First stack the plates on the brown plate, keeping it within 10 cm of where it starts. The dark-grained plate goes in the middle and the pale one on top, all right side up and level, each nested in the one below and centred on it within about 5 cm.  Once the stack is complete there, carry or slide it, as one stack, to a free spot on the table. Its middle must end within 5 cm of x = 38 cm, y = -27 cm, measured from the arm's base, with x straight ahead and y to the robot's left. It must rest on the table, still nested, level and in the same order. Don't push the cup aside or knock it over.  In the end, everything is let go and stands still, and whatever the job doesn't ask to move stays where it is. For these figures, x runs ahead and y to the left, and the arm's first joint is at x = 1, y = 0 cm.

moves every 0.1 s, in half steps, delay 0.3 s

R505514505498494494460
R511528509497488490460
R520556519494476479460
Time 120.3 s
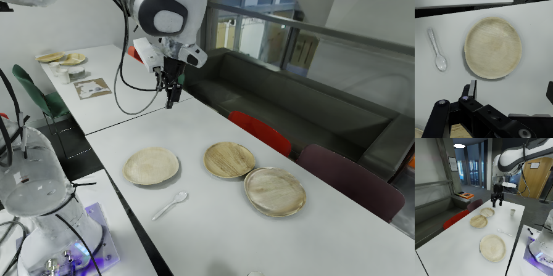C539 R465593406469595507454479586086e395512324

R530582525490466470460
R538602531485456461465
R541612537484450457474
R543616538484448457483
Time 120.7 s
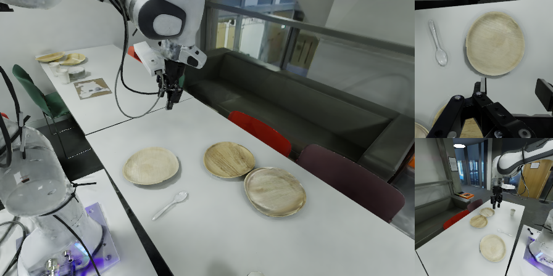C539 R467599408476597504446483583056e396512326

R545616537484448457493
R545616537484446457500
R546614539484446457500
R545612542484448457500
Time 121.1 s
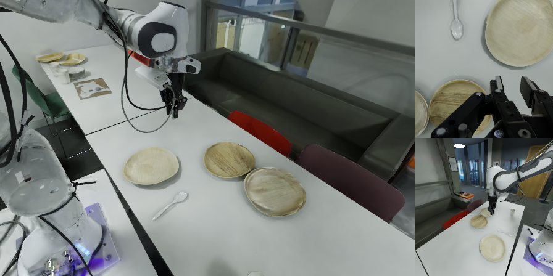C539 R473616415499600494427504568029e400512332

R545612542486450456500
R542604540486452456500
R540598539487452458500
R537588536488454458500
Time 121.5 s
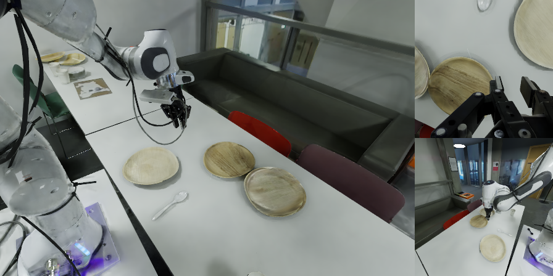C539 R480635421529595489414531540030e408513341

R535580536489454459500
R533586539492460465500
R537594544494466471500
R542612555497478482500
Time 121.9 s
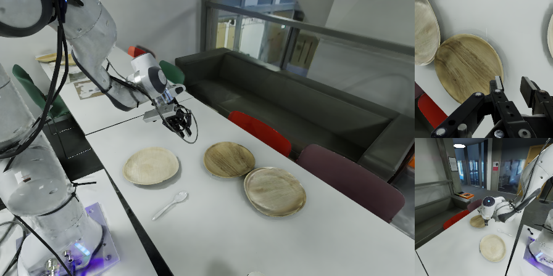C539 R485647424550586491416551517030e416515350

R546628564500490492500
R545618558
R542602549
R533564537
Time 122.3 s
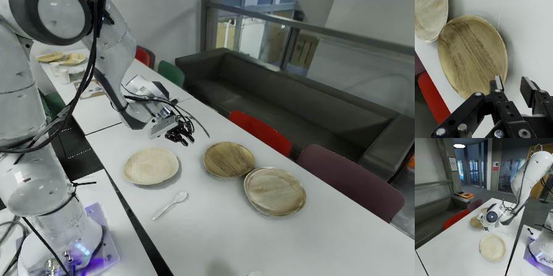C539 R488661429560580497420560503030e426521359

R524532527502500493500
R520508519502500491500
R516494514502500491500
R513492511502500491500
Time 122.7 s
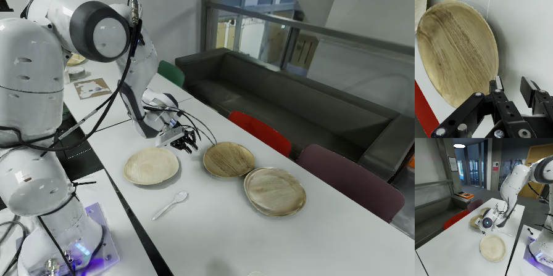C539 R492675433559581496419559503030e436529368

R512492507502500493500
R509496504
R507498502
hold
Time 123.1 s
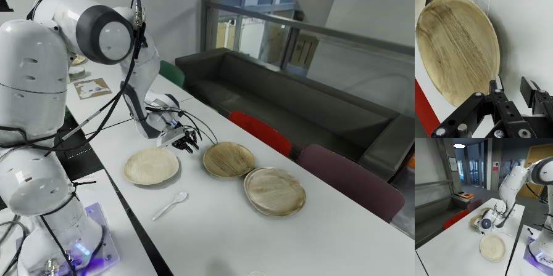C539 R493674434560580497420560504030e437530369

hold
hold
hold
hold
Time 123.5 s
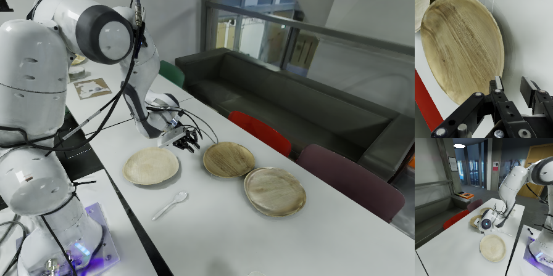C539 R494673435561579497421562504030e437530369

R508520500
R516536500
R527556499
R535570501
R538562504
R537550507
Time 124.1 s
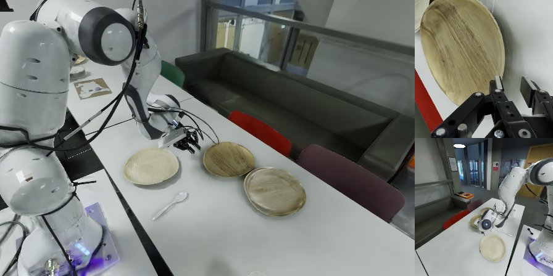C539 R495676434562578497422562504030e439532371

R538532508
R537518507
R537510507
R534508503
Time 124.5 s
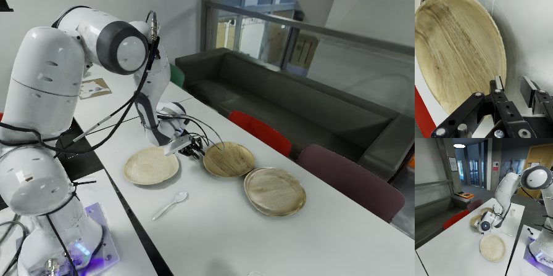C539 R502685434563578496422563504030e444538374

R522506504502498506500
R511506503500496506500
R501506504500496508500
R499506502500494508500
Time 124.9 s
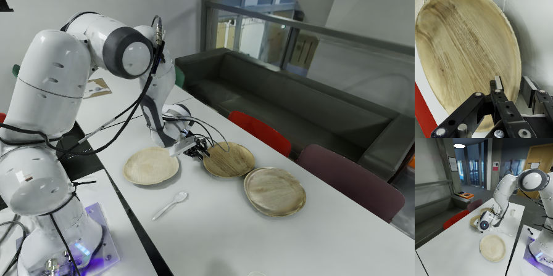C539 R507685434564577496423564505030e445539375

R499504502500494508500
R499504502500494508500
R500502500500496506500
hold
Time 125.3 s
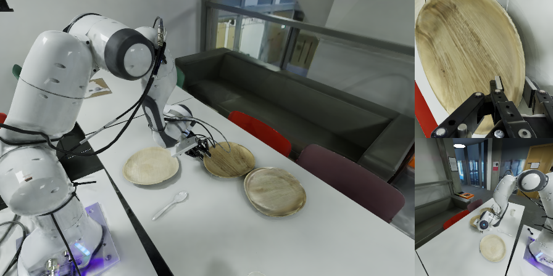C539 R507686434563577496423563505030e446540375

hold
R494500502
R495500504
R496500501
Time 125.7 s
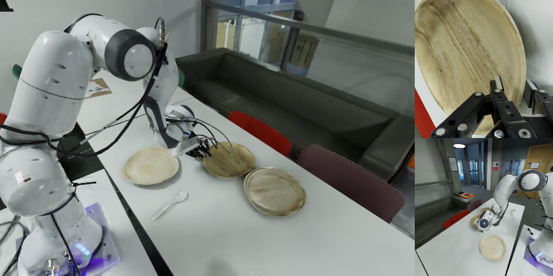C539 R508686434561579497421561503030e447540374

hold
hold
hold
hold
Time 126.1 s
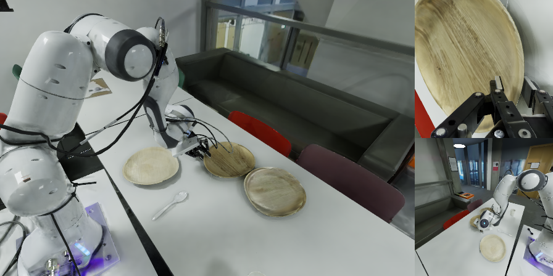C539 R507686434561579498421561503030e447540374

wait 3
R498500499500502500470
R499500498500502500470
R499500498500502500473
R499500498499502498483
R500498500499500498491
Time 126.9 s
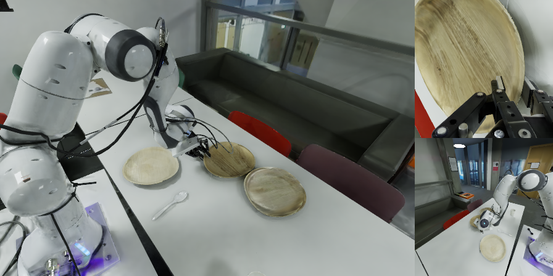C539 R507686434561579497421561503017e447540374

R498500501500500500493
R498500501500500500493
R498500501500500500493
hold
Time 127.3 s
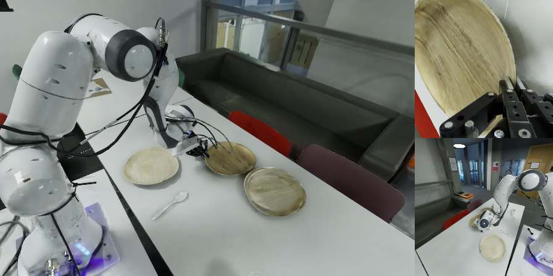C539 R507686434561579497421561503007e447540374

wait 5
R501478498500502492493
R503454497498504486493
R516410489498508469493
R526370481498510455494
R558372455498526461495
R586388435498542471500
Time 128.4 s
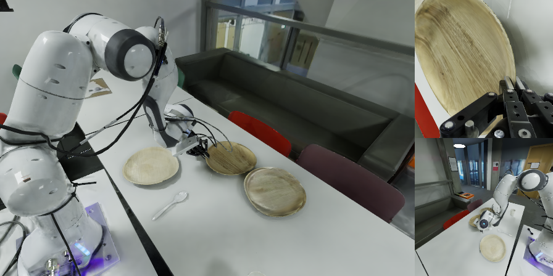C539 R509683434565576495424565504005e445538374

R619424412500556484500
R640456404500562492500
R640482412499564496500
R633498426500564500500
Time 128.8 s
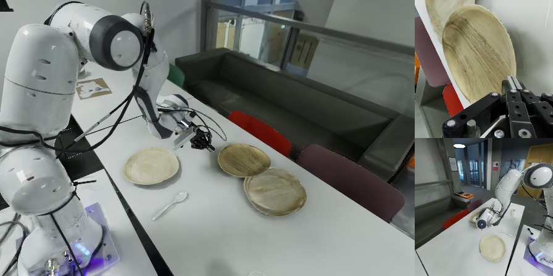C539 R518667427574564481438577515000e441535372

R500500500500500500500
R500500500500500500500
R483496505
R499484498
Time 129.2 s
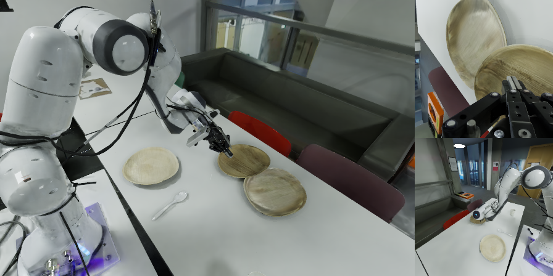C539 R535664414566564460445577533000e445536371

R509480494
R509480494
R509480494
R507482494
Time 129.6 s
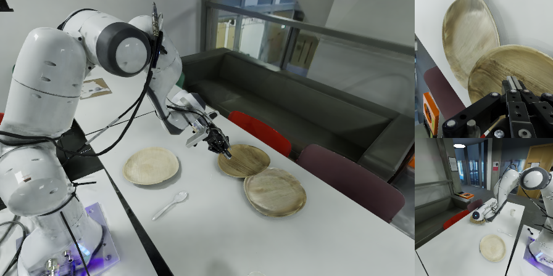C539 R532666416566564462443577531000e445537372

R503486495
R499492496
hold
hold
hold
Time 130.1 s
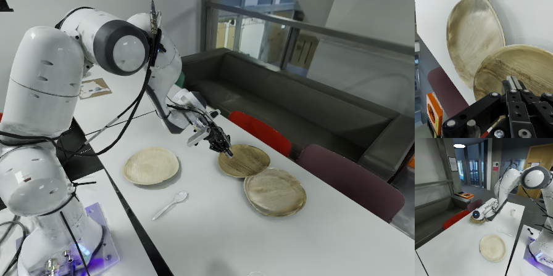C539 R533664415567564462445577532000e444536371

hold
R503500503
R503500503
R504500501
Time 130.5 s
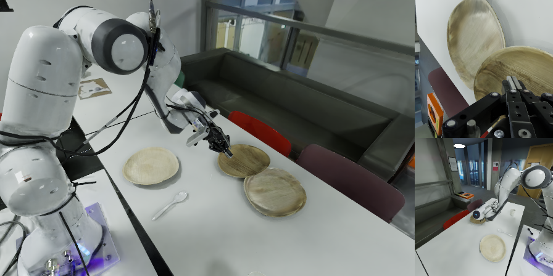C539 R532664415567564462445577532000e444535371

R497500519502502501530
R492500538503506503530
R479504574506512509527
R466508605510518514518
R456522636508518514509
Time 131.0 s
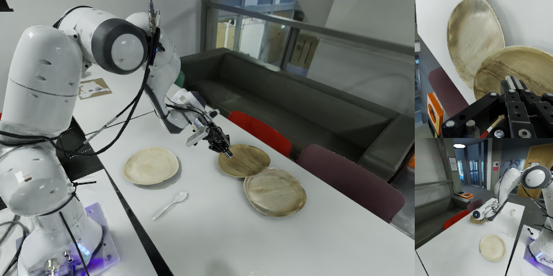C539 R532663416567564462445577532012e444536372

R454536651504516515500
R457552648502512514500
R462564641499508513500
R476562610497506511500
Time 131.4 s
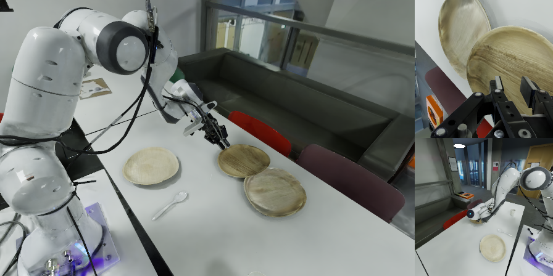C539 R525661432563568461446573541030e443539377

R486556585496504509500
R498544552496504509500
R503530528497504511500
R504522515497502511500
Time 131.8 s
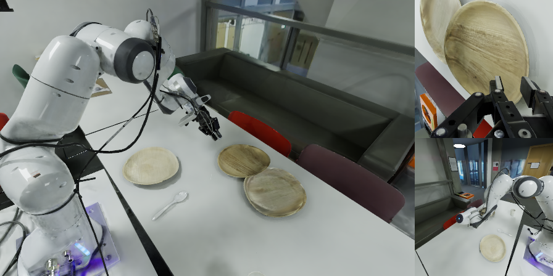C539 R519667451561569461446572543030e443549386

R503516510497502511500
R500514506497502511500
R499516504497502511500
R499514504498502509500
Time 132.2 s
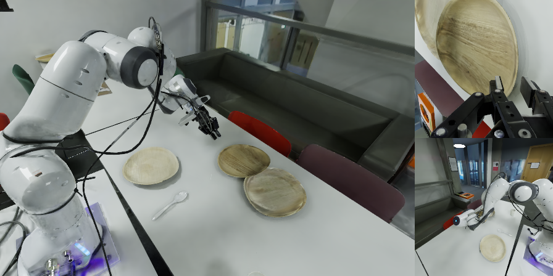C539 R520669453561569461446572543030e443553389

R501512504498502507500
R501508502
R501504502
hold
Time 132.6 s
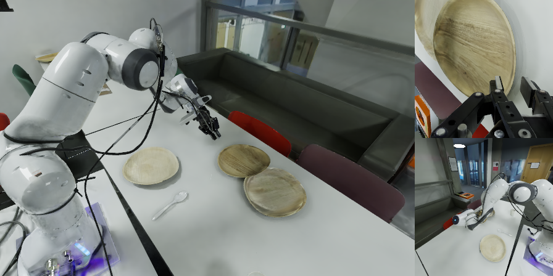C539 R520670453558571459444571543030e444554389

hold
R498496499
R498496499
R499496498
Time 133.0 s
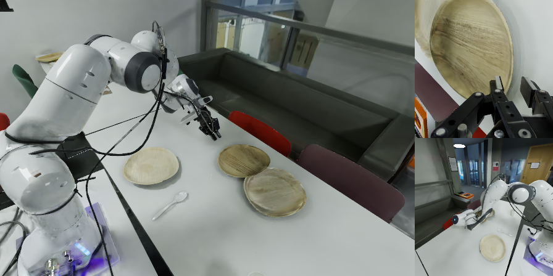C539 R520671454557571459443570543030e445555389

R499496498
R499496498
R499496498
R499496498
R504510493
R511524487
R518544481500498500500
R525562477
R528568480
R527566486504494499500
R524546496506494498500
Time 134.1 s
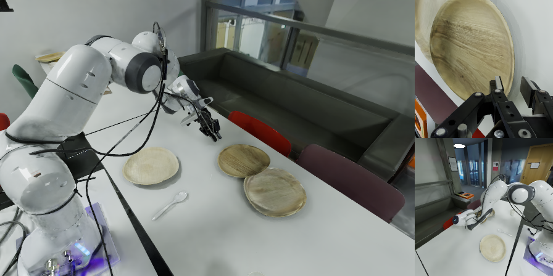C539 R521675450556571457443570542030e446557390

R520528505505494496500
R515514510505494495500
R514508513505494495500
R514508513505494495500
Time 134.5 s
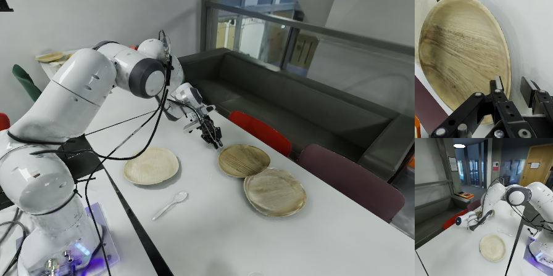C539 R523681447554572457442569542030e448559390

R514508513505494495500
R511508509505496495500
R508508506
R503508503
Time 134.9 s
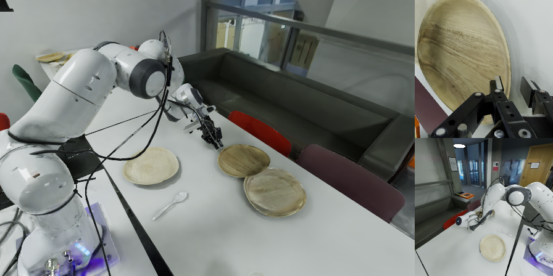C539 R523681448555572458441569542030e448560390

R501504502
hold
hold
hold
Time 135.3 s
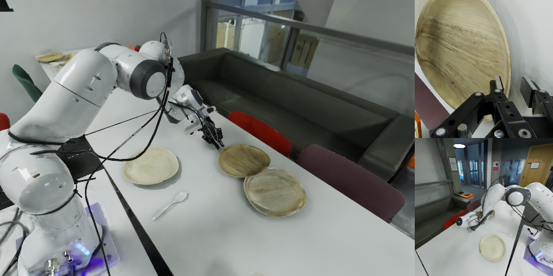C539 R524683449557572460442570542030e448560390

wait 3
R507506494
R514514490
R521516484
R524518483
R526516482
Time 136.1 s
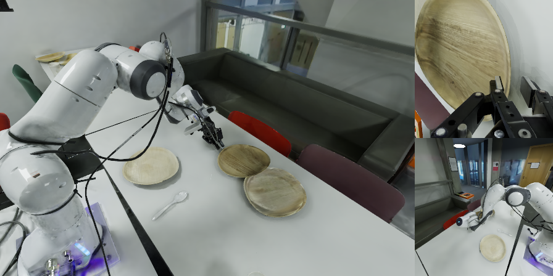C539 R525683449557571460442570542030e448561390

R527512484
R520508488
R513506494
R506504498
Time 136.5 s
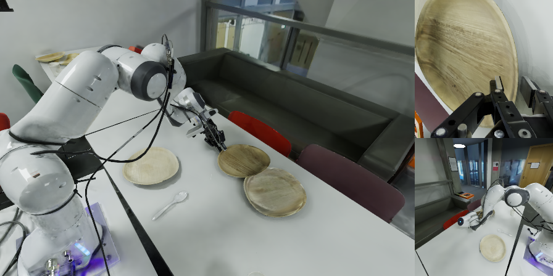C539 R528684446558571459443571542030e449561390

R504504499
R502504499
R502504499
R502504499
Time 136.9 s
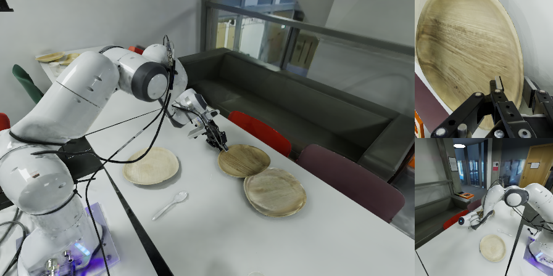C539 R530685445558571460443570543030e450562390

R502504499
hold
hold
hold
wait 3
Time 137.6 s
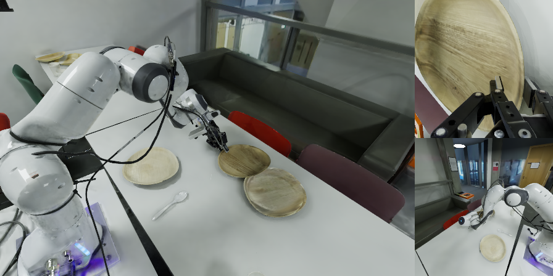C539 R530685445557572460443570543030e450562389

hold
hold
R499498498498500501470
R499498498498500501470
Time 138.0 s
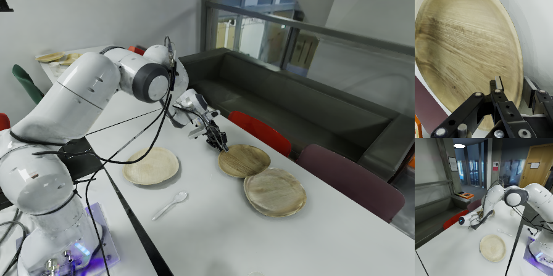C539 R530685446557572460442570542030e450562389

R499498498498500501473
R499500498498500501483
R499500498500502500492
hold
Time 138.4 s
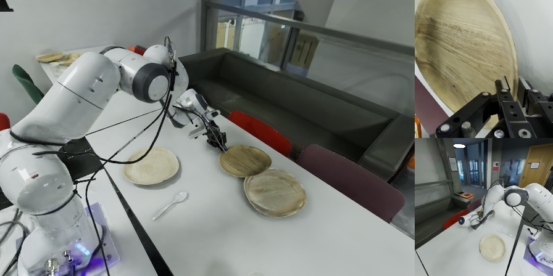C539 R530685446557572460442570542008e450562389

hold
R499500496
hold
hold
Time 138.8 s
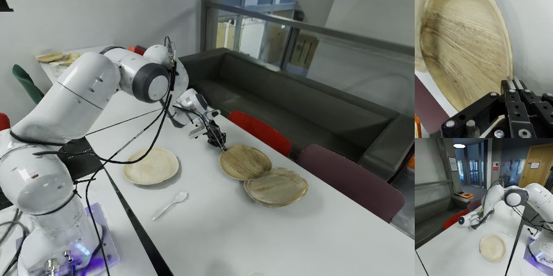C539 R530685446557572460442570542002e451562389

hold
hold
hold
hold
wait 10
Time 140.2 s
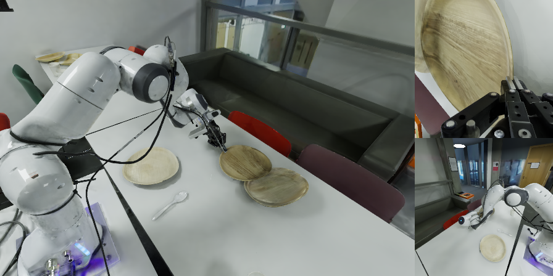C539 R530685445557571459442570542002e451562389

hold
R498488499498500499498
R498474499495500497498
R498456501494498493498
R501440502492498492498
R504420499492498492498
R507404494494498491498
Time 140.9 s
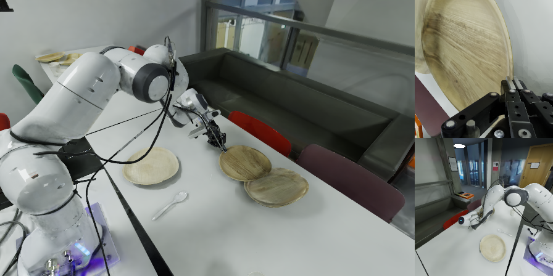C539 R530684445557571458443571542002e450561389

R519396472494498491498
R531392448492498494498
R546414417493498496498
R557438397494500500498
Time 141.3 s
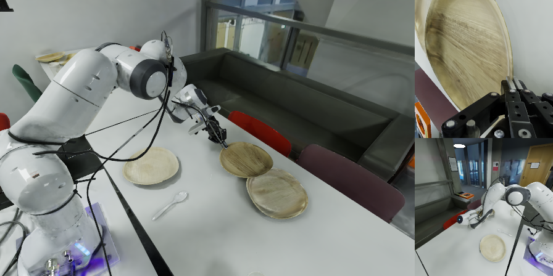C539 R532674444559568456447574543002e449557388

R564460385494502502498
R567476387497502503498
R566486393499500502498
R563492398
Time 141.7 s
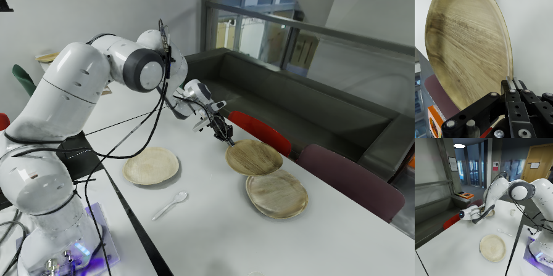C539 R539667432558565451451576543002e449552384

R560492409501494502498
R556490416498490501498
R547486435498488501498
R537484453498486499498
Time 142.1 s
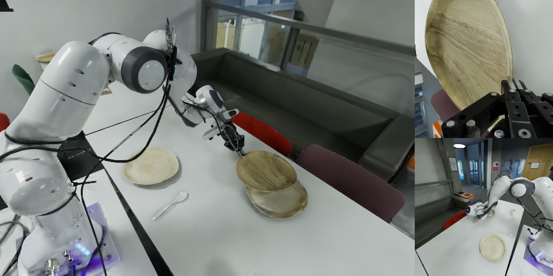C539 R550669414553567448452575547002e454550378

R524480475498486499498
R514476490498484499498
R508474500498484499498
R507474502497484497498
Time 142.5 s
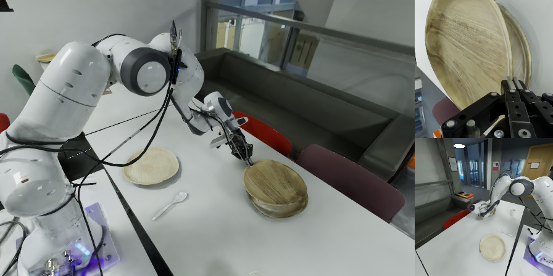C539 R555670406552567448452574547002e456549375

R509474502497486497498
R509476502497486497498
R506478498498488499498
R501484498498492499498
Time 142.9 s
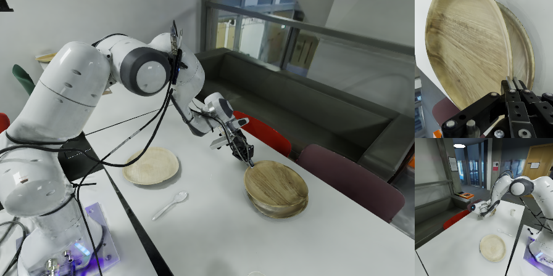C539 R555670406554567449452574546002e456549374

R499490498
hold
hold
R501504504
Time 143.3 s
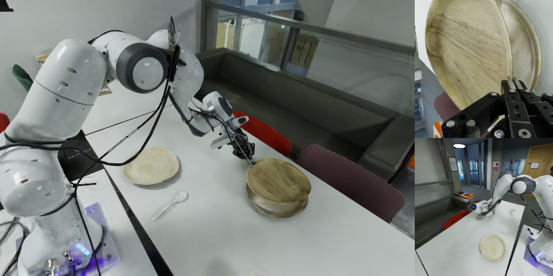C539 R556667406557566451450575543002e455547374

R502504501
R504504501
R504504501
R502504501
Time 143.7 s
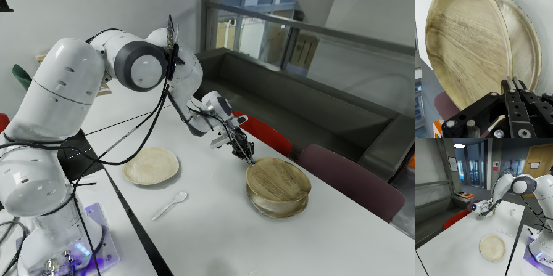C539 R555666406557566451450575543002e454546374

R502504501
R503504503
R503504503
R507520502507502502498
R513536501513502503498
R516550500518502504498
R518556497520504505498
R516552498518504504498
R515546500513504501498
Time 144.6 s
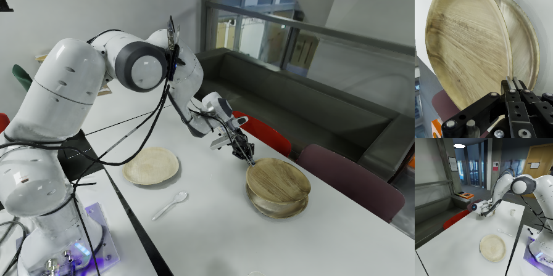C539 R556670406556569454448572545002e456548373

R511540503508504498498
R510538506505504496498
R508526506
R508516506
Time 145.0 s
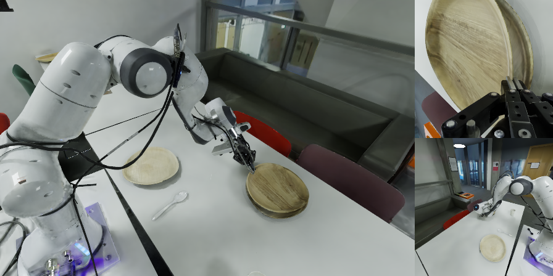C539 R557676405555572457447569549002e458550373

R510506506
R510502506
R508500506
R505502503
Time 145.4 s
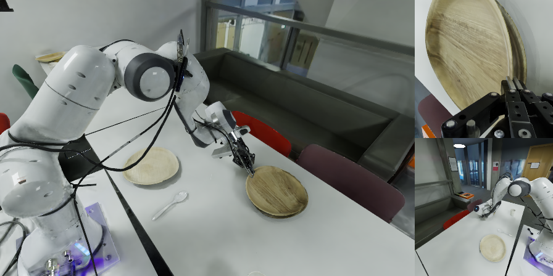C539 R557680405554572457447569549002e459552374

R502502501
hold
hold
hold
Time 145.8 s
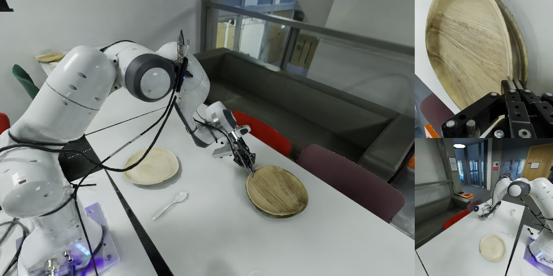C539 R558680406555572458449569551002e459553374

hold
hold
R500500500501500502518
R500500500501500502518
R500500500501500502518
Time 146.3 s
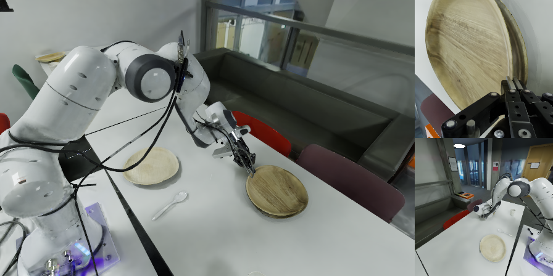C539 R558680406555572458449569551002e459553374

R500502500501500502513
R498502501499500502505
hold
hold
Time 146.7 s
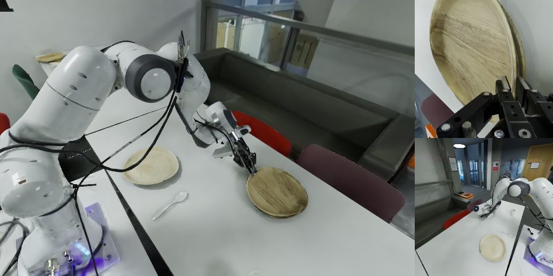C539 R559680406555572458449569551020e459553374

hold
hold
hold
hold
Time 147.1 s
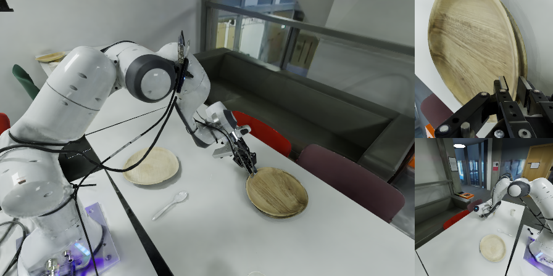C539 R558680406555572458449569551020e459553374

hold
R487488506
R477478515
R465466524
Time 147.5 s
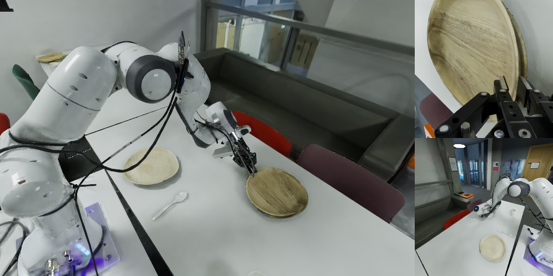C539 R559680406555572458448569550020e459553374

R458454528
R447450527
R435450522
R403456518
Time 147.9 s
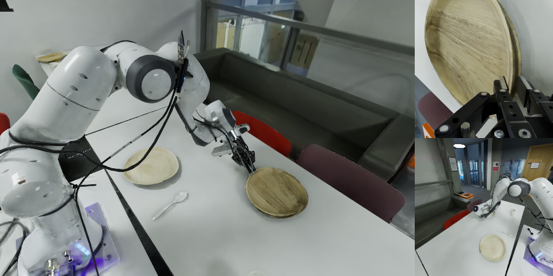C539 R556679410555573459448568551020e458552374

R378462517499504502500
R344462520501508502500
R321460522501510502500
R309460521500510500500
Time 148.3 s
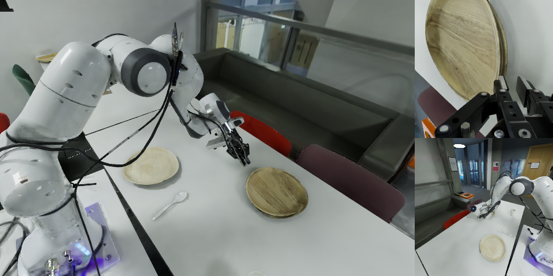C539 R545674417554573459446568550020e453547375

R304460520500510500500
R305462516502512499500
R309466515502512499500
R315468513501512498500
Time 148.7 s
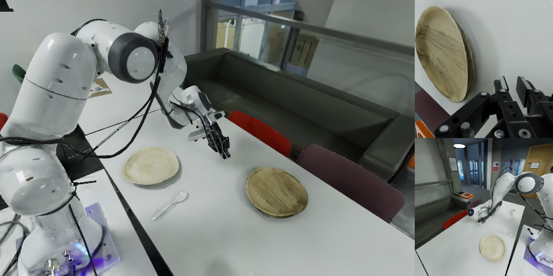C539 R522672424551575458445566551020e445541377

R317472512501512498500
R319478514501512498500
R322482515501512498500
R324486517501512498500
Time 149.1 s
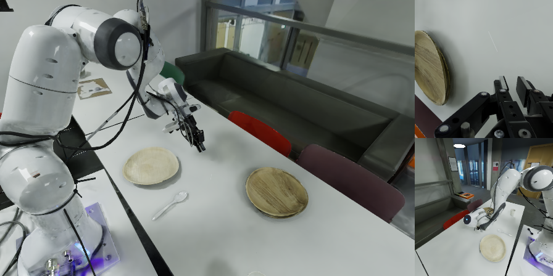C539 R490670432547577457445564553020e434536379

R326488516501510498500
R329492518501510498500
R331496519501512496500
R334502520501512496500
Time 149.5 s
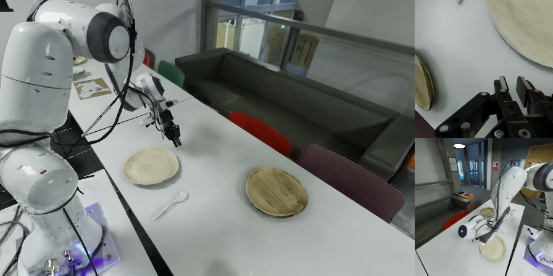C539 R466670438544578456444562555020e427534381

R335510526501512496500
R344516530499512496500
R355522531499512496500
R386522525499512496500
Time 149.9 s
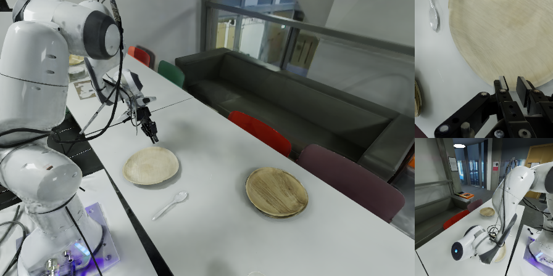C539 R436670444542579456444561556020e419535386

R416520519499512496500
R456512508498512494500
R485506500498510494500
R499502496500510494500
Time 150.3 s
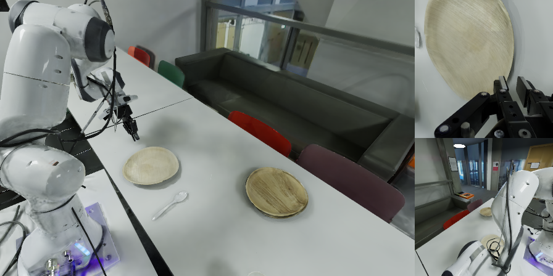C539 R418673448540580456444560557020e415539390

R502498491500510492500
R503498489500508492500
R503498489500508492500
R502498491498506494500
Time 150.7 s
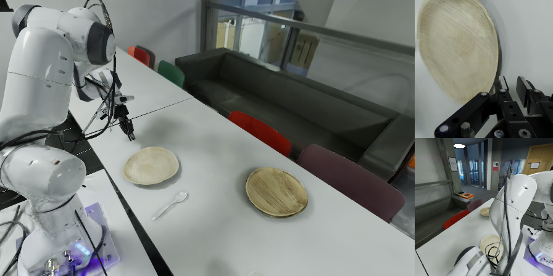C539 R416674449540580455445560558020e414541392

R500498494
hold
hold
hold
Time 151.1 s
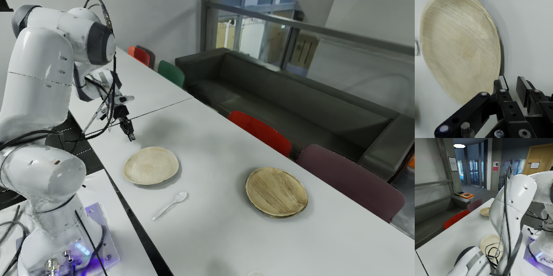C539 R416673448540579453448561559020e413541392

hold
hold
hold
hold
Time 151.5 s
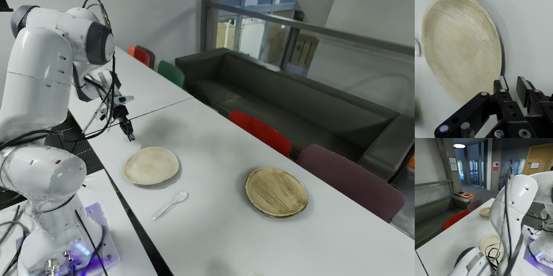C539 R416673448541578453448562559020e413541392

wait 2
R507518494501500502510
R513536486500500500510
R521556478501500502507
R526572472
R528564472
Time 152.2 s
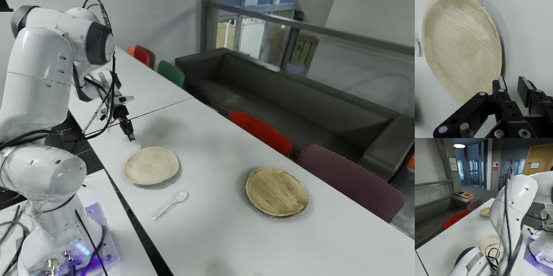C539 R417674447541578452449563559030e413542393

R529550471506496498500
R531532475508494498500
R531518475508494498500
R531512475508494500500
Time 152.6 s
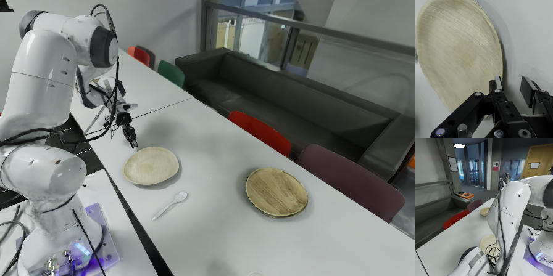C539 R420683443539577450449563558030e414544395

R534506474508494500500
R528502480508494500500
R522496488508494500500
R513494494508494498500
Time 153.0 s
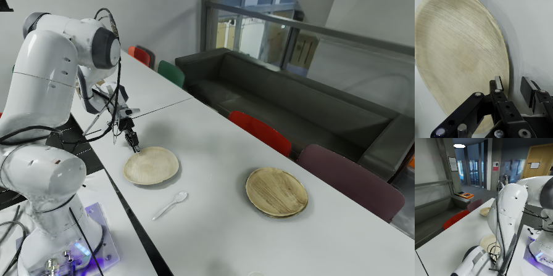C539 R423686439539577449449564558030e416544395

R510492499508492498500
R510494499508492498500
R510494499508492498500
R507494496508496500500
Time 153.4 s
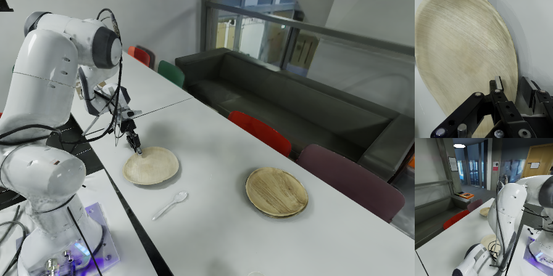C539 R424686438539577450449563558030e416544394

R505494496
R503496497
hold
hold
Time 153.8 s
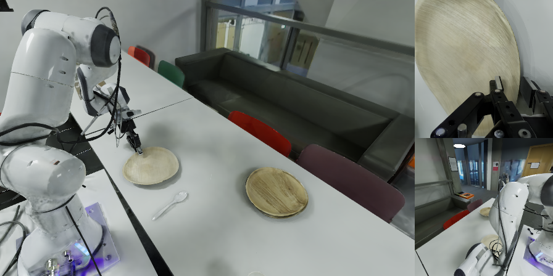C539 R425686437540579453448562559030e417542393

R496504501
R497504503
R497504503
R499504502
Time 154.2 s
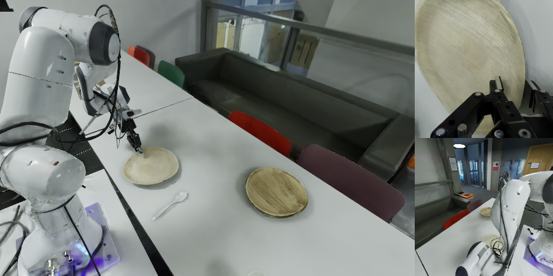C539 R426685437540579454448561560030e417541392

R501504502
R501504502
R501504502
R499504502498500501470
R499504502498500501470
R499504502498500501473
R499504502498500501482
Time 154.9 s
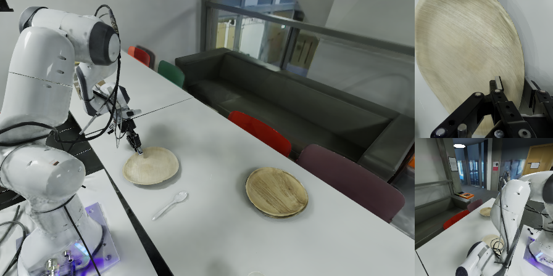C539 R425685437540579454448561560027e417541392

R499502502500500500492
R499502502500500500493
R499502502500500500493
R499502502500500500493
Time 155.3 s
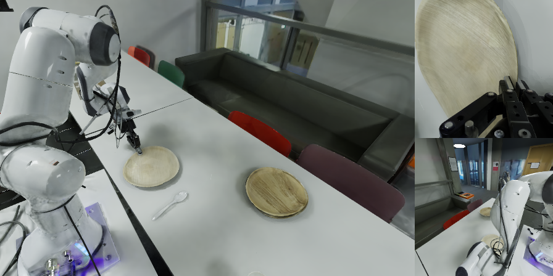C539 R425685437540579454448561560007e417541392

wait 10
R500482500495498495493
R500464500489498491493
R508440498484498488493
R514420496481498484494
R540398487479498483500
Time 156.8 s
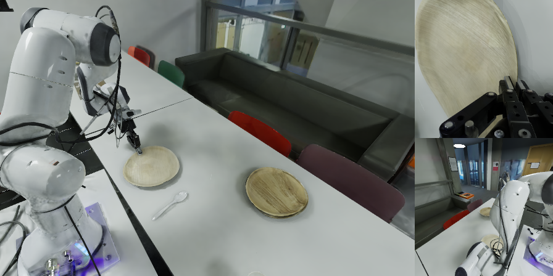C539 R425684437542577452450564558005e416542392

R563378479476496482500
R605388465479494485500
R635402457485492490500
R660430448490490494497
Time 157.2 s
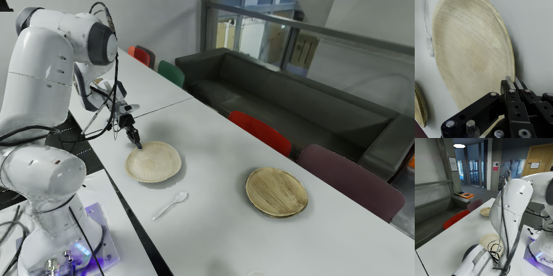C539 R430673437549568446455573551002e415540391

R671452435491490498497
R672468430494490502497
R668476432497488503497
R663478435499488504497
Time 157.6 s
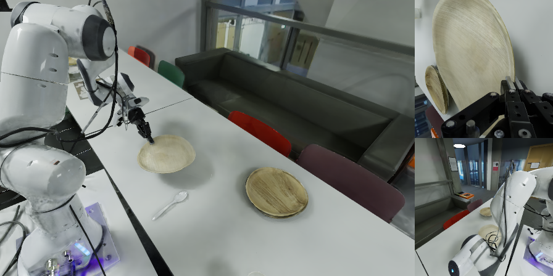C539 R449665434554563445457577547002e418537388

R657478437499488504497
R655476437499488504497
R654476440499488504497
R654476440499488504497
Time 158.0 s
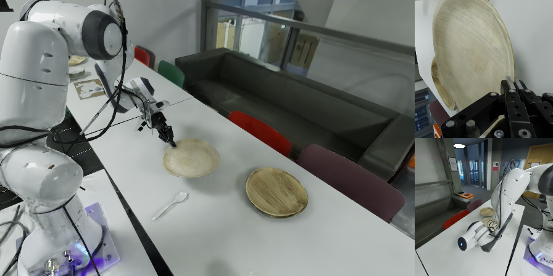C539 R479666426556563446455578544002e425535383

R654476440499488504497
R654478442499488504497
R655478445499488504497
R656480449499488504497
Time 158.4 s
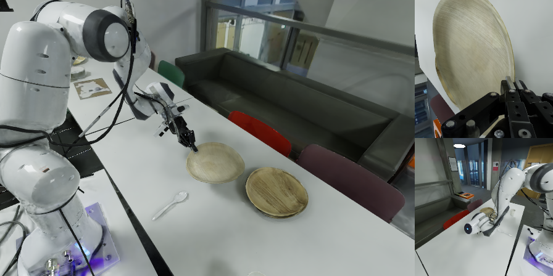C539 R503665419558563449453578542002e432534379

R659486453499486502497
R660494456499488502497
R662502456499492502497
R651506461499494502497
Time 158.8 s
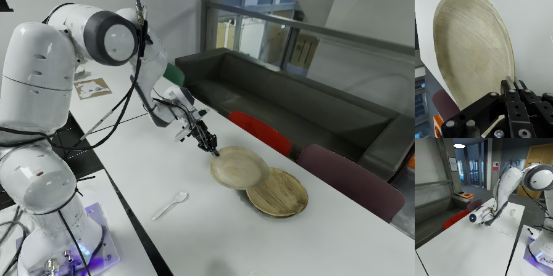C539 R527663412561564452451577540002e440536375

R640508466
R612508476
R587504485
R554498494
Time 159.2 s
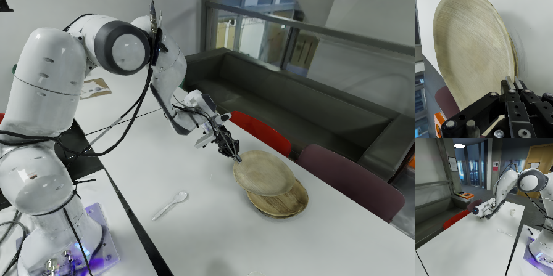C539 R548665405561564453450577540002e447541374

R532492497
R518488499
R514486496
R511486493
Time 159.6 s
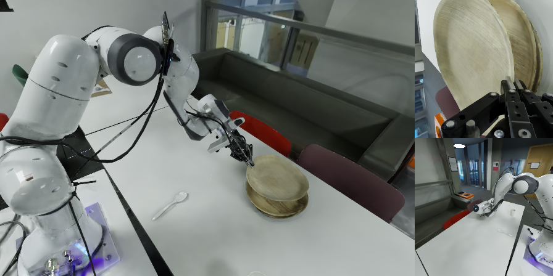C539 R555667404561564453450577539002e451544375

R506490492
R500492494
R497494497
R495494497
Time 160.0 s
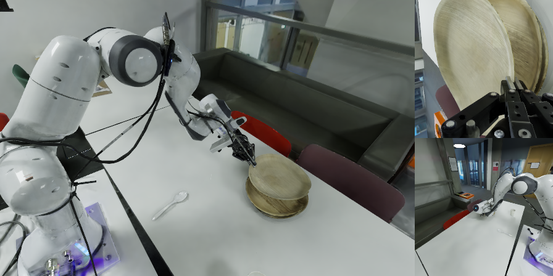C539 R557666404562564454449577538002e452545375

R495494497
R493496498
R493498498
R493500496
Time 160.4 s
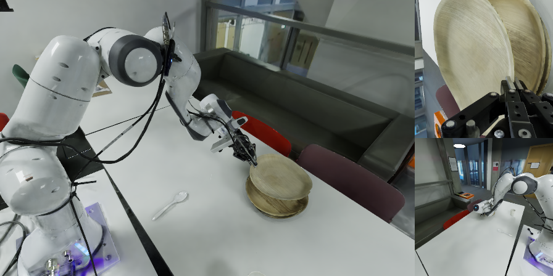C539 R557666404562564454449577538002e452545374

R493500498
R496500499
hold
hold
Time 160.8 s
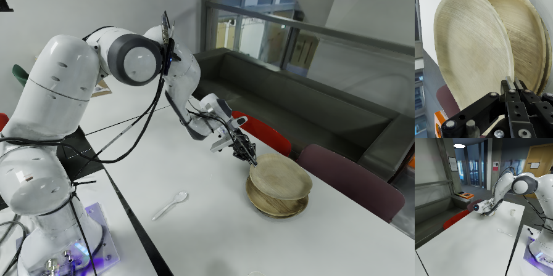C539 R557665404562564454449577538002e452544374

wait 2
R501518498
R502534493
R504550491
R508562490
R510562491
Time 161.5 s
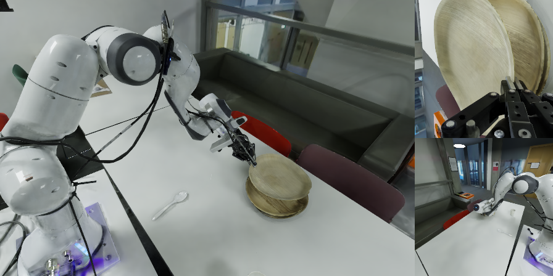C539 R556666403561564454448576538002e452545374

R511558495503502495497
R515550500503502495497
R518544504502504493497
R521532507502504493497
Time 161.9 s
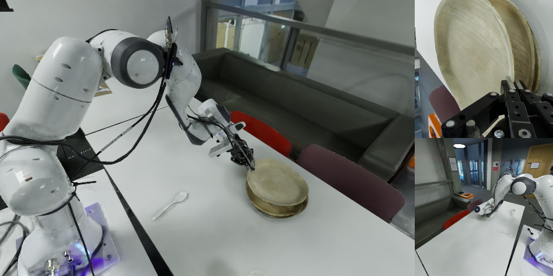C539 R555674401561565454446576537002e453547375

R521522507502502493497
R521516507502502493497
R521512507502502493497
R521512507500502494497
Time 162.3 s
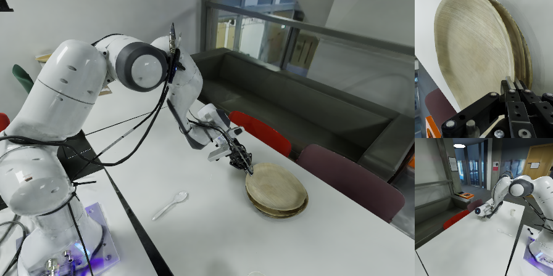C539 R554677401560565454447576538002e454549376

R521512507500502494497
R516512506
R512510505
R505504505
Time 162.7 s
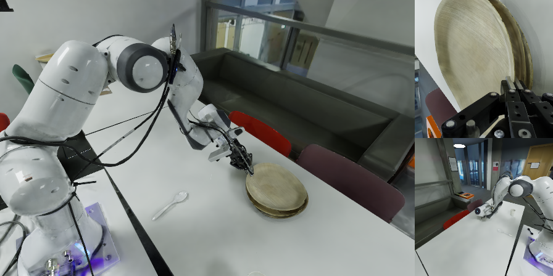C539 R556677401561565454448576538002e455550376

hold
R498496501
R498494499
R497496497
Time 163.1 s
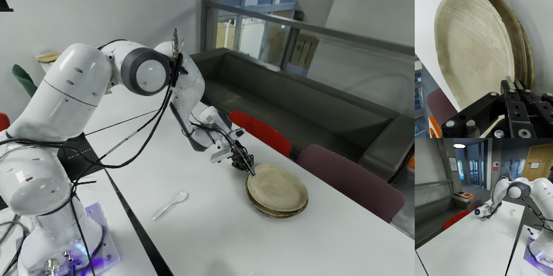C539 R557679402562564454449577538002e456552378

R496496495
R496496495
R497496497
R497496497
R495496497
R495496497501500502517
R495496497501500502517
R495496497501500502516
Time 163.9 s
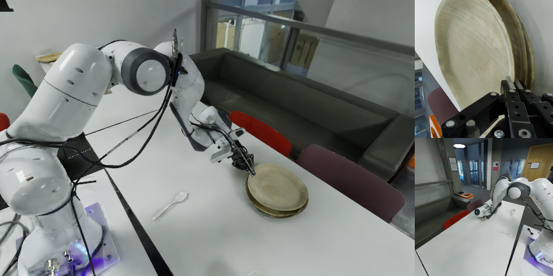C539 R557679402562564454449577538002e455552378

R495498497501500502506
R495500495
R495502497
R497502497
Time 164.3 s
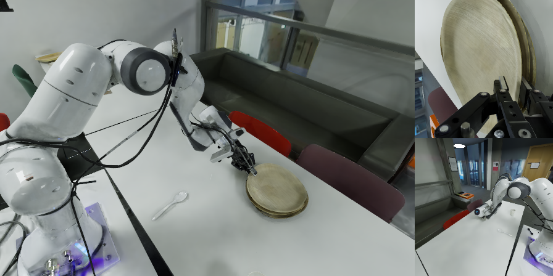C539 R557678402562564454449577539020e455552378

hold
hold
hold
hold
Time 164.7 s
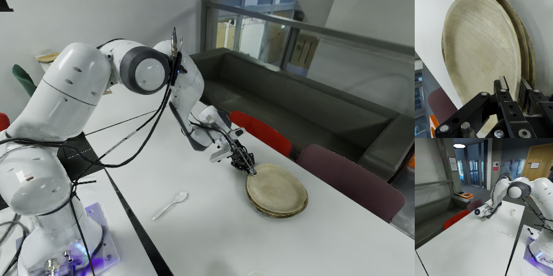C539 R557678402562564454449577538019e455551378

R490492509
R482482517
R469472525
R462464529
R455462531499502502500
R447464535499504504500
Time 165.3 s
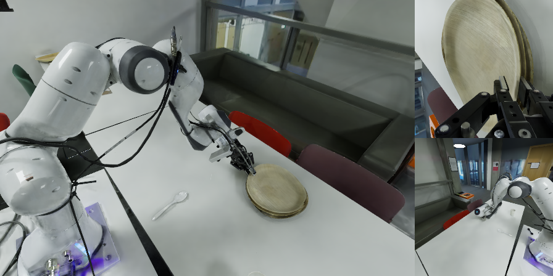C539 R556677403562564455449576539019e454550377

R448498537501504510500
R450530538504504514500
R466552522501504512500
R484562509500502508500
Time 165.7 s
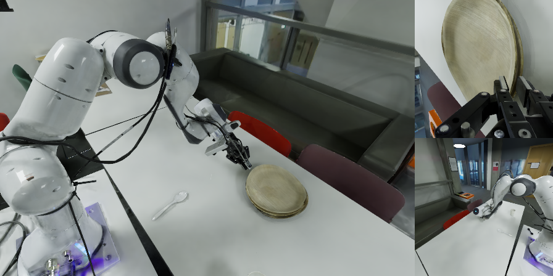C539 R550673410561566457447575540019e452547377

R497552503
R501540504
R508526508
R511516509
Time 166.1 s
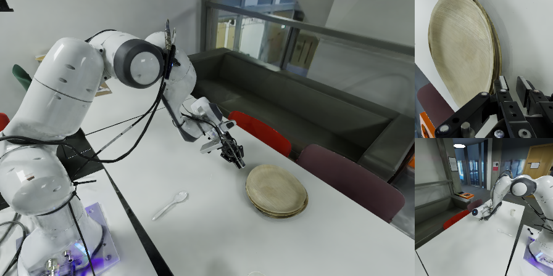C539 R545678411558569457444572541019e452547378

R511514511
R511514511
R510514508
R506512507
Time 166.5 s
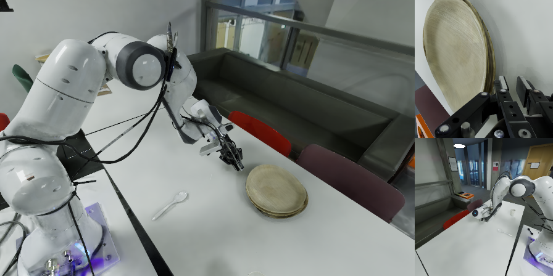C539 R545680411558570457444572541019e452549378

R504508505
R501504504
hold
R498496501
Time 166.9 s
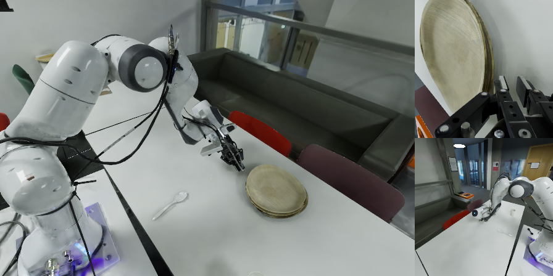C539 R546681412557570457444571542019e453550379

R498496499
R498496499
R497496497
R497496497
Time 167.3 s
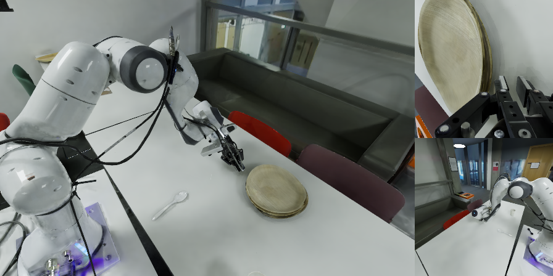C539 R546682413557570457444572542019e453551380

R497496497
R497496497
R497496497
R497496497500502500540
R498496499500502500540
R498496499500500500539
R498496499498500501530
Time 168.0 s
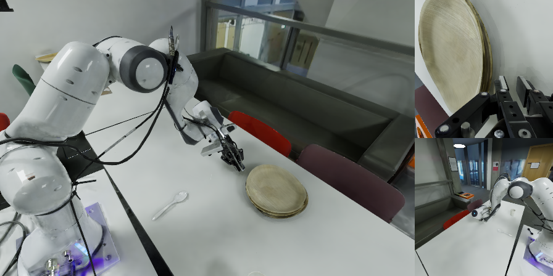C539 R546682412557570457444571542027e453551380

R498496499498500499522
R498498499499500498513
R497498497
R499498496
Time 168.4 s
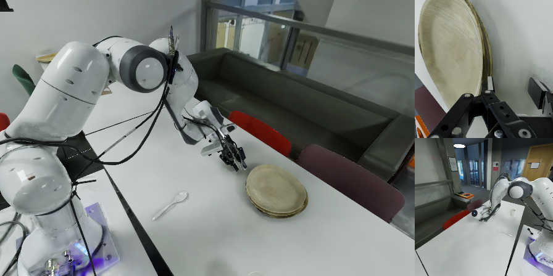C539 R546682413557570457444571542060e453551380

R499498496
hold
hold
hold
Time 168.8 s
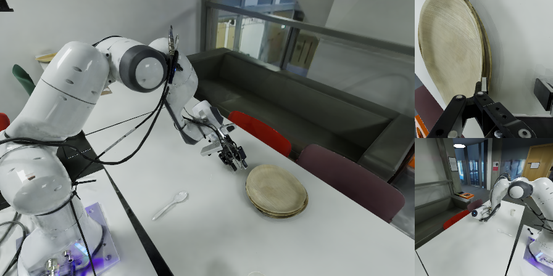C539 R546682412557570457444571542062e453551380

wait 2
R519502487
R536506474
R550510464
R557514464
R556518470
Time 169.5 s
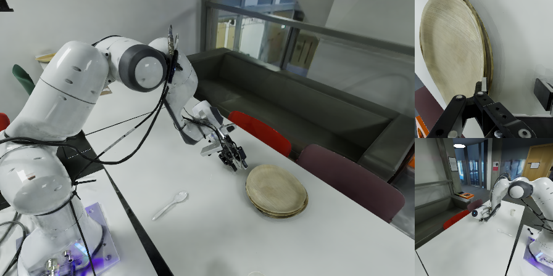C539 R547681409557569456445573541062e453551379

R554522479503496503500
R552524486503494503500
R553526490503494503500
R554526492503492503500
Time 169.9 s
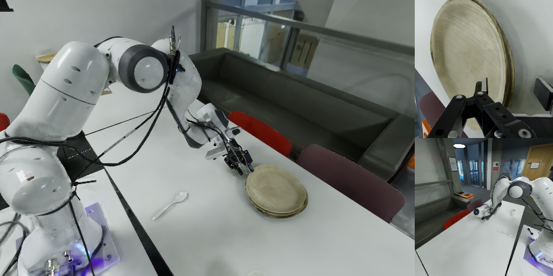C539 R553680403557568454447573542062e455551378

R554526492502492506500
R543524499502492506500
R535524505502492506500
R526522512503492503500
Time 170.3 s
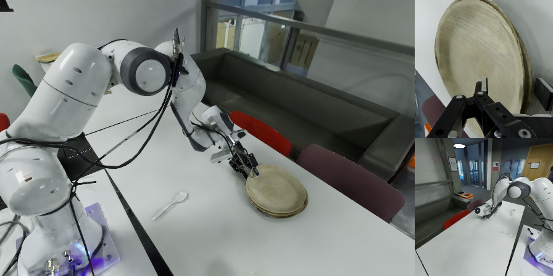C539 R558680399557568454447573543062e457552376

R521522515503492503500
R519522516503492503500
R519522516503492503500
R517520510501494504500
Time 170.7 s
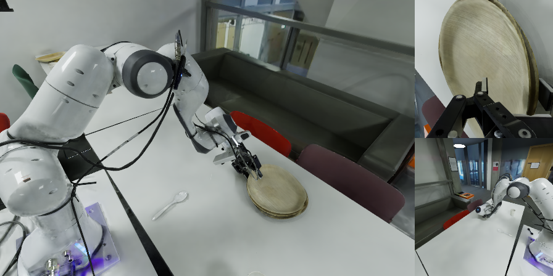C539 R559681398557568454447573543062e458553376

R514514507
R509508504
R503502503
R497498503
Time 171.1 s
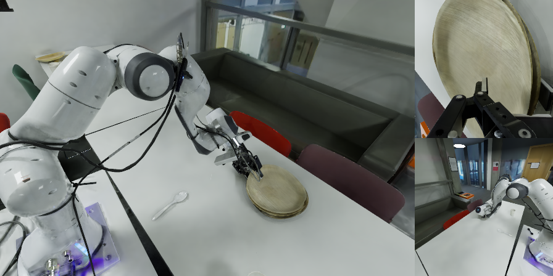C539 R561683399557569456445572541062e459555376

R495496504
R494496502
R496496499
R497496497
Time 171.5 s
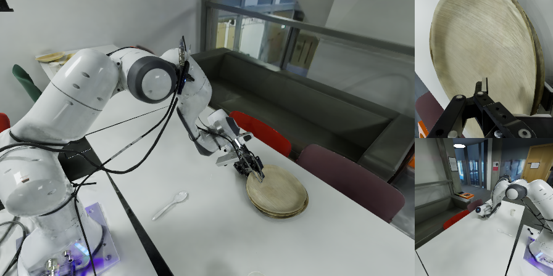C539 R562684400557570457444572541062e460556376

R496496495
R496496495
R497496497
R497496497
R497496497
R497496497500500500460
R497496497500500500460
R495496497500500500460
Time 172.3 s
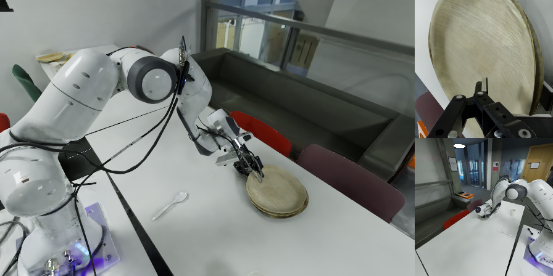C539 R562684400557570457444572541062e460556376

R495498497500500500460
R495498497500500500460
R498498499500500500469
R499498498500500500478
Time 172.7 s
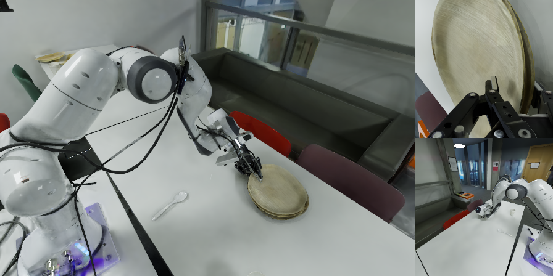C539 R562683400557570457444572541031e460555376

R498502501500500500484
R498506501500500500485
R498510501500500500485
R498510501
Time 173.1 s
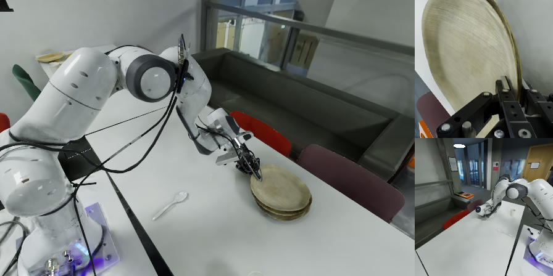C539 R562682400557569457444572542015e459555375

R498508501
R498508501
R499508502
R499508502
R499508502
R499508502
R499508502
R499508502
R499508502
R499506502
R501506502
R501506502
R501504502
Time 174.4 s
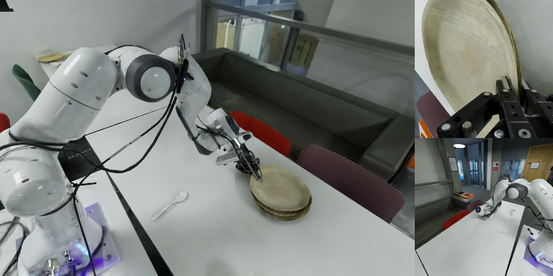C539 R562683400558569457444572541014e459554376

R501504502
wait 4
R492496494
R482488486
R464486473
R445484457
R421484439
R405484426
R395484419
R390482416
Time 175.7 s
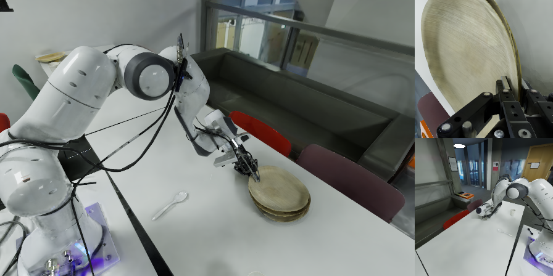C539 R558683397559568456445573540014e457552376

R388480416504502505490
R388480416505502505490
R389480418505500505490
R389480418505500503490
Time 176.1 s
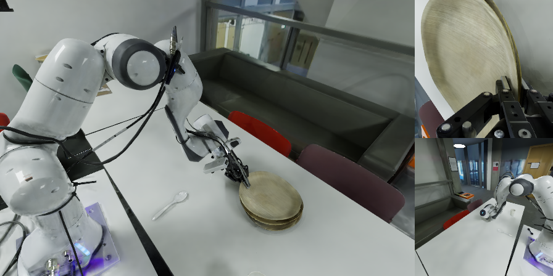C539 R544683386559568455446574540015e453545373

R389480420505500503490
R390482422505500505490
R390482422505500505490
R392482422505500505490
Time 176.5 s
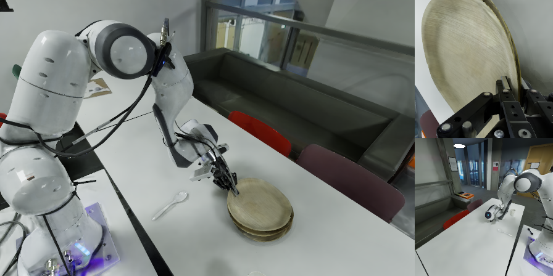C539 R531683375559567455445574540014e448538370

R392482422505502503490
R392482424505502503490
R392482424
R395482425
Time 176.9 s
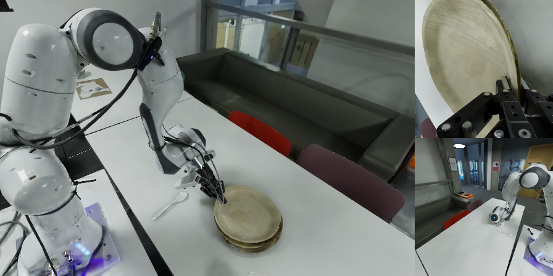C539 R520683366558568456445573540014e444533367

R402482429
R412482437
R428482449
R441484458
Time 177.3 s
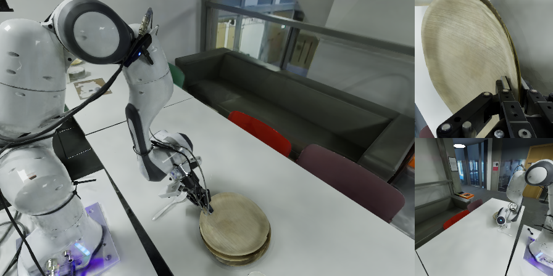C539 R506683356558569456444573540015e441529363

R459484472
R472486483
R483486490
R488486493
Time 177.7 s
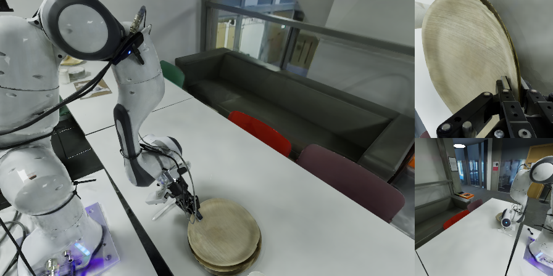C539 R498682350557569455444573540014e438526361

R490486492
R490486494
R490488494
R493490498
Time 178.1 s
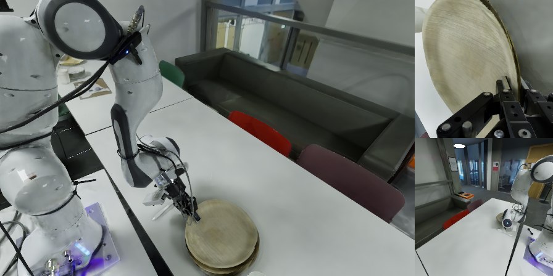C539 R497682350557569455444573540014e437525360

R499492502
R503496503
R505498505
R505500505
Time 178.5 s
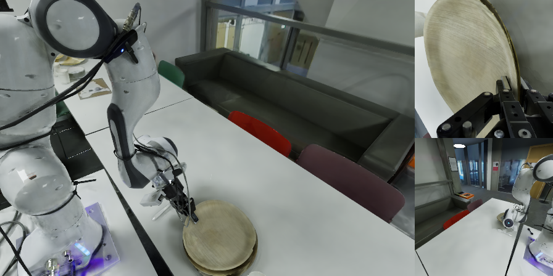C539 R495681348557569456445572542014e436524358

R505500505
R505500505
R505500505
R505500505
R505500505
R505500505
R505500505500498500540
R505500505500498500540
R503500503500498500540
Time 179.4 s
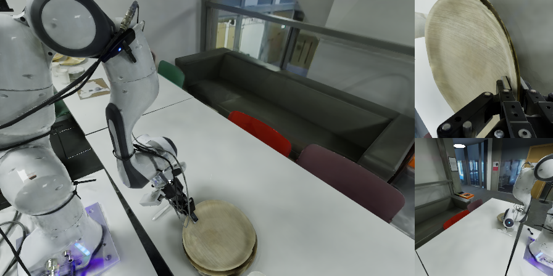C539 R496681349557569456445572542014e436524358

R503500497498500499538
R500500494498500499530
R500500494498500499521
R500500494498500499512
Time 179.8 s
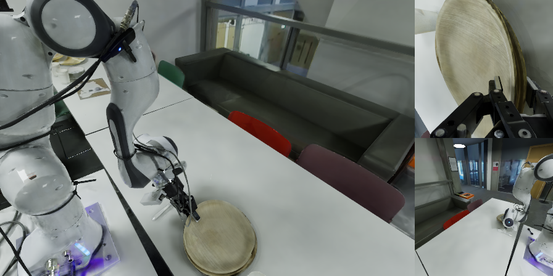C539 R496681350557570458444571542041e436524358

R500500494
R500500494
R500500494
R500500494
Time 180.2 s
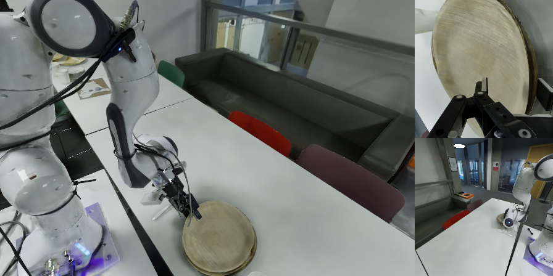C539 R496681350557570458444571542062e436524358

R501500496
hold
hold
hold
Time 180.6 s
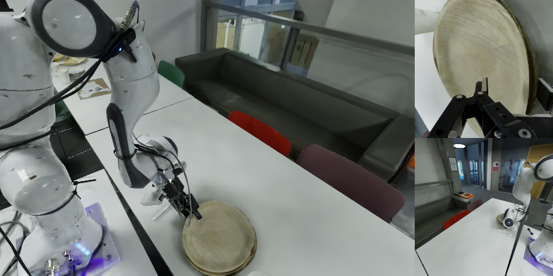C539 R496681349558569457444572542062e436524358

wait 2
R484494511
R472488520
R457482532
R448474539
R445460540
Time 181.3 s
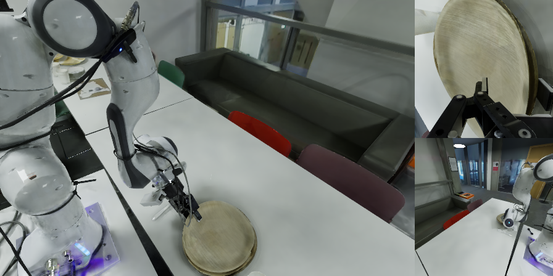C539 R496681350558569457444572541062e435524358

R444448538
R445418534
R446390531
R451386526
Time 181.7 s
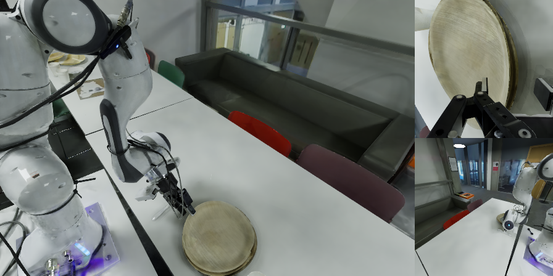C539 R488678356558569457444572541062e429521356

R456392520
R467424507
R475452501
R482476495
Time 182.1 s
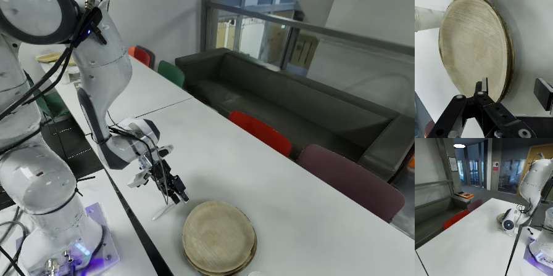C539 R483667361559568457445573541062e420516349

R484488496
R487492497
R489492499
R492492502
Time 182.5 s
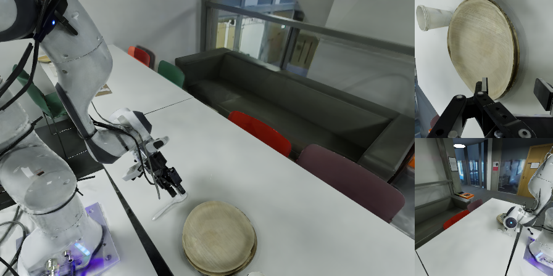C539 R481662361559569458445573541062e414513341

R497492503
R498496501
hold
hold
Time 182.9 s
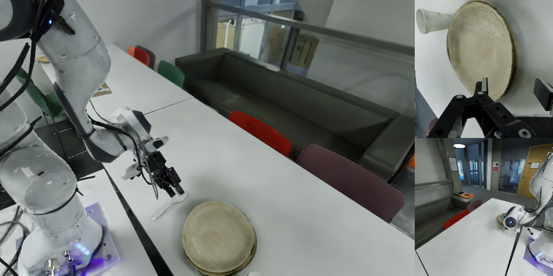C539 R480661361558569457445572541062e413513340

hold
hold
hold
hold
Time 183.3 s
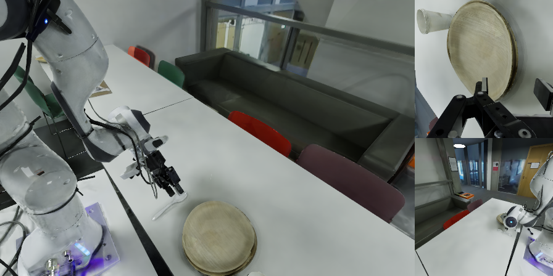C539 R480660361558569457444572542062e412513339

hold
hold
hold
hold
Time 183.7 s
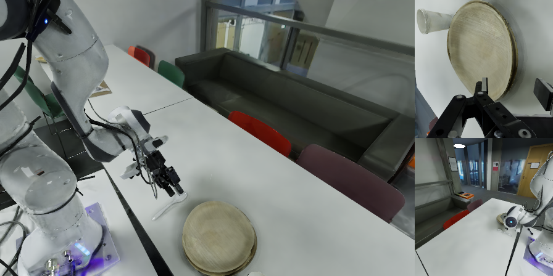C539 R480660361558569457444572542062e412513339

hold
hold
hold
hold
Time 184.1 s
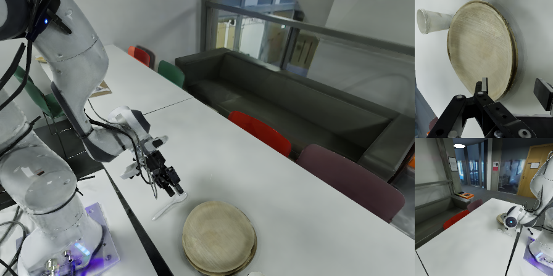C539 R480660361558569457444572542062e412513339

hold
hold
hold
hold
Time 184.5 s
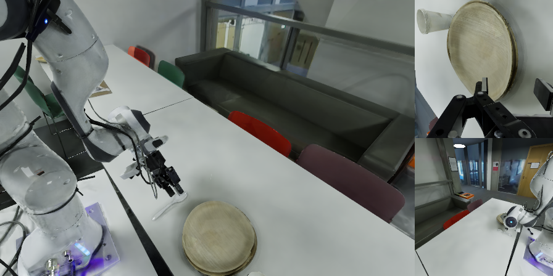C539 R480660361558569457444572542062e412513339

done
